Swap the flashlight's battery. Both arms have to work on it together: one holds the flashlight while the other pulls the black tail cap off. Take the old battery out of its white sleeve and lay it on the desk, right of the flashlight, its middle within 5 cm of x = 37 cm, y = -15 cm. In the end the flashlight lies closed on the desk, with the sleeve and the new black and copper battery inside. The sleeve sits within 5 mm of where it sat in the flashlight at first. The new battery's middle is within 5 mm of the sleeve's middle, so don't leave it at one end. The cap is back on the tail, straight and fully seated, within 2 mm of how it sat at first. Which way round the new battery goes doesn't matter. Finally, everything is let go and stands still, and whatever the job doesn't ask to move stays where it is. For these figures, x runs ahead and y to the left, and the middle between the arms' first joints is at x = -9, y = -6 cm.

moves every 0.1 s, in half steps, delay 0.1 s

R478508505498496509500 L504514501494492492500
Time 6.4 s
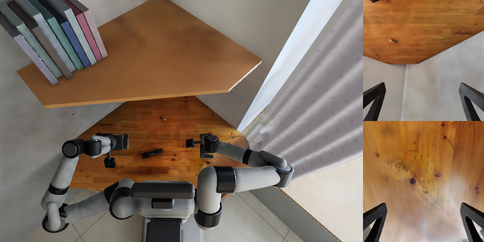C562 R539774351501600500502500600089e593686297 L431722345500583555400499501089e389717260

R455516506496494520500 L506528502490482484500
R427526512494490532490 L510550503481472473495
R406536512492486540490e491538529 L515560505476464466495
R393538514491484545488e486548535 L515564505474462462494
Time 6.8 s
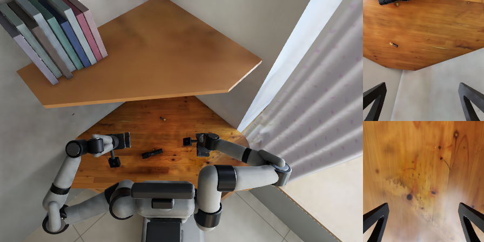C562 R530777353485599498496502600082e593690300 L433729346504588547402512487086e390718259

R395536516494486544493 L517566504476462464500
R391536515492486546489 L516566506474460465495e508530488
R392538513491484545493 L516566506473462464500e508532491
R392538513491484545489 L512552510479462466495
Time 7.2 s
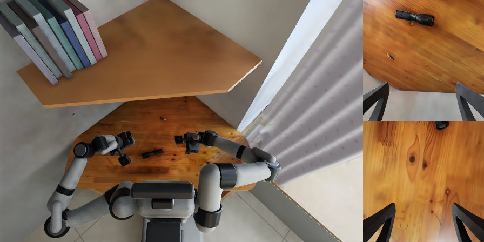C562 R509784358457590491485503599066e590703306 L438744346518594530415530458079e391721256

R387536509490484546493 L510550513480460465500
R390534506490484546490 L515562507476460464495
R391532507490484546493 L517566504474462465500
R410524504490486536493 L519562506474462465495e509530492
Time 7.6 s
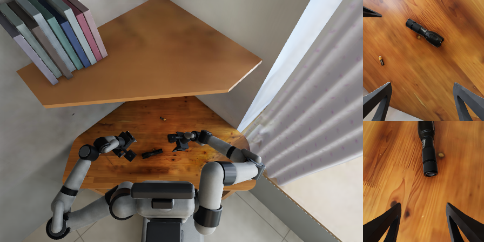C562 R489792362433571481473501596052e582721311 L441755348534591522439539431073e391725254

R428518502492490528500 L518562507474462465500e511534493
R459508499497494516500 L514552514480460465495
R480496499499496507500 L510548519482460466500
R496496499 L514558512476462466495
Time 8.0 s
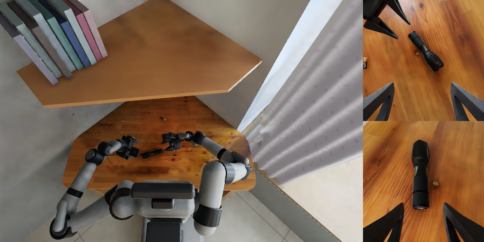C562 R477795362423558474468501595047e573733313 L446768349551584516469536412067e393729253

L512562510474460465500e510526498
L515560510474462465495e513532498
L511552518477460465500
L505548525480458468495
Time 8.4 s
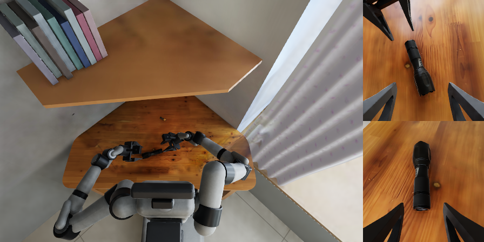C562 R477795362423558473467501595047e573733313 L450782349568572516501520402061e394733253

L510554519476460466500
L508544515481468473500
L501530517487474481500e517528499
L497510516496484489500e517522496
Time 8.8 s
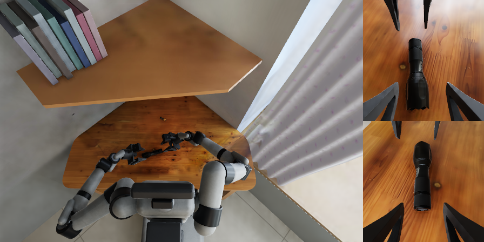C562 R477795362423558473467501594047e573733313 L453792351577560522527501404057e395736255

L495502512498492496500
L494498510
L495498509
L494498508
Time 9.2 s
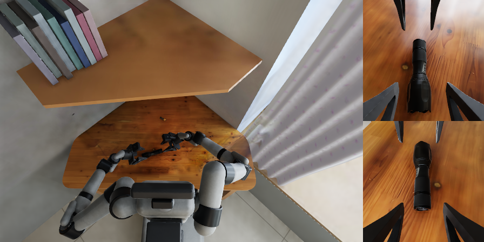C562 R477795362423558473467501594047e573733313 L453793352578557524531498405057e396738254

L495498506
L496500505
L497500503
hold
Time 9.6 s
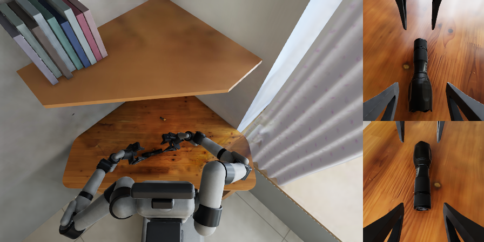C562 R477795362423558473467501594047e573733313 L453793352578558525531499405057e396738255

hold
hold
R490518494 L499520502500498500500
R479534487 L497542503500496500500
R472540487 L502548504
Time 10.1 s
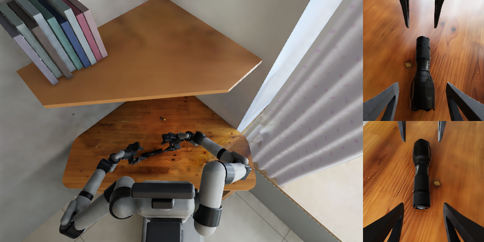C562 R477797362424559473467501594047e572733314 L452796353577558526534498406057e396739255

R470540485 L506538508
R479534490 L505520510506502500500
R488524492 L502514507
R493512496 L502504504503500500460
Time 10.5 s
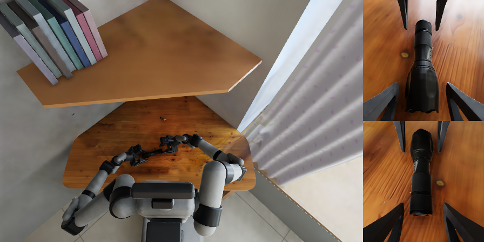C562 R474804361424558472467501594047e569737314 L453804353577558527534497406057e396740258

R494504498 L503498503503502500460
R493500499 L503498500503502500460
R493500499 L503496500503502500464
R493500499 L502496501503502500464
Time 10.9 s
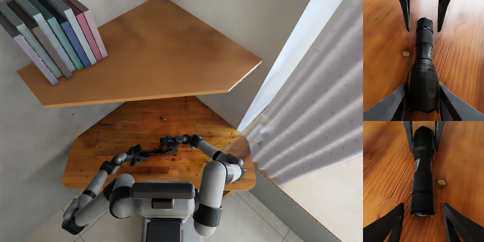C562 R474805360424558472467501594047e568738313 L453805353577558527534498406037e397740259

R494500500 L503498500503502500464
R496502499
R497502497
hold
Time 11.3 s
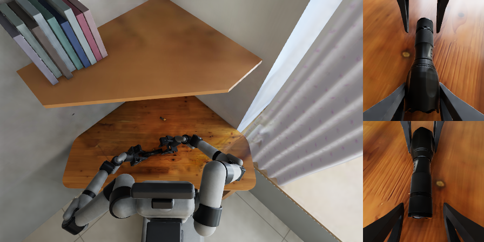C562 R473805361423558473467500594047e568738314 L453804353577558527534499406037e397740259

hold
R501502498500500500495
R500500500500500500495
R500500500500500500492
R500500500500500500492
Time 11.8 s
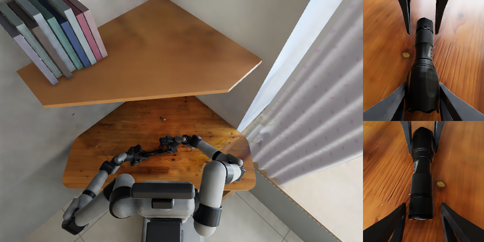C562 R473805361423558473467500594041e568738313 L453804353577558527534499406037e397740259

R500500500500500500492
R500500500500500500492
R500500500500500500492
R502500501500502500492
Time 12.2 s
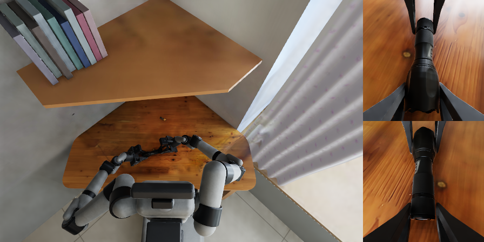C562 R473805360423558473467501594029e568738313 L453804354577558527534499406037e397740259

R500498503500502500492
R502500501500500500495
R500500503500500500495
R502500501500500500506
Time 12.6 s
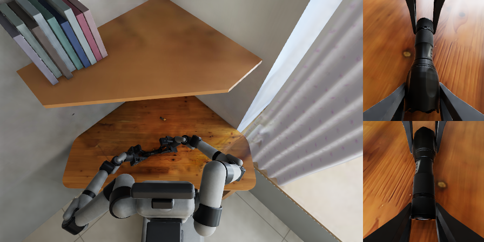C562 R473805360423558473467501594028e568738313 L452804354577558528534499406037e397740259

hold
hold
hold
R500482500 L500482500
R500464500 L500464500
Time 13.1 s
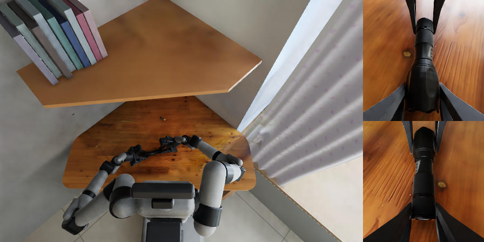C562 R473805360423558473467500594028e568738313 L452804353577558528534500406037e396740258

R501456498 L504452501
R503458497 L507454498
R511486499500502497500 L498482496497500500490
R519512503 L492508494
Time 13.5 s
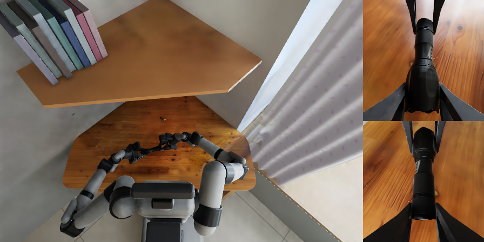C562 R472796362423558474467498594028e571735314 L452795355577557529535502406037e396739256

R517516501498502496500 L492514494494498500490
R520518507498502493500 L487514497495498503490
R522516508500502494500 L486512498496498505490
R522516508500502494500 L484514500496498505490
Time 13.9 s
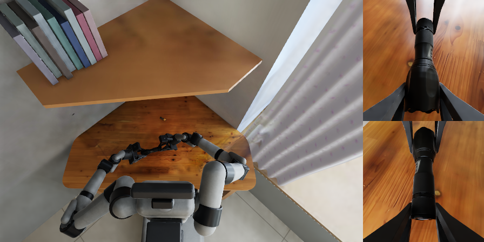C562 R473797361423558473467499594028e571735314 L452796354577557528534500406037e396739256

R525518511499504492500 L484514500496498505490
R527520512499504492500 L482516500496496507490
R528518513499504492500 L482514500496496507490
R531520516501504490500 L480514499496498507490
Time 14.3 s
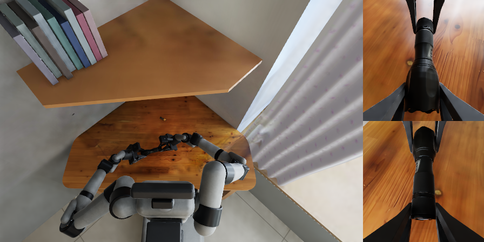C562 R473797360423558473467500594028e571735314 L452796354577558528534500406037e396739256

R533522517501504490500 L479516500496496507490
R535522517501506490500 L479518500496496507490
R537522518502506488500 L479518500495496506490
R537522518502504488500 L479518500495496506490
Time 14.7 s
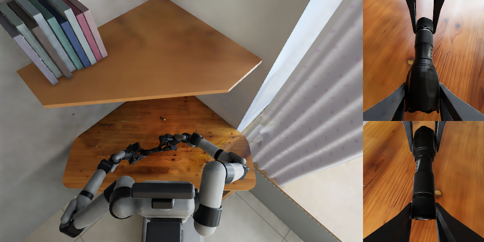C562 R473797360423558473467500594028e571735314 L452797354577558528534500406037e396738256

R535522517501504490500 L479518500495496506490
R537520518501506490500 L479516500496496507490
R537520518501506490500 L479516500496496507490
R535520517501504490500 L479516500496496507490
R535520517501504490500 L479516500496496507490
R535520517501506490500 L480514502498496506490
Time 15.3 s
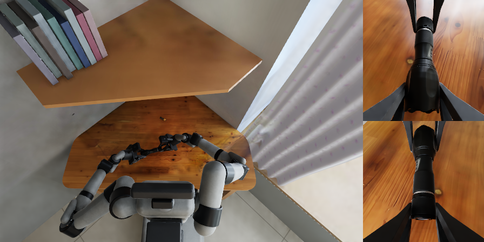C562 R473798361423559474467500594028e571735314 L451797354576559528534500406037e396738256

R528514513501504493500 L486510501
R506502502 L498504499
R490494497
R488494498
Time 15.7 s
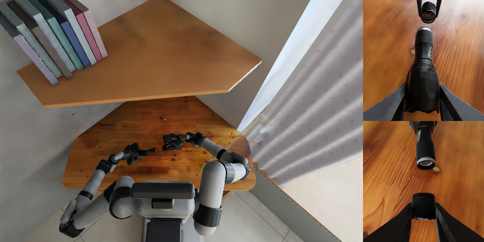C562 R480802363426563476471502596028e572734313 L448799354574561529536500407037e396738256

R491496498
R495498496
hold
hold
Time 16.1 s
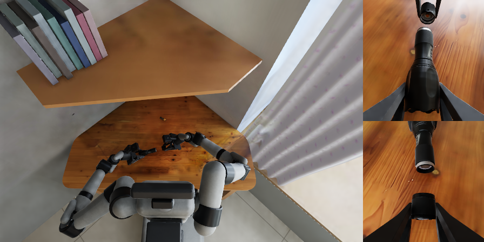C562 R479801363426563476470501595028e572734313 L449799354574561529536500407037e396738256

hold
R510502503500514500500
R522506508499526502500
R528510508499532502500
R530522502497532500500
R523528501497520500500
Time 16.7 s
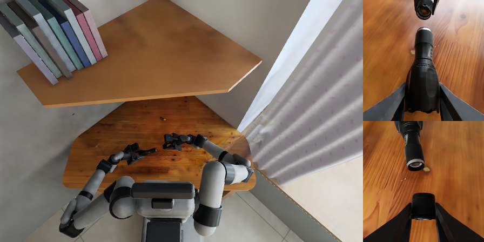C562 R481801365422562489485500599028e575733311 L449799354574561529536500407037e396738256

R512526502499506502500
R506516505502502501515
R500504503502500501515
R497498500500500500510
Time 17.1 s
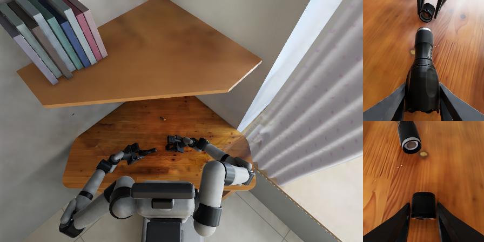C562 R484805365422562493491501600037e576735308 L449799354574561529536500407037e396738256

hold
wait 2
L514488517500506500490
L531476534500510500490
R507480501 L541466556503514503490
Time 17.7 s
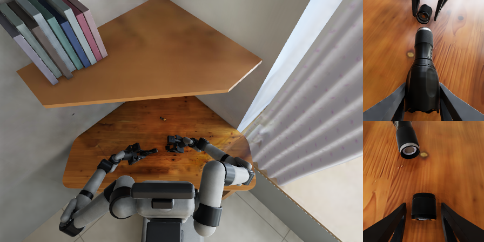C562 R484805365422562493491501600042e577734308 L452799354575560526534498406037e395738259

R514458502 L543464570505516504490
R539448512500502500500 L547476571505518504490
R569452530500504500500 L543486576503516505490
R587474545502508501500 L553486574502516504490
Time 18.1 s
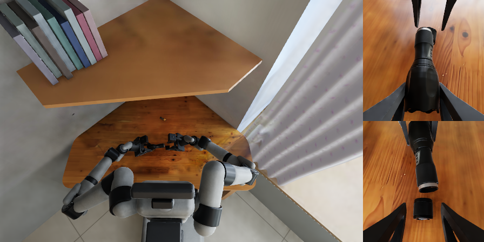C562 R487797367420560493492500600042e580731308 L462797364576563517522499402037e395738275

R591494551500508503500 L557484575503516503490
R591506551497508503500 L558486573503518503490
R589506550497508503500 L558490571503518503490
R585506546497508503500 L559490569502518501490
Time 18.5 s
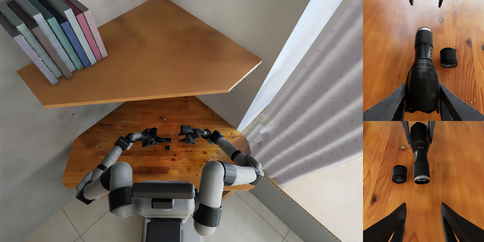C562 R504794379418558499498499600042e583727307 L472797376575565507510499401037e403744290

R582504546499508504500 L564488567502518501490
R565502537499506504500 L568490555503516503490
R548502527499504504500 L570492544503514503490
R517502511 L570502523500510506490
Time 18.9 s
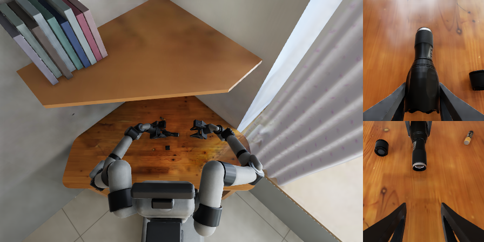C562 R521795388418557503504499600042e584727307 L484799387573568500501499400037e413746303

R500498503 L568508510501504508490
R497498497 L553500503501500517490
L536488507502500525490
L518470513504500529490
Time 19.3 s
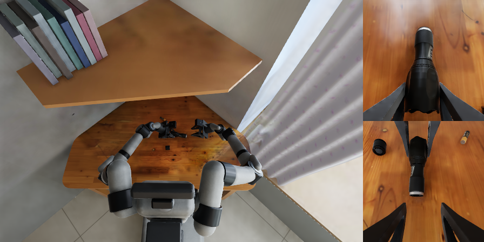C562 R522795389417556504504499600042e583727308 L495801388566575497497498400037e420746310

L509466511504500532490
L505476507503502518490
L505484507
L499496502
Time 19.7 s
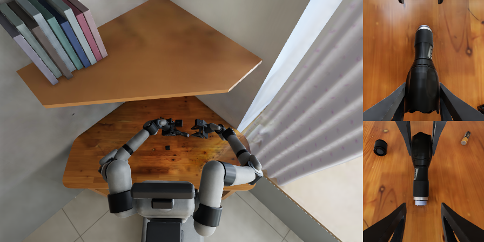C562 R521794388417556503503500600042e583727308 L497797389553585499497500400037e421742315

hold
hold
hold
hold
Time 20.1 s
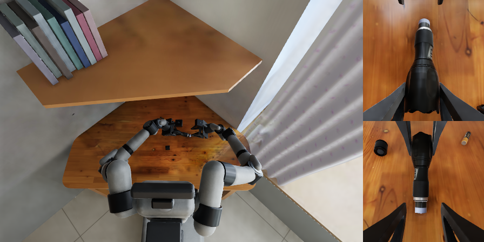C562 R521794388417555503503500600042e583727308 L497797389553585498497500400037e421742315

hold
hold
hold
hold
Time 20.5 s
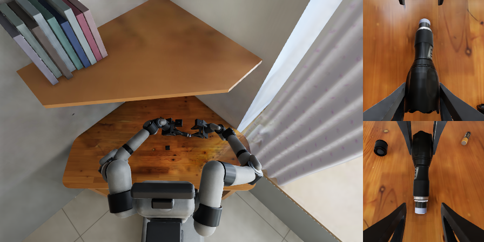C562 R521794388417555503503500600042e583727308 L497797389553585498497500400037e421741315

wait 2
L492496501
L483492501
L479488500
L477488499
L488492498
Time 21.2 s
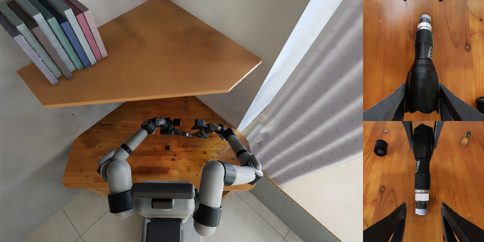C562 R521794388417555503503500600042e583727308 L494795390553585499497500400037e420741315

L497498497
L503498497
L503498497
L503500497
L504500498
L503500497
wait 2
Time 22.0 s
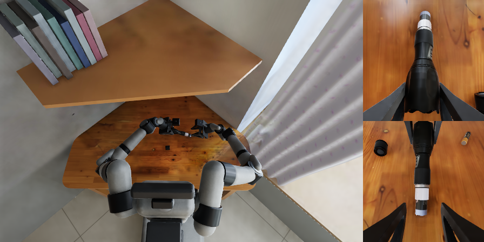C562 R521794388417555503503500600042e583728308 L493794390553585499497500400037e419740314

hold
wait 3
R474504499500504500500
R450506497
R451528495
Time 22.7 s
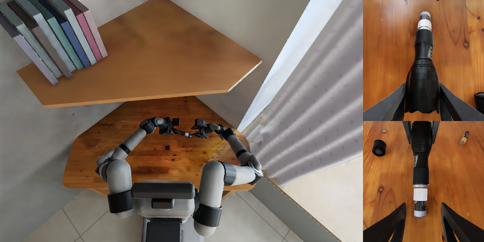C562 R520795389417556504505500600042e582728308 L493794389553585499497500400037e419740314

R461546496
R482544500
R490532499
R493510505501502498495
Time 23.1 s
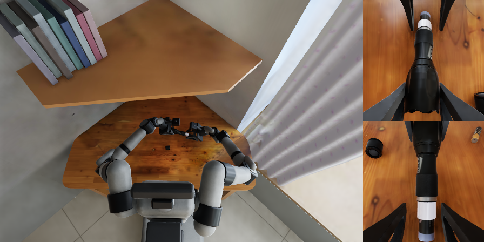C562 R514803387417555503505502600042e579733309 L493794389553585499497500400037e419740314

R495500506503502500495
R499498507503502500492
R500500506501502498492
R498496506501502498492
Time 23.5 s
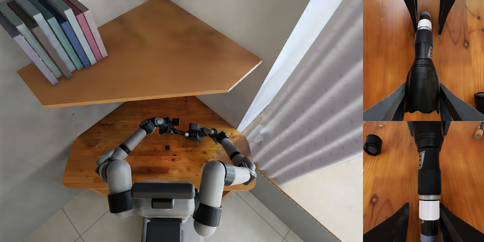C562 R513804387417555503505502600033e578734309 L493794389553585498497500400037e419740314

R497500503501500498492
R500500503501500498492
R498500499500500500492
R497500500500500500492
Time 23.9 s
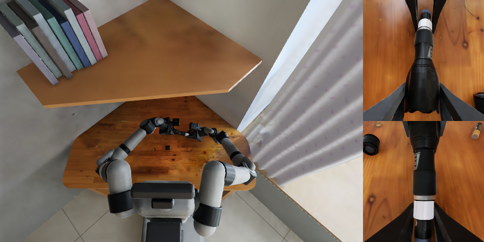C562 R514804387417556504506501600023e578733309 L493794389553585498496500400037e419740314

R500500500500500500495
R499500502500500500495
R499500502500500500506
hold
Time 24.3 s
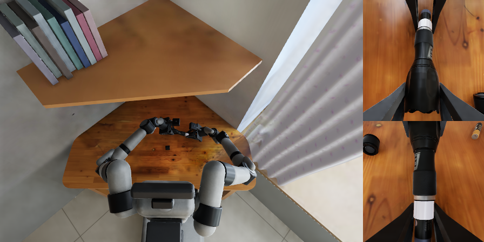C562 R513804387417555504506501600022e578733309 L493794389553585498496500400037e419740314

hold
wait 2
R483492501 L483492501
R466486500 L465486501
R455482501 L453482502
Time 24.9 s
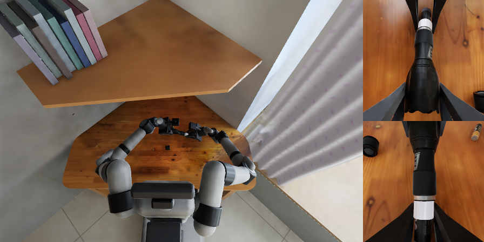C562 R512803388417556504506501600022e578733309 L491794389553585498497500400037e418740314

R456484499 L453482502
R463488497498500496500 L459490502500500494490
R469490497498500490500 L462496502501500490490
R479494497498500480500 L470506498498500480490
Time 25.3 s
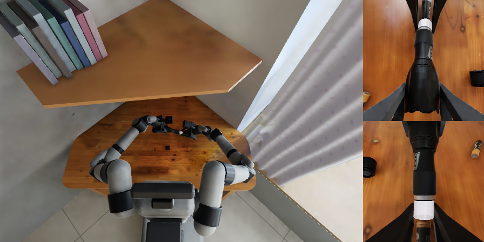C562 R503799389418557505506500600022e577732311 L483790390555583498497500400037e413738311

R484496497498500472500 L476514498499500473490
R490496497499500467500 L481518497497500469490
R491496498499500467500 L483520496497500469490
R492494501499500470500 L484520497497500469490
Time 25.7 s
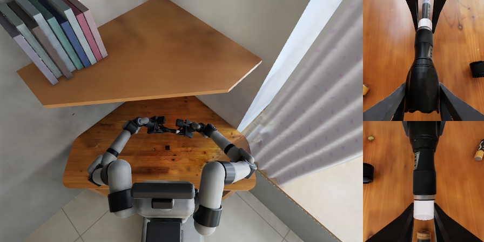C562 R500797389431572504506500600022e577727315 L477792391570572498497501400037e411742307

R489492501499498473500 L490520497499500470490
R492494501500498484519 L497510497499500483490
R494496500500500494519 L504502498498500493490
R500500497498500499511 L507496498
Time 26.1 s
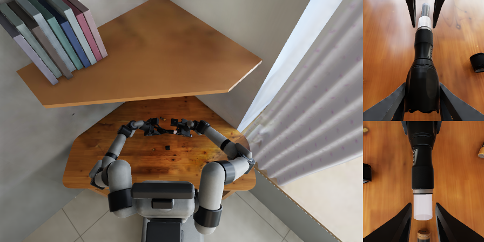C562 R498796389442581504506500600034e575723319 L474796390579561498498500400037e413745304

R501504496 L506496500
R500504494 L503498500
R501504496 L503496500
R501504496 L503496500
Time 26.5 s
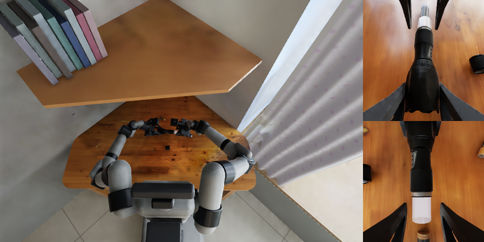C562 R498796389442581504506500600040e574723319 L475796390580560498498499400037e413746304

hold
L481496489501498496490
L461494475501494493490
R487500521502508504500 L433498456501488490490
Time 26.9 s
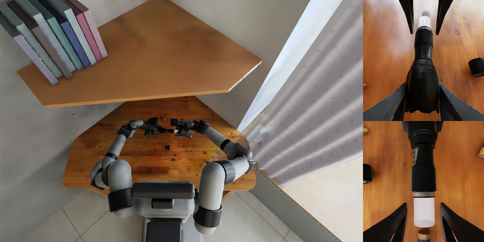C562 R498796389442581503506500600040e574724319 L474793390582557499499501400037e412746302

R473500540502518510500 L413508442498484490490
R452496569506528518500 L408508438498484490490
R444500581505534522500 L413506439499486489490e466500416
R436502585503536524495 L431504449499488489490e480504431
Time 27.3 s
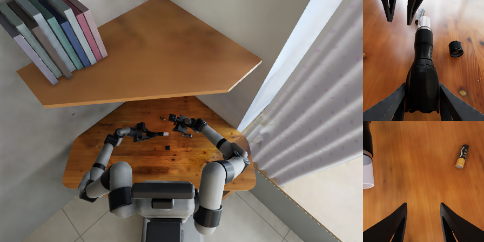C562 R492796399437577514519497598040e568728321 L457791381586550508509501400037e403745288

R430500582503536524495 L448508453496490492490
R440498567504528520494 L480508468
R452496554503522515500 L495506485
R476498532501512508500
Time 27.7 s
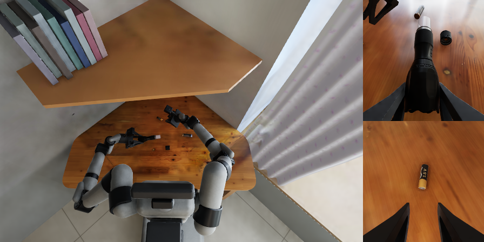C562 R482796413432568529539499592034e556736324 L447792374588546514516499401037e400745279

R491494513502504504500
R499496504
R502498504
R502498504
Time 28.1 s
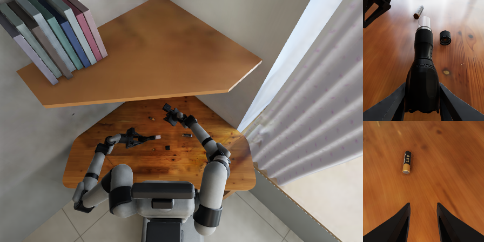C562 R479796416431565532543501590032e552737325 L448792374588546513515499401037e400745279

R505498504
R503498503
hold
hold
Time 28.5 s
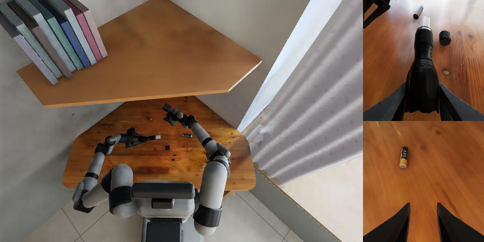C562 R479796416431565532543501590032e552737325 L448792374588546513515499401037e400745279

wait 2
R476500501
R452500501500502500500
R415496496500502500500
R395494494
R403498491499500502500
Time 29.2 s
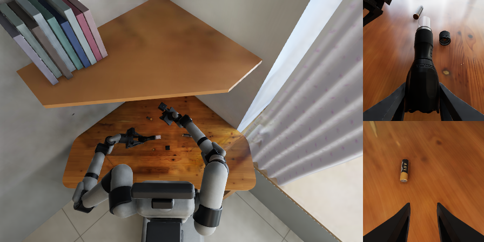C562 R469795418432564536546499589032e545738327 L448792374588546513515499401037e400745279

R421496491
R460498495
R487504494
R501508496
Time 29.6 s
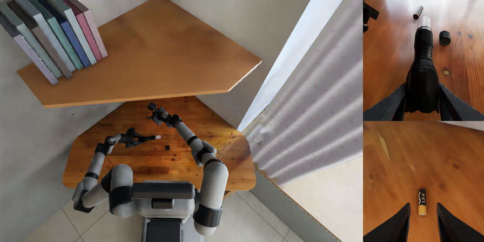C562 R456794417431563536546500589032e536737329 L448792374588546513515499401037e400745279

R503508497
R501508496
R501506496
R501504496
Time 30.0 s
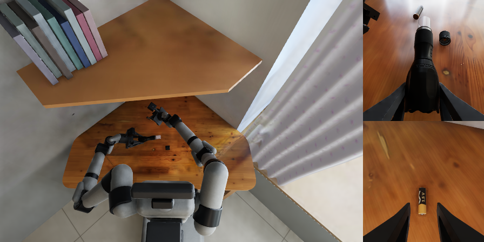C562 R456794417431563536546500589032e536737329 L448792374588546513515499401037e400745279

hold
hold
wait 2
R495522503500502500495
R489542507500502500495
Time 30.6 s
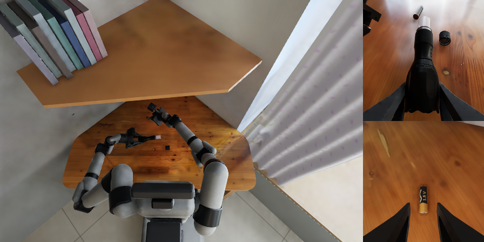C562 R456796416432564535546500589031e535737329 L448792374588546513515499401037e400745279

R486548504
R479530503
R482516503
R486512498
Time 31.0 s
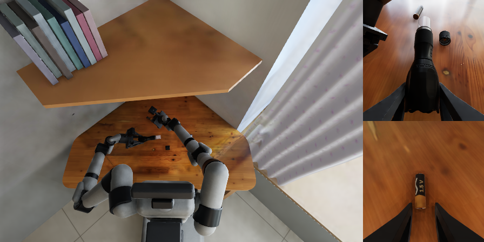C562 R456806417434565537548499588027e530737329 L448792374588546513515499401037e400745279

R490508497
R500500500500500500500
R500500500
hold
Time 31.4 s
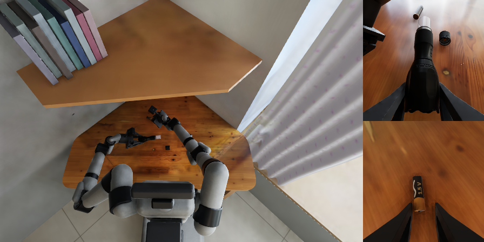C562 R456805418434565537548498588027e528737330 L448792374588546513515499401037e400745279

R503502505
hold
hold
R502498501499498504500
R502494501499496507500
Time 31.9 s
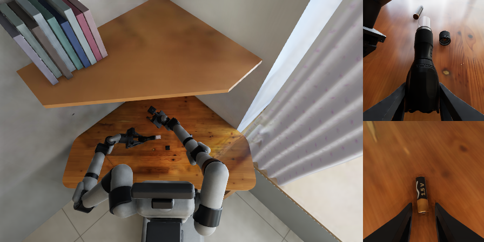C562 R456806418434565537548499588027e528737330 L448792374588546513515499401037e400745279

R499494502500496506494
R499496502500498503494
R500498500499498502488
R497496497499498502488
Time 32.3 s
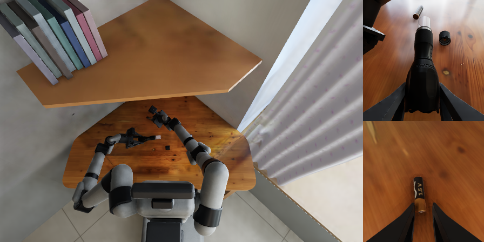C562 R456805418432564536547500588019e529737330 L448792374588546513515499401037e400745279

R498498499499500502490
R497498500502500501492
R498498499500500500495
R499498502500500500495
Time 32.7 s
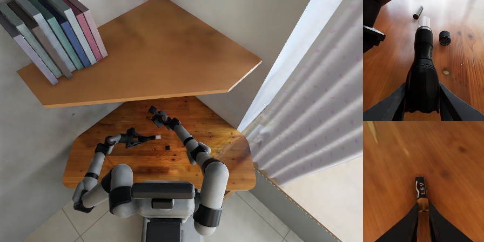C562 R456805418432564536547500588012e529737330 L448792374588546513515499401037e400745279

R504474498500500500504
R502446494
R532442469500486497500
R560444454502474494500
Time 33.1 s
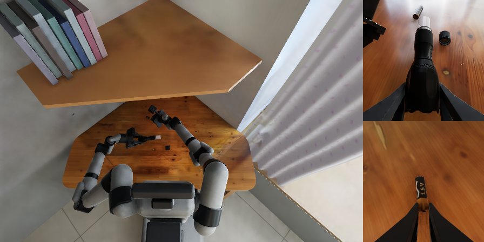C562 R456799416430563534544502590012e535737329 L448792374588546513515499401037e400745279

R589464439499468489500
R595474434498468487500
R591474427498468490500
R584468429499468492500
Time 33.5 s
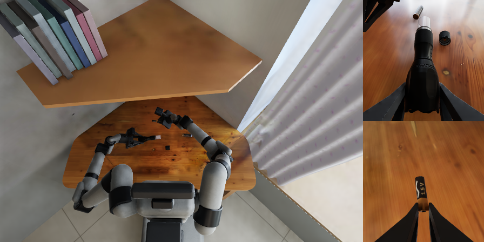C562 R470790403428567518524500597012e556733325 L448792374588546513515499401037e400745279

R581466430499466492500
R581464430499466492500
R578466433498468493500
R574468434498470493500
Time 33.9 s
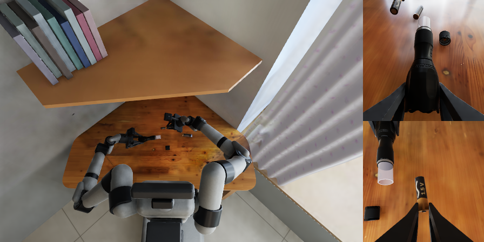C562 R486782389429570500500500600012e573723320 L448792374588546513515499401037e400745279

R536494455500480494500
R498518472500490497500
R473518482499494502500
R473516488
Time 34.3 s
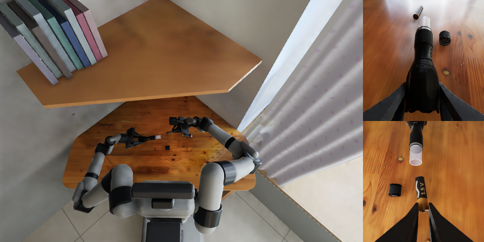C562 R492780382432573492488500599012e579717317 L448792374588546513515499401037e400745279

R484508497
R487506497
R490504497
R491504498
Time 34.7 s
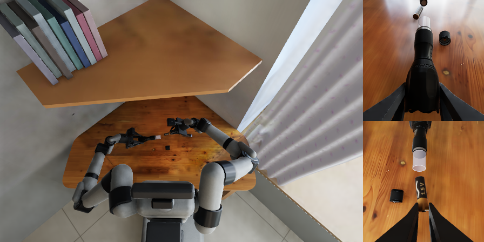C562 R489781381431572490486500599012e578719318 L448792374588546513515499401037e400745279

R494504498
R496504499
R496504499
R496504499
R497502497
hold
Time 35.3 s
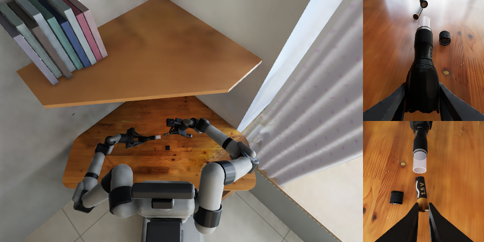C562 R488782380431572490486500599012e577719318 L448792374588546513515499401037e400745279

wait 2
R496502499501504498500
R493506499503506500500
R490510494501510498500
R488510492501514498500
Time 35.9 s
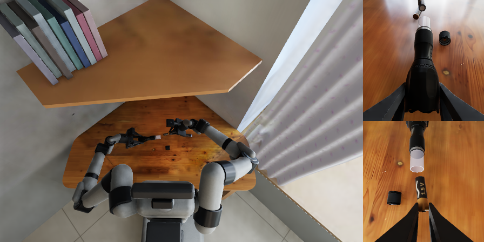C562 R488783381432573494490499599012e577720318 L448792374588546513515499401037e400745279

R487510491500512500500
R488512492500510500500
R488512492
R484508491
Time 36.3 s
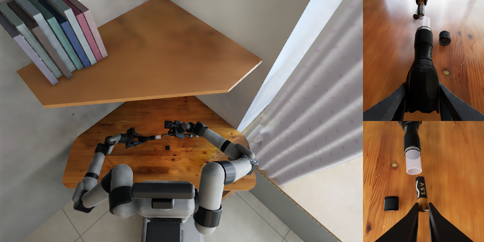C562 R486786380432574500498498600012e577722317 L448792374588546513515499401037e400745279

R484504494
R485502495
R488502498
R491500498
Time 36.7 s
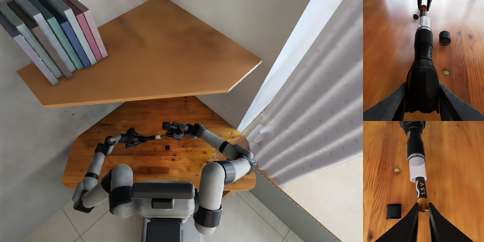C562 R483787379432573500498498600012e576723317 L448792374588546513515499401037e400745279

R496500499
hold
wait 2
R483500499
R467502496
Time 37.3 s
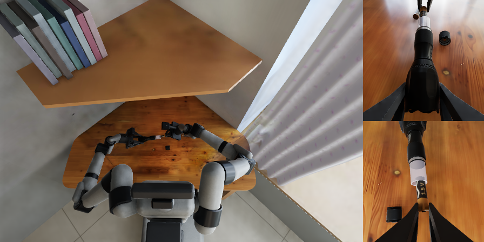C562 R482787379432573500498498600012e575724318 L448792374588546513515499401037e400745279

R454500492
R456502494
R459504496
R458502493
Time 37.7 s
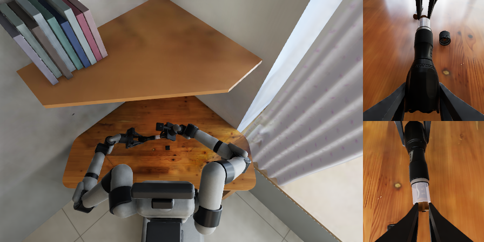C562 R473787377431573500498498600012e571726320 L448792374588546513515499401037e400745279

R474500496499500502514
R492500501500500500510
R505502504500500500506
R506502502
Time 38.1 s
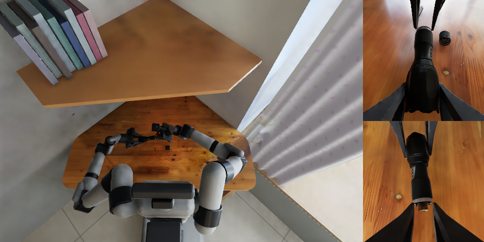C562 R468787376431572499497498600023e568728321 L448792374588546513515499401037e400745279

R504502501
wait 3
R514498502498498514500
R527494505497496529500
R537504506493496542494
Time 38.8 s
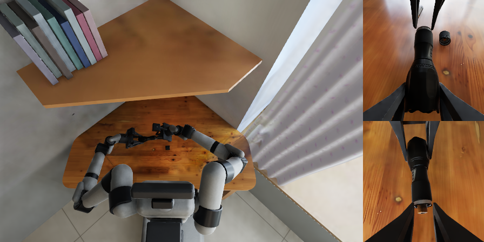C562 R469786377426567499496497600023e569730319 L448792374588546513515499401037e400745279

R528512498491494548494
R510512488490490552489
R502506488492490553492
R495500496493492554493
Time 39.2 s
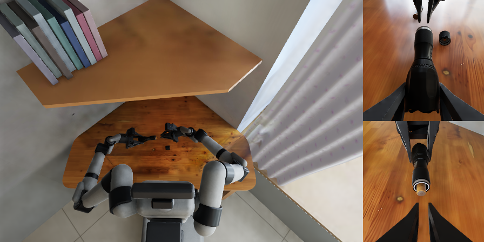C562 R475788377408539492491500600009e570738312 L448792374588546513515499401037e400745279

R488496492493490557495
R478498492494492544500
R468496491496496533500
R470488495499498520500
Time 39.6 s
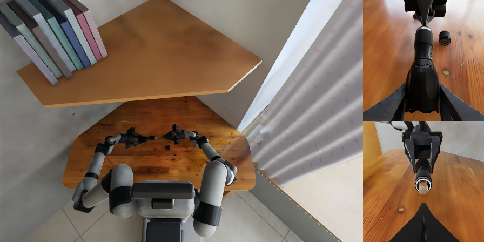C562 R474790376401508486487502599000e560749310 L448792374588546513515499401037e400745279

R477488502501498508500
R489492501
R494494500
R494494500
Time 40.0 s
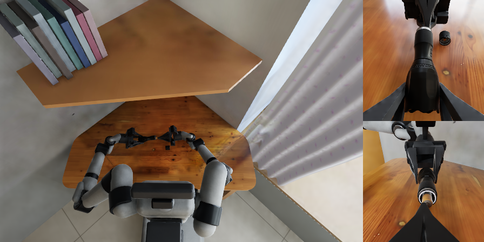C562 R470789375401501485485502599000e556751310 L448792374588546513515499401037e400745279

R496494502
R496494502
R497494500
R499496502
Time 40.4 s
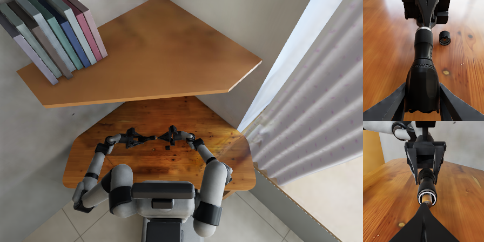C562 R469789375401501485485501599000e555751310 L448792374588546513515499401037e400745279

R499496502
R497496500
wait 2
R495494503
R492490506500502500500
R471496504
R453504497
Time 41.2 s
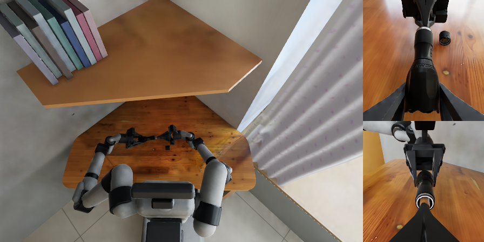C562 R469787376401501485485500599000e555751310 L448792374588546513515499401037e400745279

R448504493
R460506495
R481502497496500507500
R488494498497500513500
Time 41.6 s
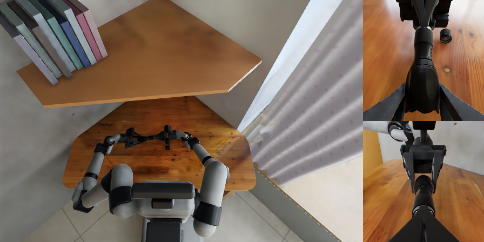C562 R462788376401501486486499599000e551752311 L446792374587547514516499401037e400745279

R494490498497500516500 L508498496
R498490499497500516500 L510498498
R498492499497500510500 L507498498
R496494499 L504498498
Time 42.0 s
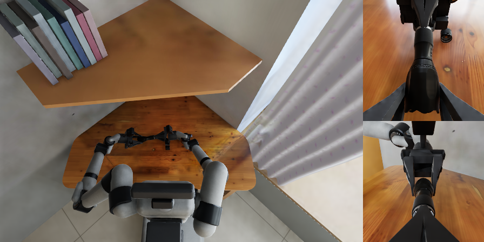C562 R462787376401494485485500599000e548753311 L446792374587547514516499401037e400745279

R516498503500502497500
R533498504501502493500
R547498506500500487500
R559506511499502483500 L492504504
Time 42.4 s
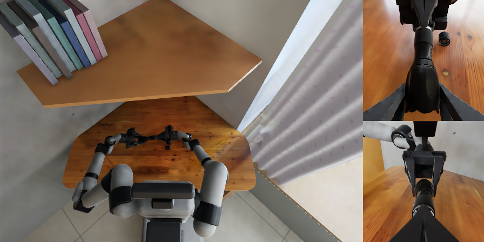C562 R465786375401495485485499599000e551753310 L448792373588546513515499401037e400745279

R554502514501502490500 L492504504
R540500508 L493502502
R524500502 L494502500
R514502499
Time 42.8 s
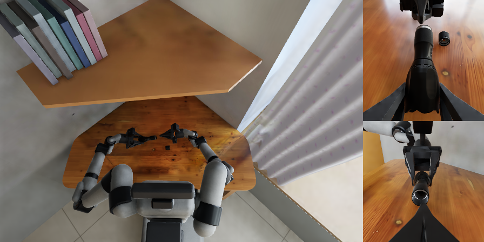C562 R473786378401501485485499599000e557750311 L448792373588546513515499401037e400745279

R510504501
R507500501
R506500502
R504500501
R504502501
R504502501
R503502500
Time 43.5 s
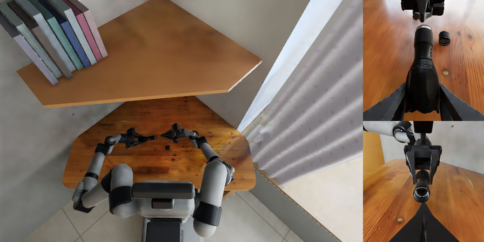C562 R474786378401501485485499599000e558750310 L448792373588546513515499401037e400745279

hold
hold
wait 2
R500510497500504487500 L500490500
R501522496501508474500 L500480500
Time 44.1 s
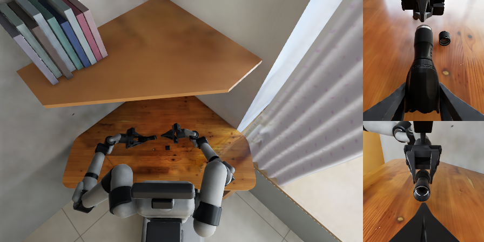C562 R475786378401502486486500599000e559749310 L448792374588546513515499401037e400745279

R502536491501510464500 L503474500
R505536494503512463500 L504476498
R505532497506512463500 L503478497
R507532495504510461500 L503476497
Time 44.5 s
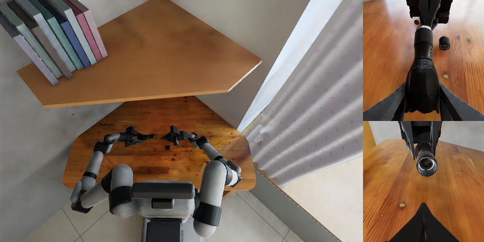C562 R475792376403524493493502600000e566746308 L448787374588546513515500401037e399743278

R507532495504510464500 L503486497
R506526500504510467500 L503496497
R504516501503506481500 L504502495
R502504501502502494500 L505502497
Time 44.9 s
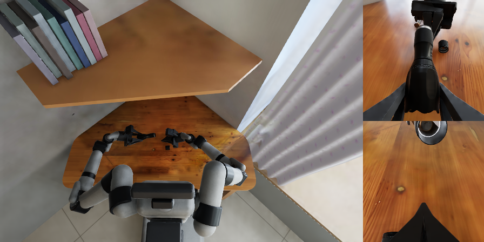C562 R475798374411545498499502600000e570741309 L447784374588546513515500401037e398742278

R503502503 L504500498
R503502505
R502502504
R500502503
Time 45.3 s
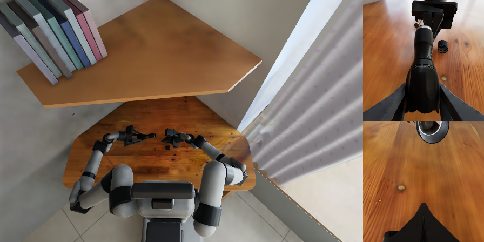C562 R475798374411546499500502600000e571741309 L448784374588546513515500401037e398742278

hold
hold
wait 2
L494524500498500512490
L489548501497500521490
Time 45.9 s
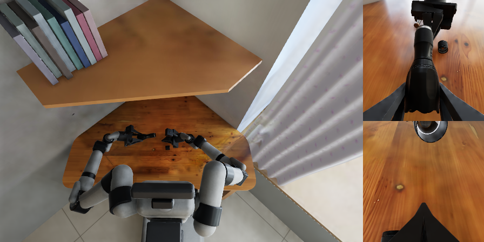C562 R475798374411546500500501600000e571740309 L448785374587547513515500401037e398742278

L485566503495502530490
L477564509497500534490
L480548512497500537490
L488534508497500537490
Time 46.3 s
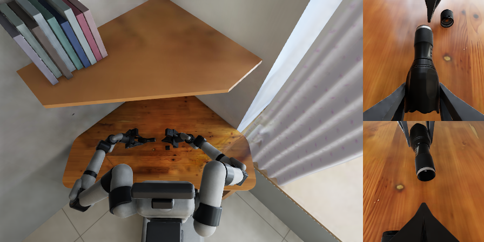C562 R475798374411546500500501600000e571740309 L445798373576564510515499401037e397741280

L496504507497500537490
L502484510499502536490
L501474508499502536490
L498474509498500533490
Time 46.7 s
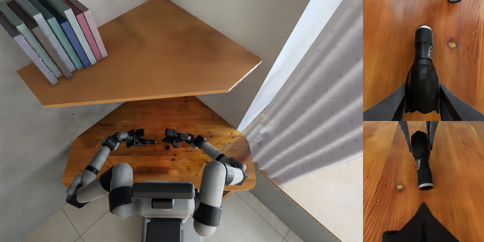C562 R475798374411546500500501600000e571740309 L446800373558581507515498401037e395737284

L496484507500502518490
L496492507502502507490
L496498505
L495498503
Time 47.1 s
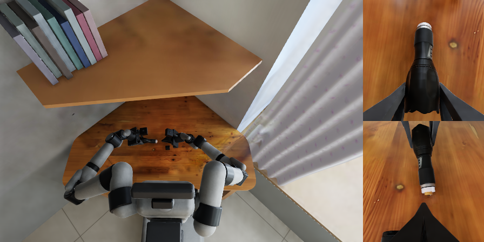C562 R475798374411546500500501600000e571740309 L446797374549587507515500401037e394734286

L495500503
L495500503
hold
hold
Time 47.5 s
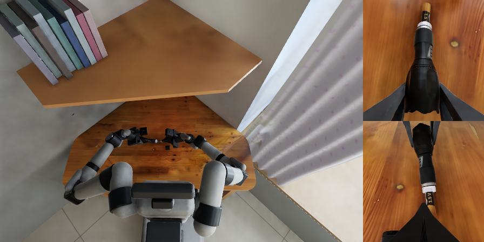C562 R475798374411546500500501600000e571740309 L446797374548587508515501401037e394734286

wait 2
L491496498
L481492497
L480504496502500488490
L485520493502500476490
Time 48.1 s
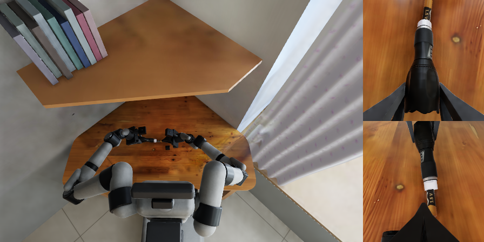C562 R475798374411546500500501600000e571740309 L443796375548587508515501401037e393733286

L486538486500500469490
L486536488502500467490
R502496510502492488516 L488524495504498467490
R504492520502484476516 L490516494503498466490
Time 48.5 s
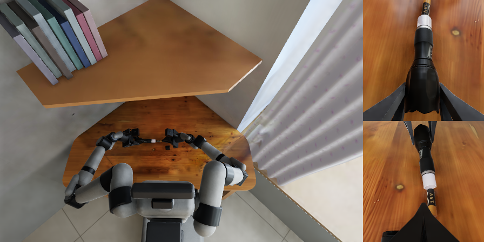C562 R476799374412548499499501600002e570740310 L439801374564576510514500401037e395737282

R506482526503480471528 L495502493504500467490
R501478527502480473517 L495494496506500468490
R498490512500486484509 L511474499505500473490
R497496503500494494500 L524462499504500477490
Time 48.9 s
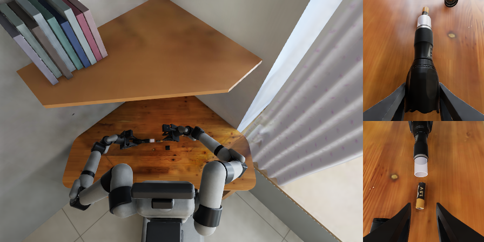C562 R477795380423563492488499599030e569734317 L437801373579561511515499401037e398741281

R500502494 L533450502504500480490
R499506492 L530450502504500480490
R501504493 L520472496502500488490
R500504494 L507494495
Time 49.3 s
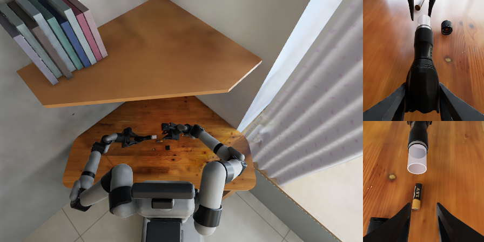C562 R477795381424564491487498599031e568732318 L442792374586550513515500401037e398742280

R500504494 L503502497
R500502497
hold
hold
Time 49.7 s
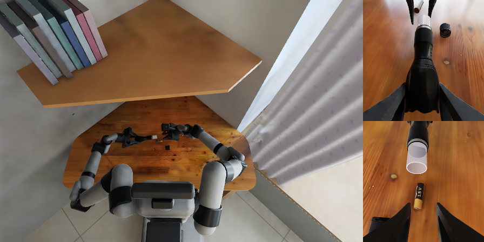C562 R477795380424564490486499599031e568732318 L443792374586549513514500401037e398742280

hold
hold
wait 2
R489520491500512500500
R479538482500524500500
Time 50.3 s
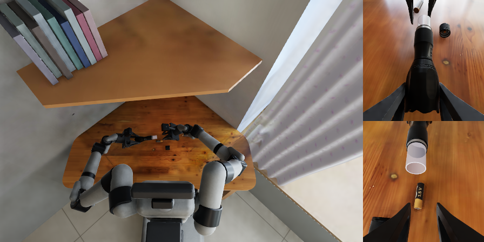C562 R477796380424564491488499599031e568733318 L443792373586549513515500401037e398742279

R477550478499518502496
R483546486500508503500
R495532503502506501500
R500522506
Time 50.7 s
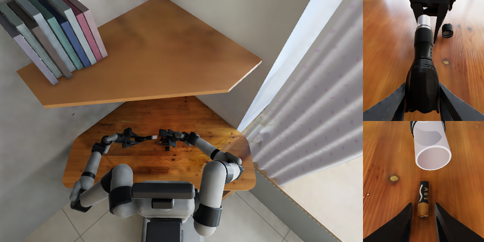C562 R473805375423564496496502600027e566738315 L443792373586549513515500401037e398742279

R499508507
R500506503
R502504504503502500494
R502504504503502500494
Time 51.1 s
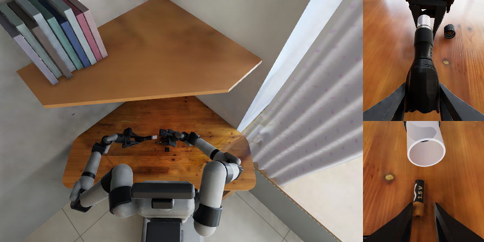C562 R473806376423564497497500600025e565739315 L443792373586549513515500401037e398742279

R503504503500502500488
R503504503500502500488
R503504503501502498490
R503504503501502498492
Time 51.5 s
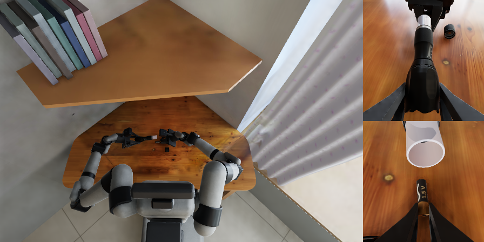C562 R473806376423563498497500600013e565739315 L443792373586549513515500401037e398742279

R503504503501502498495
R502502501500502500495
R504480501500502500504
R506454502
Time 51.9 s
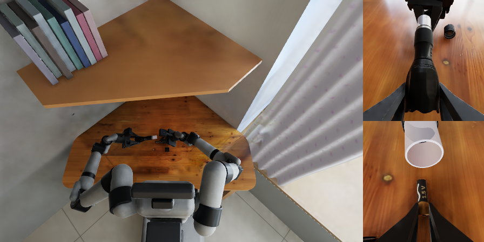C562 R473806377423564498498500600012e566738315 L443792373586549513515500401037e398742279

R525428508501496496500
R541410517504490493500
R560404525503488490500
R567408526502488488500
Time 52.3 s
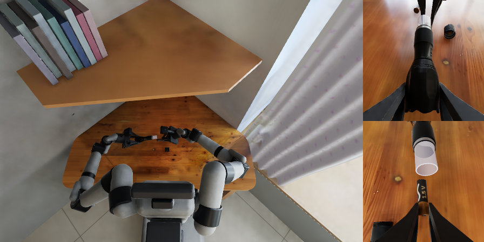C562 R478794377425566495494501600012e571731316 L443792373586549513515500401037e398742279

R566420522502488488500
R558424518503490490500
R522466508502494494500
R489506501
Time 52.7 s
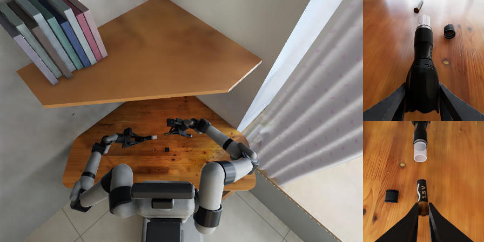C562 R490780381431572492488500599012e578720317 L443792373586549513515500401037e398742279

R471518494
R473516488
R484502497
R489498501
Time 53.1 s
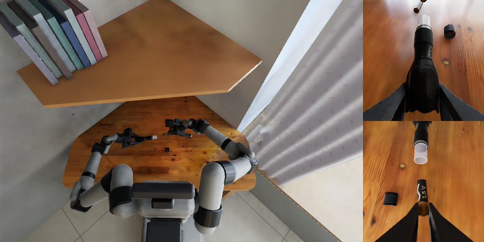C562 R486783380431572490487501599012e576721318 L443792373586549513515500401037e398742279

R490496502
R492496501
R494494500
R494494500
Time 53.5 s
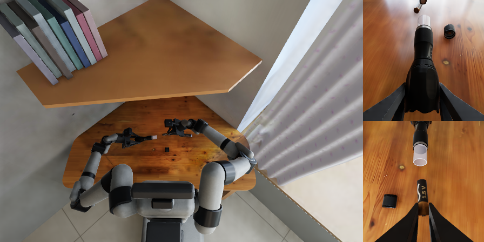C562 R485783380431572491487500599012e576722318 L443792373586549513515500401037e398742279

R496494502
R496494502
R496496499
R497496500
hold
R493500499
R488502498
R481506494501504498500
R478508495500506497500
R478510492498504499500
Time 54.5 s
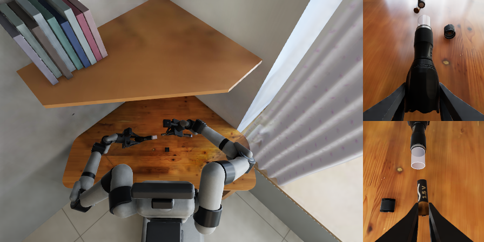C562 R483784380432573492489500599012e574723319 L443792373586549513515500401037e398742279

R472506492502504501500
R475508492
R477510491
R480508493
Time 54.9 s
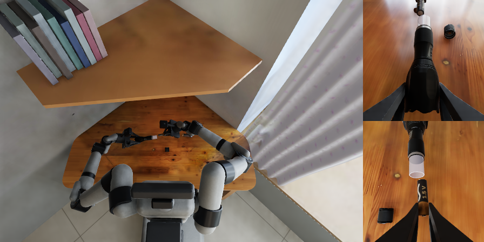C562 R479785380432573495492499600012e572724320 L443792373586549513515500401037e398742279

R484504497
R491502498
R494504498
R497504497
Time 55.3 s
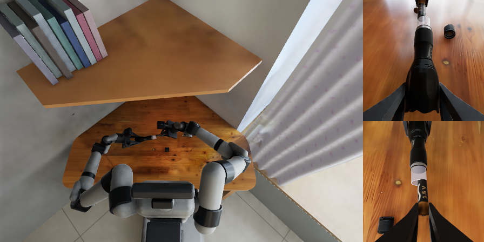C562 R475785379431572495491499600012e571725320 L443792373586549513515500401037e398742279

R498504499
hold
hold
hold
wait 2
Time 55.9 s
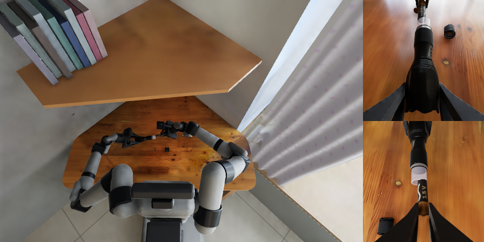C562 R475785379431573495491499600012e571725320 L443792373586549513515500401037e398742279

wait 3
R500502497
R501506496
R500510494
R498510493
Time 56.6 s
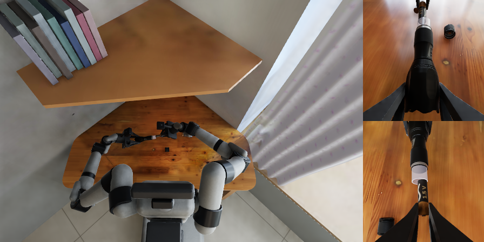C562 R475786378432573495491499600012e571726320 L443792373586549513515500401037e398742279

R497508495
R494504498
R493502499
R491502498
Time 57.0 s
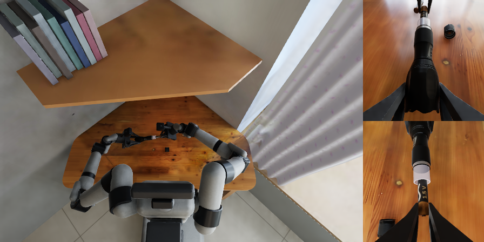C562 R474788378432573495491499600012e570727320 L443792373586549513515500401037e398742279

R494502498
hold
hold
hold
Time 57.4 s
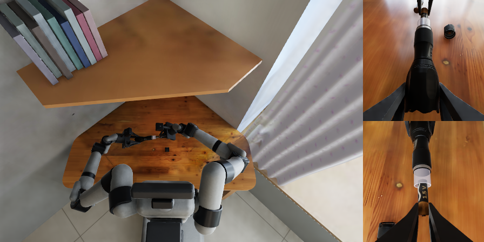C562 R473788377431572495491499600012e569727320 L443792373586549513515500401037e398742279

hold
R488502498
R477502496
R468502494
R467504493
R468504494
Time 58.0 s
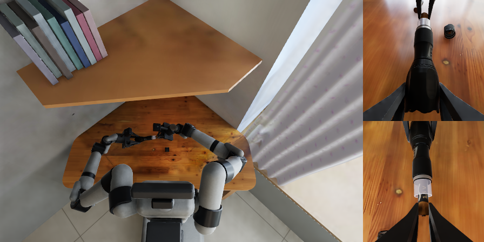C562 R469788377431573495491499600012e567728321 L443792373586549513515500401037e398742279

R468504494
R481502497500498500514
R493500499500500500510
R500500500500500500506
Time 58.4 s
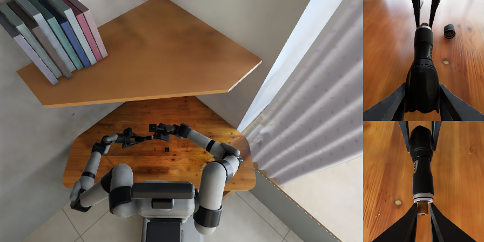C562 R464789376431573495491499600019e564730323 L443792373586549513515500401037e398742279

hold
hold
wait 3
R520496501497498516500
R539492504494498532500
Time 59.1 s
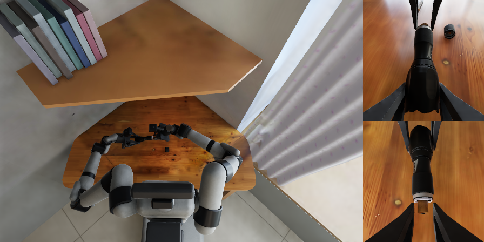C562 R464788376430571494490498600022e564731322 L443792373586549513515500401037e398742279

R543500505491498545494
R530510502490498549494
R512512492489496553489
R504504493489496556492
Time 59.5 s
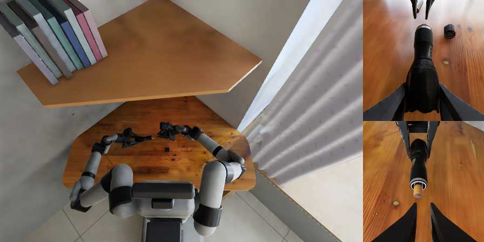C562 R470788378412546491489498599014e567738315 L443792373586549513515500401037e398742279

R494498495490496558493
R487494494492494556495
R475496492495496540500
R465496494496498526500
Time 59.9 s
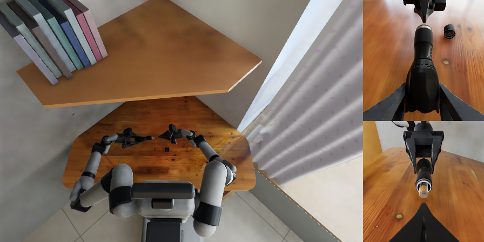C562 R471789377402513486486500599000e560748311 L443792373586549513515500401037e398742279

R471490497498498514500
R479488500502498507500
R492492504502500501504
R496496502
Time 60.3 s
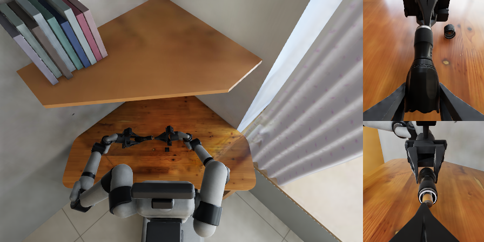C562 R465789375401501485485501599000e553752310 L443792373586549513515500401037e398742279

R499496502
R500496503
R500498503
R502498504
R502498504
R502496504
R500498503
hold
R498494506
R494488508500500503500
R491488508
R489492504
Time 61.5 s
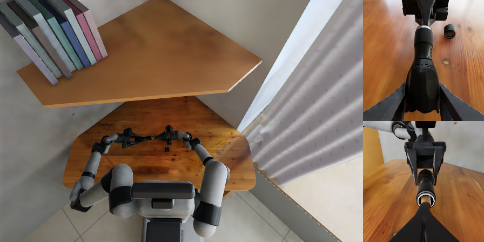C562 R464788375401501485485500599000e552752310 L443792373586549513515500401037e398742279

R493498502
R494502500
R496502502
hold
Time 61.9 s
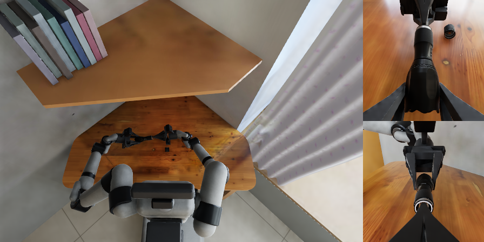C562 R463787376401500485485500599000e551752311 L443792373586549513515500401037e398742279

hold
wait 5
R496502499
R490506497
R485504495
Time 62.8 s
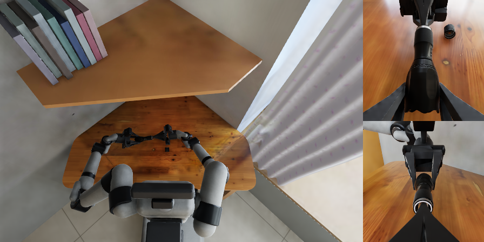C562 R462787376401500485485500599000e551752311 L443792373586549513515500401037e398742279

R485502495
R487500497
R486502498
R487500497
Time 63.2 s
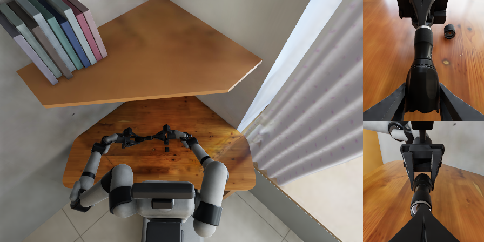C562 R460788376401500485485500599000e549752312 L443792373586549513515500401037e398742279

R487500497
R488500495
R485498495
R485496493499500507500
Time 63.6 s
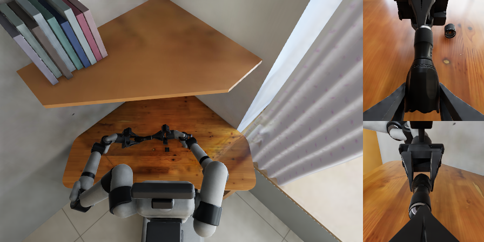C562 R458788377401500486486500599000e548753312 L442792374586549513515500401037e398742279

R485496493500500513500
R488492492500498516500 L504500498
R489492491498498514500 L504498498
R492492491499498510500 L504498498
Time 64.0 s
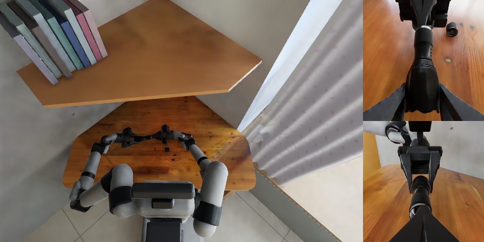C562 R458788377401495487487500599000e545754312 L441792374586550514516500401037e398742279

R494492492499496507500 L504498498
R508492494500496500500 L504498498
R524492497502498494500 L504498498
R541494498503498490500
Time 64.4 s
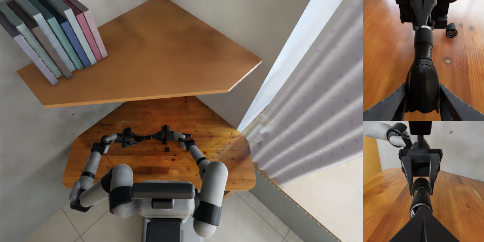C562 R458787376401493487486500599000e545754311 L442792374586549513515500401037e398742279

R557502504502500486500 L494502500
R556502508501500490500 L493504502
R546500505 L494504500
R528500501 L496502502
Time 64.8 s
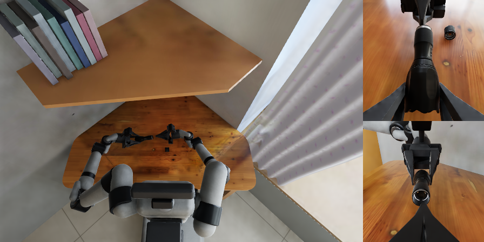C562 R467787378401500487487500599000e553752311 L443792374587548513515500401037e398742279

R517498496
R511498496
R507498495
R504498495
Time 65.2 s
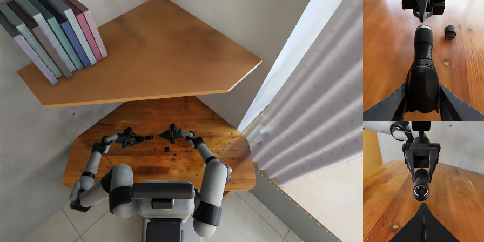C562 R470787378401500487487500599000e554751310 L443792374586549513515500401037e398742279

R504498495
R504498495
hold
hold
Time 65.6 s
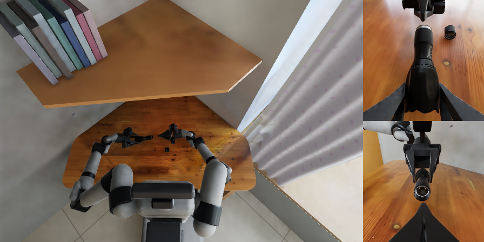C562 R470787378401500486486500599000e555751310 L443792374586549513515500401037e398742279

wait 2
R516508490503502484514
R532516478505502470510
R553532466505504454520
R565538464504506446513
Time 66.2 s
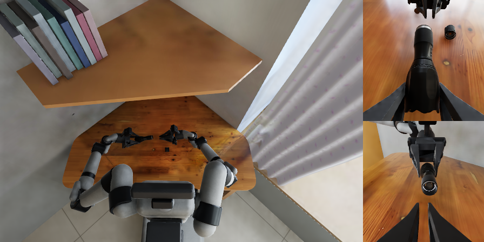C562 R474788374402512487486500599013e563748308 L443792374586549513515500401037e398742279

R571536460507506443522
R572534462507506443515
R563530469507506451517
R552524476507506458510
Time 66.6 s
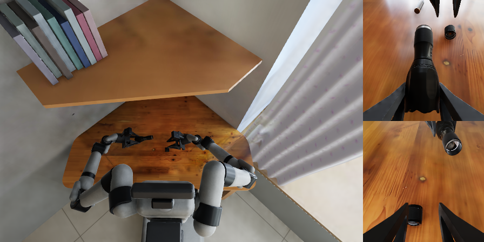C562 R486794366413548490490502599039e579735305 L443792374586549513515500401037e398742279

R530514489504504477506
R510504498502502494500
R503504503
R500504503
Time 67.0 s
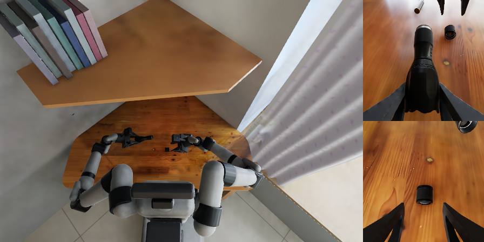C562 R491795363420560492491501600046e584729304 L443792374586549513515500401037e398742279

R500504503
R500504503
hold
hold
hold
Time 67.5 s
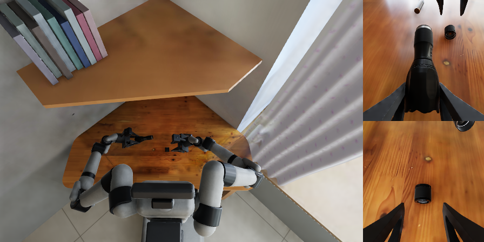C562 R491796363420560493492501600046e583729304 L443792374586549513515500401037e398742279

hold
R481514497501502498500
R464528496500506500500
R455534491
R459540489
R478534495
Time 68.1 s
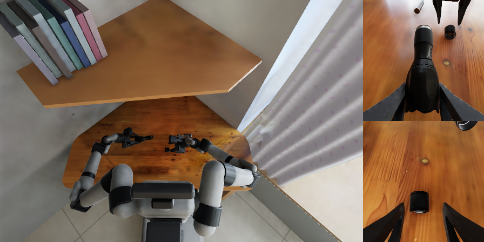C562 R486799364420560496494499600046e581732305 L443792374586549513515500401037e398742279

R487522497
R495510496500498500495
R495504496500498500495
R495500496500500500492
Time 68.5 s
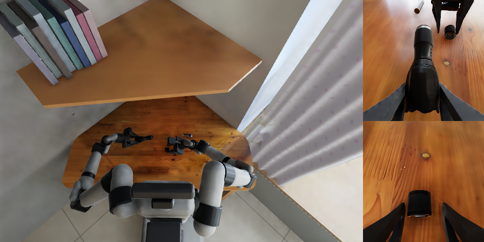C562 R485805364421561496495500600043e578736305 L443792374586549513515500401037e398742279

R495500496499500502492
R497500497499500502492
R495500496497498500492
R497498497500498500492
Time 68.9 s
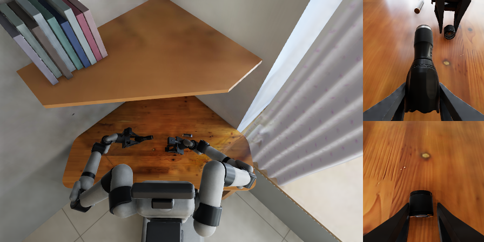C562 R484805364421561496495499600031e578736305 L443792374586549513515500401037e398742279

R498500499500500500492
R500502497498500499492
R501500498498500499495
R500498500500500500495
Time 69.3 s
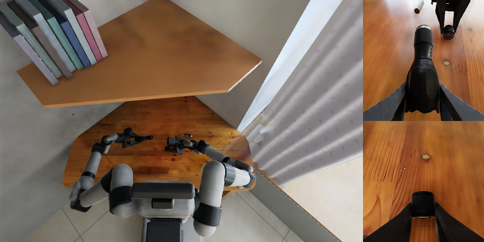C562 R484805364420561496495500600027e578736305 L443792374586549513515500401037e398742279

R500480503500500500506
R499458504
R494438526501496496500
R496430554502494491500
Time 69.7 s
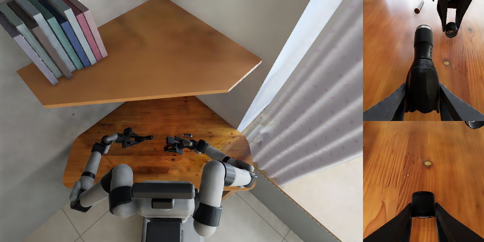C562 R483801363421561495494501600027e578734306 L443792374586549513515500401037e398742279

R490426570502492488500
R481422578503490490500
R480430570504490493500
R485444561502492491500
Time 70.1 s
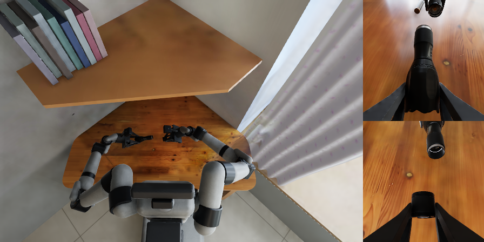C562 R481787375426567491488500599027e575728315 L443792374586549513515500401037e398742279

R478478526501496493500
R470506498
R476516488
R480516486
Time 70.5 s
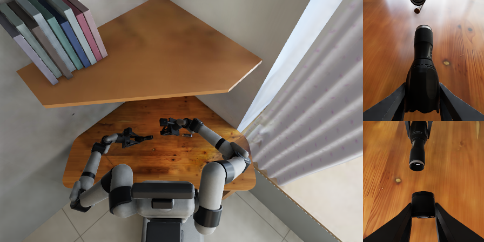C562 R477783380429569489485500599027e571726320 L443792374586549513515500401037e398742279

R489504501
R490502502
R493500505
R497502503
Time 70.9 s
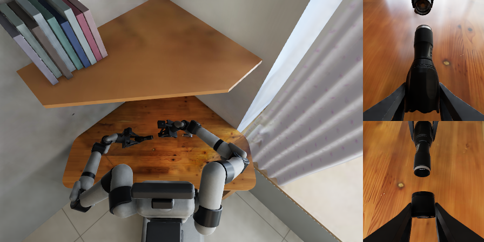C562 R474785379428569489484500599027e570728320 L443792374586549513515500401037e398742279

hold
hold
R499500504
hold
hold
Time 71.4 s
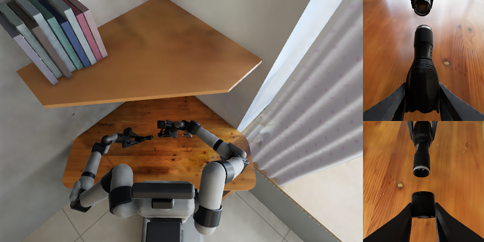C562 R474785379428569489485500599027e569728320 L443792374586549513515500401037e398742279

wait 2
R496502499
R491506498
R484508494500502500500
R481510494
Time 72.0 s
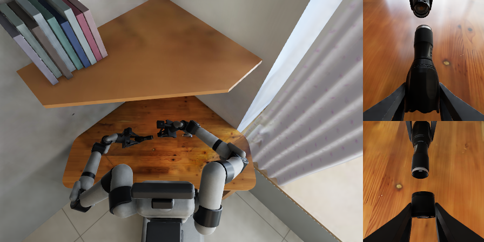C562 R473785379429569490486500599027e569728320 L443792374586549513515500401037e398742279

R478510492
R480510493
R481506494
R480504496
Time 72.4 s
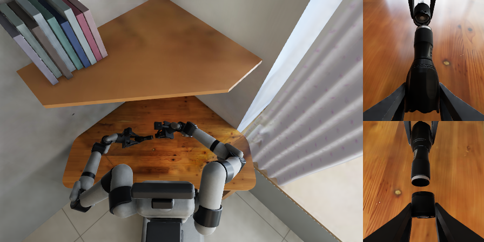C562 R469787378429569490486500599027e566730321 L443792374586549513515500401037e398742279

R480502496
R480502496
R482500493
R485498493
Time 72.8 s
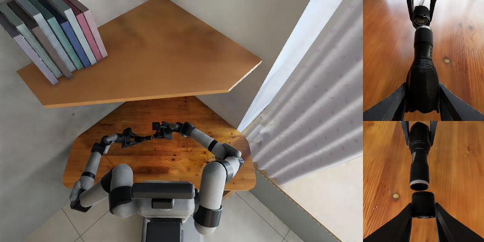C562 R467789378429570491487500599027e565731322 L442793374586549513515499401037e398742279

R490498494
R490496494
R491496492
R491496492
R491496492
R492496494
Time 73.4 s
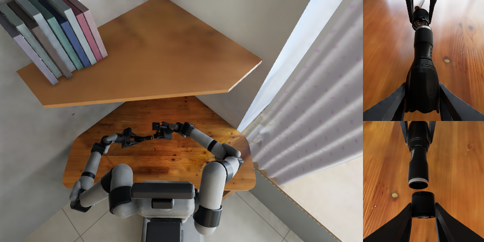C562 R468790379430571491488500599027e564731322 L442793374586549513515499401037e398742279

R493496496
R494496498
R495496496
R495496496
R495498496
R494498498
R495498496
R497498497
R497498497
R497498497
R495498496
R516490503
R536480510
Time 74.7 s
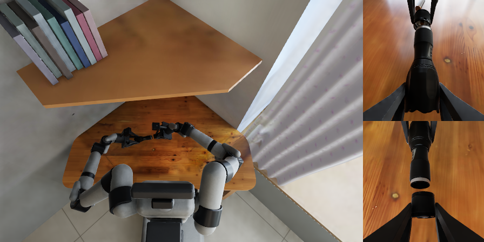C562 R467789378430571491488500599027e565731322 L442792374586549513516500401037e398742279

R563472525
R583472532500498500500 L496506499
R561494523 L491508498
R526520509 L493508499
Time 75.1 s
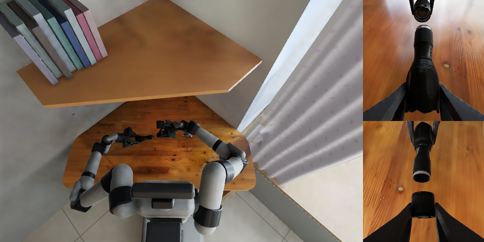C562 R474784379428568489485500599027e569729320 L443791374587548513514500401037e398742279

R503524497 L494506498
R495520496 L496504499
R505510510
R510508513501504496500
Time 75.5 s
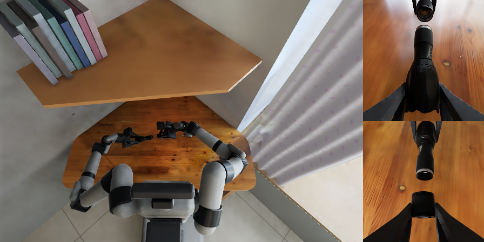C562 R473786377427568487484501599027e569729320 L443791374587548513515500401037e398742279

R514508514501504496500
R515508513
R518508513501504496500
R518508513501504496500
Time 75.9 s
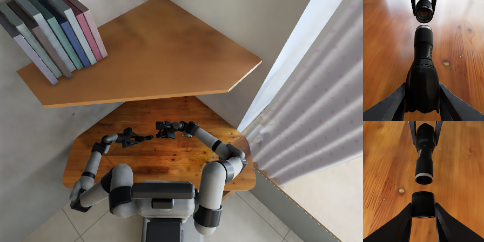C562 R471786377427567487483500599027e568730320 L443792374587548513515500401037e398742279

R518508513501504496500
R515506510
R510504506
R506504505
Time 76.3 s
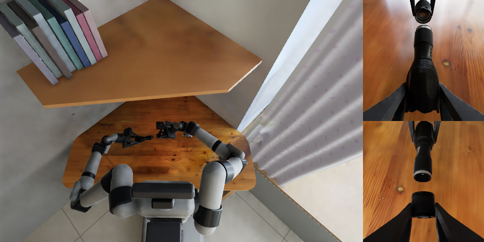C562 R472787378427568488484500599027e568730320 L443792374587548513515500401037e398742279

R505502504
hold
hold
hold
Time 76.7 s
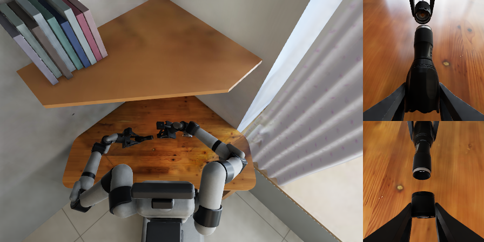C562 R473787378428568488484501599027e568730320 L443792374587548513515500401037e398742279

R498500499
R494500498501502498500
R490502497501504498500
R485502495500504497500
R481500492
R481498494
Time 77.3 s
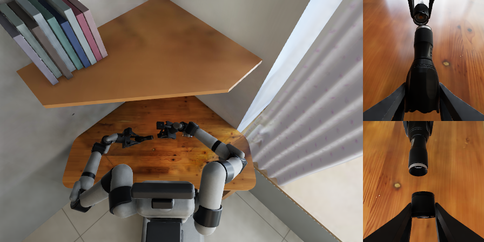C562 R473788379429570491488501599027e568730320 L443792374587548513515500401037e398742279

R475496495
R475498495
R474500494
R474500494
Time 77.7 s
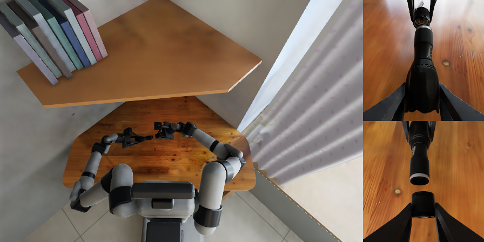C562 R469788378429570491488501599027e566730321 L443792373587548513515500401037e398742279

R481500494
R488498495
R490496497
R490496494
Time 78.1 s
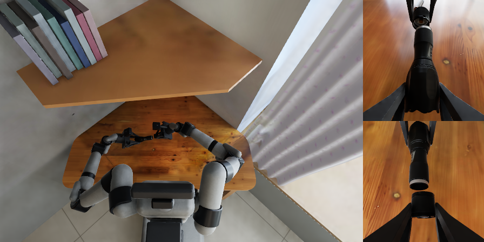C562 R468788378429570491488501599027e565731321 L442792373586549513515500401037e398742279

R490496494
R491498495
R493498496
R493498496
R495500496
R497498497
R496498499
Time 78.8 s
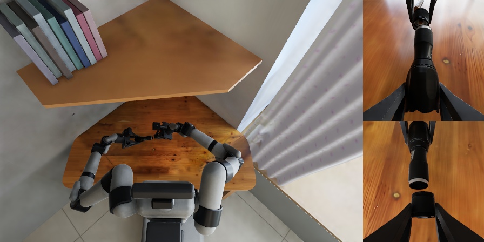C562 R468789378430571491489501599027e565731321 L442792373586549513515499401037e398742279

R496498499
hold
hold
hold
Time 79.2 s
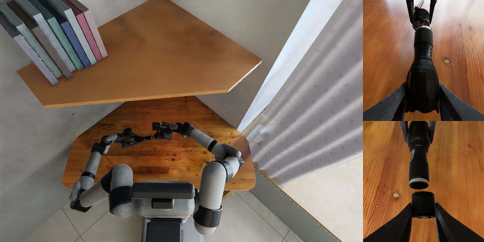C562 R468789378430571491489501599027e565731321 L442792373586549513515500401037e398742279

R519490506
R541482511500498503500
R567474523
R588474533500500500500
R561496521
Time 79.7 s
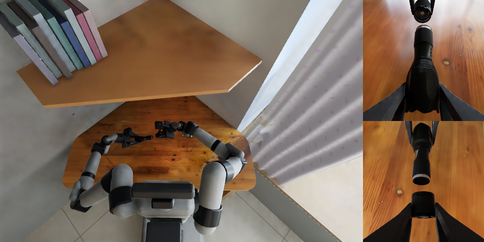C562 R473785379428568489486501599027e568729321 L442792374586549513515500401037e398742279

R520518501
R494520492
R491518492
R499508504
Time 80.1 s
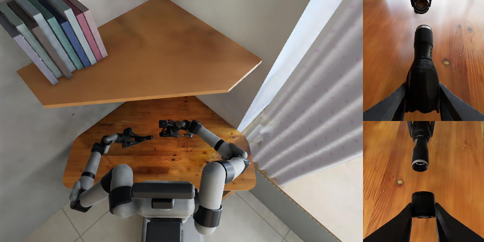C562 R476785379428569489485501599027e570728320 L442792374586549513515500401037e398742279

R502506507
R506506508
R509506508
R511506509
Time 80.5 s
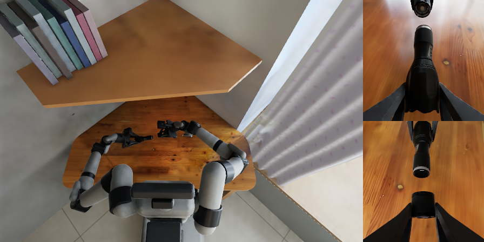C562 R474785379427568489485500599027e569729320 L442792374586549513515500401037e398742279

R512506508
R509504508
R508502506
R506502502
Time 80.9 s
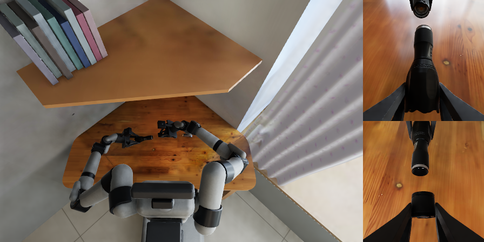C562 R474786379428568489486500599027e569729320 L442792374586549513515500401037e398742279

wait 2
R493500499
R487502497
R483504496501500498500
R477506493500502497500
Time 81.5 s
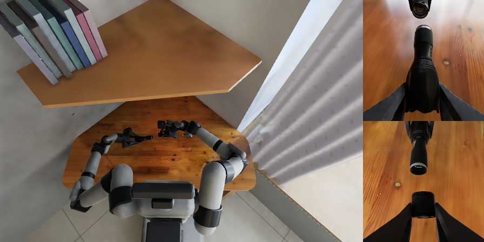C562 R474786380428569490486499599027e569729320 L442792374586549513515500401037e398742279

R475506489
R477504491
R478502495
R477504493
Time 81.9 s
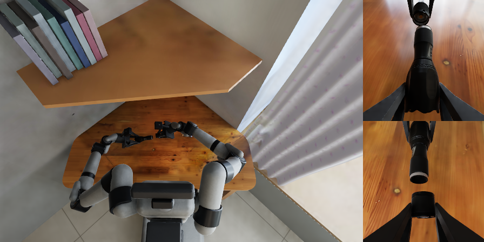C562 R470787379429570491487500599027e567730321 L442792374586549513515500401037e398742279

R477504493
R480506493
R484504494
R488500492
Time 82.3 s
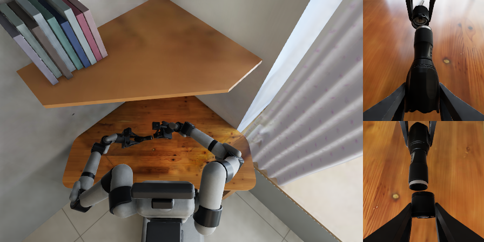C562 R467788379429570491488500599027e565731322 L442792374586549513515500401037e398742279

R489498491
R491500492
R492500494
R491500492
R492500494
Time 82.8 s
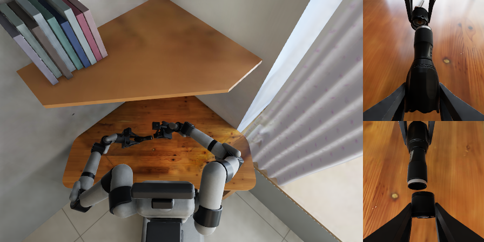C562 R468789379430571492488500599027e564731322 L442792374586549513515500401037e398742279

R494498495
R494498495
R495498496
R495498496
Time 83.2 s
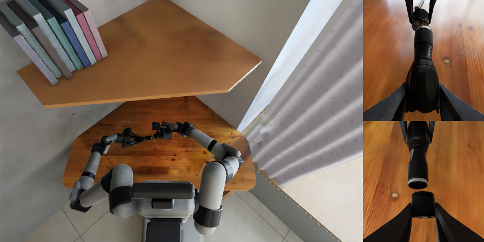C562 R468789379430571492488500599027e565731322 L442792374586549513515500401037e398742279

R495498496
R495498496
R497498497
R496498499
R496498499
R497498497
R497498497
R497498497
R517490504
R538480511500498503500
R566472524
R588472535501500498500 L496506499
R563496525 L492508501
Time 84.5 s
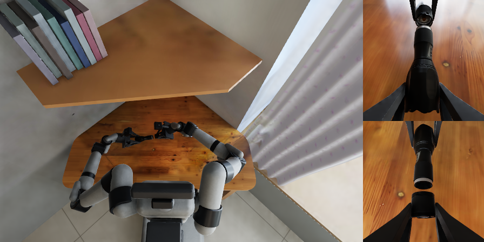C562 R471785378427568488485501599027e567730321 L443791374587548513515500401037e398742279

R529520509 L494504500
R503522500 L494504500
R498518499
R504508511
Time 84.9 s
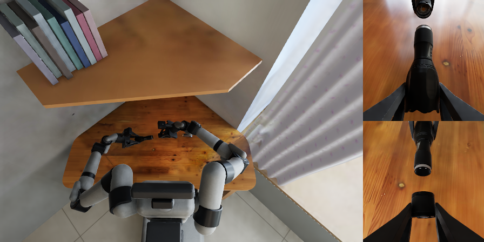C562 R474786378428568488485501599027e570728320 L443792373587548513515500401037e398742279

R511508515
R514508514
R517508514
R520508514
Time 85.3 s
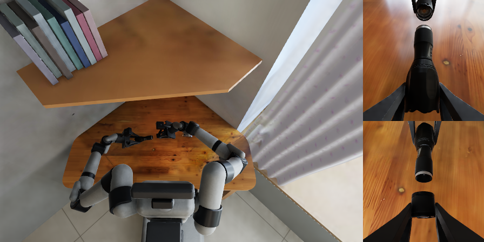C562 R472786378427567488484501599027e569729320 L442792373586549513515499401037e398742279

R520508514
R520508514
R521508515
R517504511
R509502508
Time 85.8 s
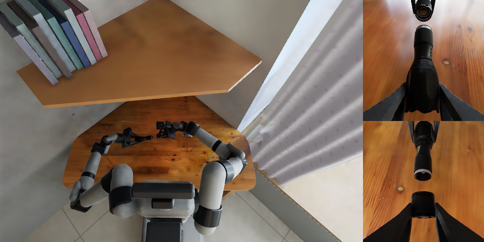C562 R472786378428568488485500599027e568729320 L442792373586549513515500401037e398742279

R507502504
R506502502
R504502501
hold
hold
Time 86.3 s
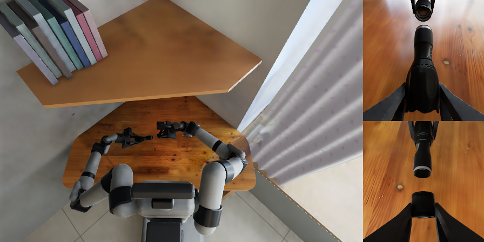C562 R473787378428568489485500599027e569729320 L442792373586549513515500401037e398742279

R496502499
R491502498
R487502497498502499500
R485504495
R481502494
R481502492
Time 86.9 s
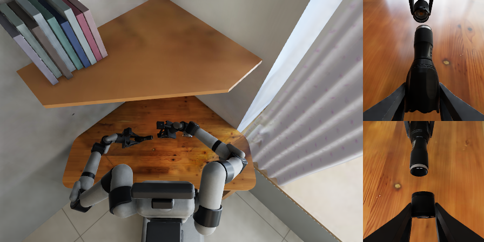C562 R473788379429569490487500599027e568729320 L442792373586549513515500401037e398742279

R488500495
R494500495
R495500496
R495500496
R495500496
R495500496
R494500498
R496498499
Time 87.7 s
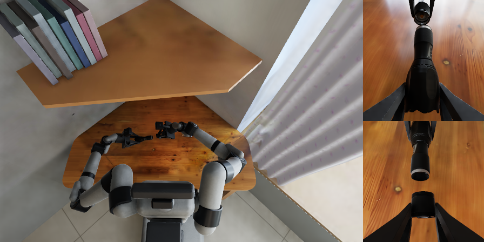C562 R471788378429569490487500599027e567730320 L442792373586549513515500401037e398742279

hold
hold
hold
R495502496
R492504494
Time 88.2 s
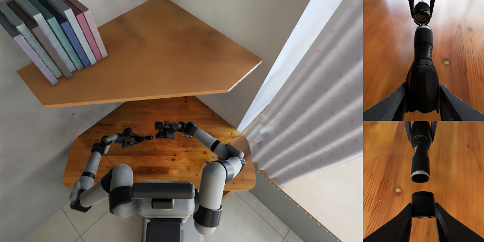C562 R471788378429569490487500599027e567730321 L442792373586549513515500401037e398742279

R490502494
R491500495
R494500498
hold
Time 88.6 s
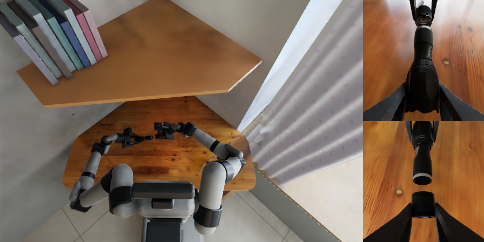C562 R470788377429570490487501599027e567730321 L442792373586549513515500401037e398742279

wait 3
R494498500
R493498499
R486498498
R484500497
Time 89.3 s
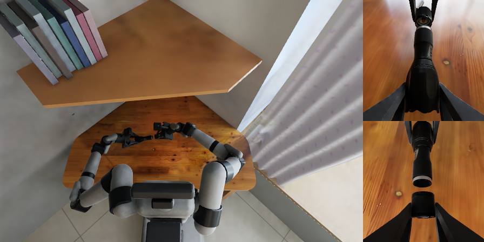C562 R469788377429570490487501599027e566731321 L442792373586549513515500401037e398742279

R480500496
R477500496
R483498496
R487494497
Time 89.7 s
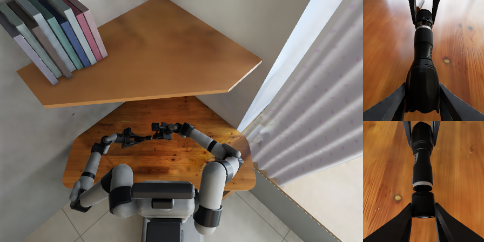C562 R466789377429570490487501599027e564731322 L442793374586549513516499401037e398742279

R494496498 L506496500
R494496498 L506496500
R494496498 L503496500
R494496498 L504496501
R494496498 L504496501
R494498498 L503498500
R494498498
R494498498
R496498499
hold
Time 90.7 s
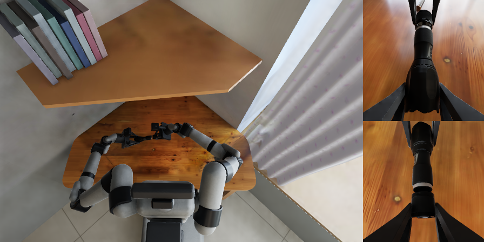C562 R466789377429570491488501599027e564731322 L442793374586549513516500401037e398742279

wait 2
R488494492 L508492499500502497490
R479488485502496501500 L517486499501502496490
R474484481499494504500 L520484498502504494490
R471484478498492506500 L521482500504504493490
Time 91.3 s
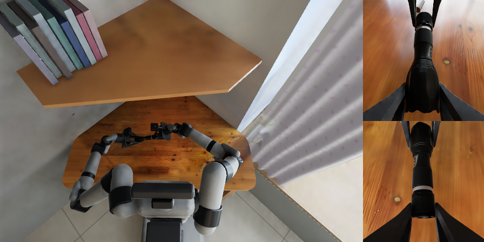C562 R466789377430571492488500599027e564731322 L442792374586549513516499401037e398742279

R468482476496492507500 L520484498504504493490
R465482476498492509500 L523482498504504493490
R462480473497492510500 L525482498504506493490
R462480470497492510500 L525482498505506494490
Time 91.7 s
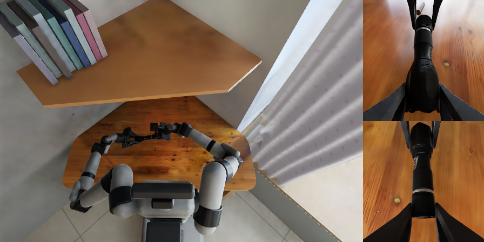C562 R465788377430571492488500599027e564731322 L443791374587547514516499401037e398742279

R465482473497494510500 L523484498504506495490
R468484473495494512500 L521486497504506495490
R466484471495494512500 L521486497504506495490
R466484471497494513500 L523486498504506495490
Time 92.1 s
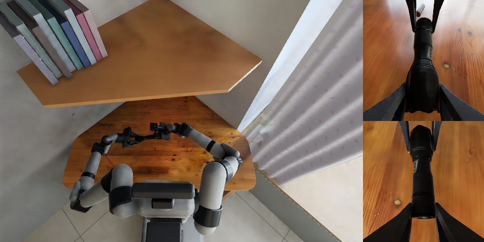C562 R465788377429570492489500599027e563732322 L443791374587547514516499401037e398742279

R466482471498494512500 L523486498504506495490
R466482471497494510500 L521486497504506495490
R476488479498492506500 L514492499503504497490
R482492484497492503500 L510496498503504500490
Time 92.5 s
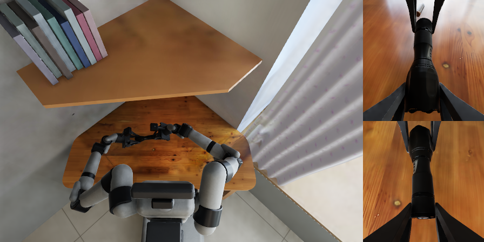C562 R465788377429570493490500599027e564732321 L443791374587547513516499401037e398742279

R485494490499494502500 L507498498502502501490
R489498491 L503502500
R491500492 L501504498
R494502495500496500500 L500506497
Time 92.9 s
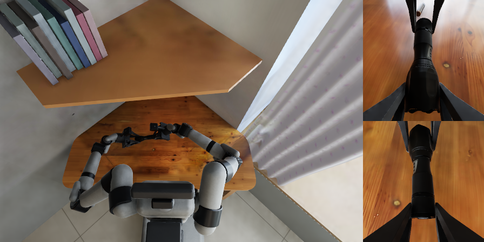C562 R464789377429570492489500599027e563732322 L443791374587547514516499401037e398742279

R498502496 L498508499500502503490
R501502498 L497508497
R504504501498500499500 L494510498
R504504501 L494510498
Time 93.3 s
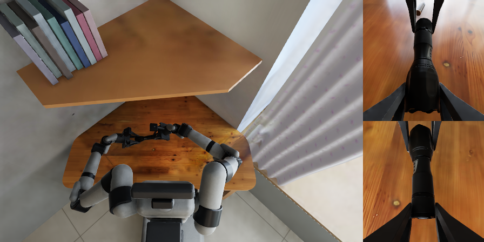C562 R464789377429570492489499599027e563732322 L443791374587547514516499401037e398743279

R504502501 L494508498
R504502501 L496508499
R504502501 L494508498
R504502501 L494508498
R504502501 L494508498
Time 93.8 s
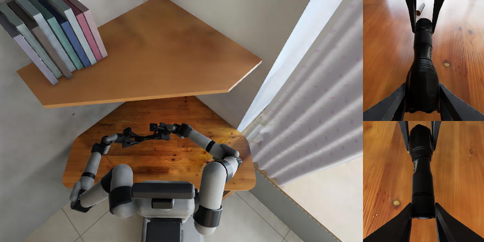C562 R464789377429570492489500599027e563732322 L443792374587547514516499401037e398743279

R504502501 L496506499
R503500503 L496506499
L496506499
L496504499
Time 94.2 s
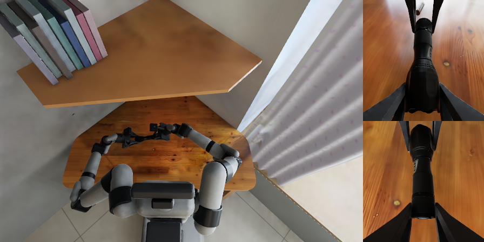C562 R464789377430570492488500599027e563732322 L443792374587547513515500401037e398743279

hold
hold
R500500500500498500518
R500500500500500500518
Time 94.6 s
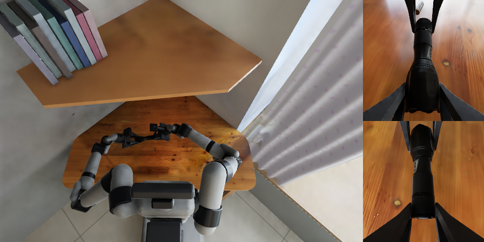C562 R464790376430570491488501599030e563732322 L443792373587548513514500401037e398743279

R502500501502500501511
R506502502 L499498504
R504502501 L497498503
hold
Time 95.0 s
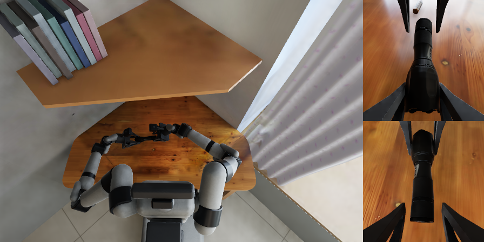C562 R463789376429570490487500599044e563732322 L443792373587548512514499401037e398743279

R526488504
R549474507
R585466499 L510508482499494504490
R604464489 L517516465498488509490
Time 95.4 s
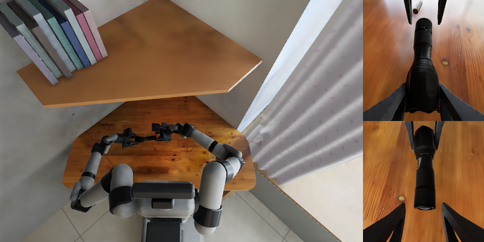C562 R469786376429569490487501599044e567730320 L443792373587548513515500401037e398743278

R596476479 L529528438494484513490
R582488481 L529538425491480513490
R544492485 L533538421492482512490
R515494495 L532540422492482512490
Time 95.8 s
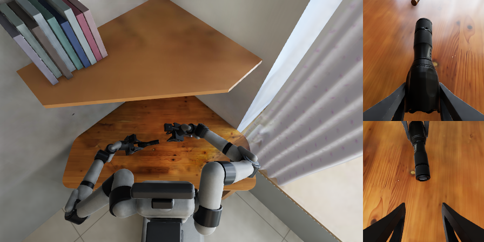C562 R486782373429570491488500599044e580722314 L448795364580555523527501404037e396741266

L522536443494486510490
R498498496 L515536460496492507490
R498498496 L503528484499496504490
L502520494
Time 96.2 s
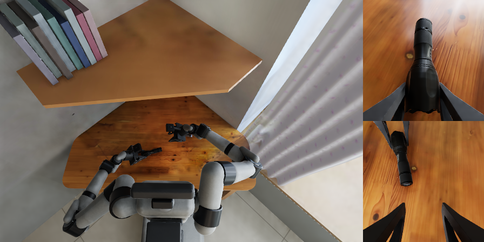C562 R487782373430570491488500599044e581721313 L452802354575561528535499406037e398741257

L500512500
L496502507
L496502505500500503520
L496502502500500503520
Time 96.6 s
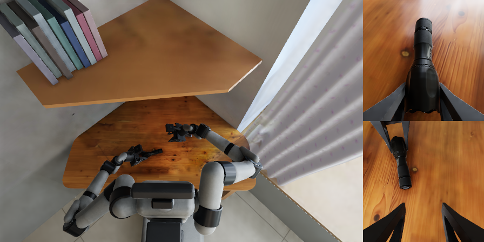C562 R487781372429570491488500599044e581721313 L453804353575561527535499406037e398741257

L497500503502500501518
L497500503
L496502502
hold
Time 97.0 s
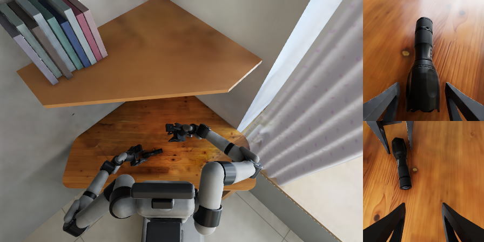C562 R487781372429570491487500599044e581721313 L452804353574561527535499406055e398741257

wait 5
L494478498
L490458497
L486440488
L484440473494502498500
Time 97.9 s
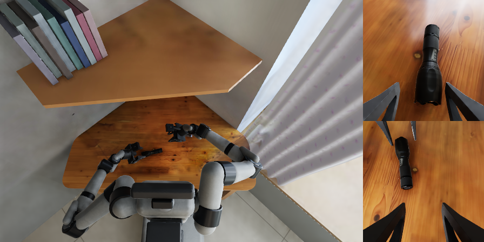C562 R487781372429570491487500599044e581721313 L449797355573561531536503407055e398740255

L479450472493500499500
L485460474494500498500
L496482480493500496500
L503498487495500496500
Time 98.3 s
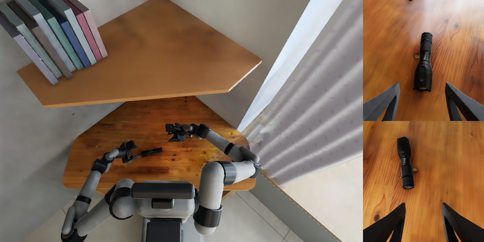C562 R487781372429570491487500599044e581721313 L444786353573562529536503407055e399739249

L506504490e508508494
L508504491
L506502492
L506500492
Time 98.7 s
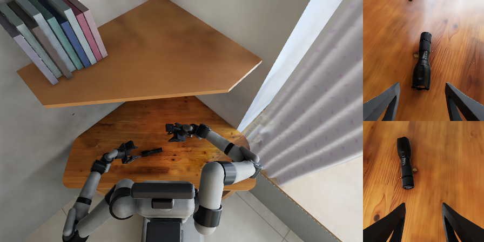C562 R487781372429570491487500599044e581721313 L444786352573561529536501407055e400740248

L504502495
L503502497
hold
hold
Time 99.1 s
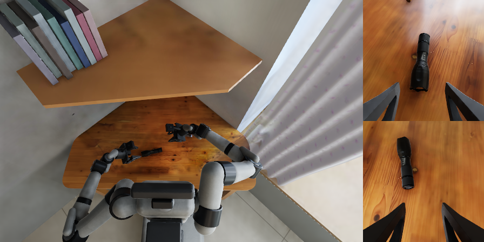C562 R487781372429570491487500599044e581721313 L445786351574561528535501406055e400740248

hold
hold
hold
hold
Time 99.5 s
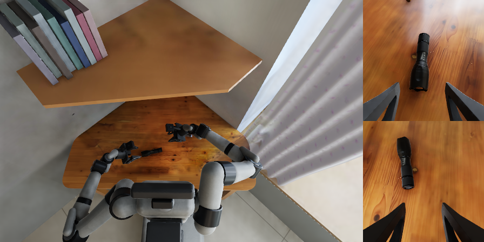C562 R487781372429570491487500599044e581721313 L445786351574561528535501406055e400740248

hold
hold
hold
hold
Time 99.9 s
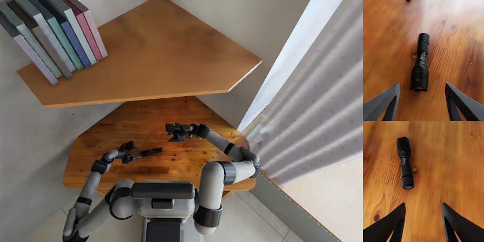C562 R487781372429570491487500599044e581721313 L445786351574561528535501406055e400740248

hold
hold
hold
hold
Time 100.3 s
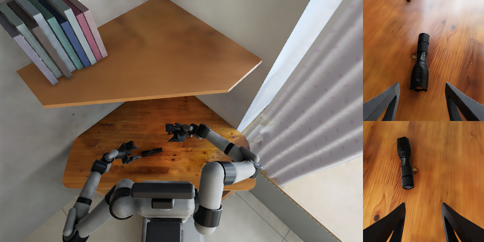C562 R487781372429570491487500599044e581721313 L445786351574561528535501406055e400740248

done
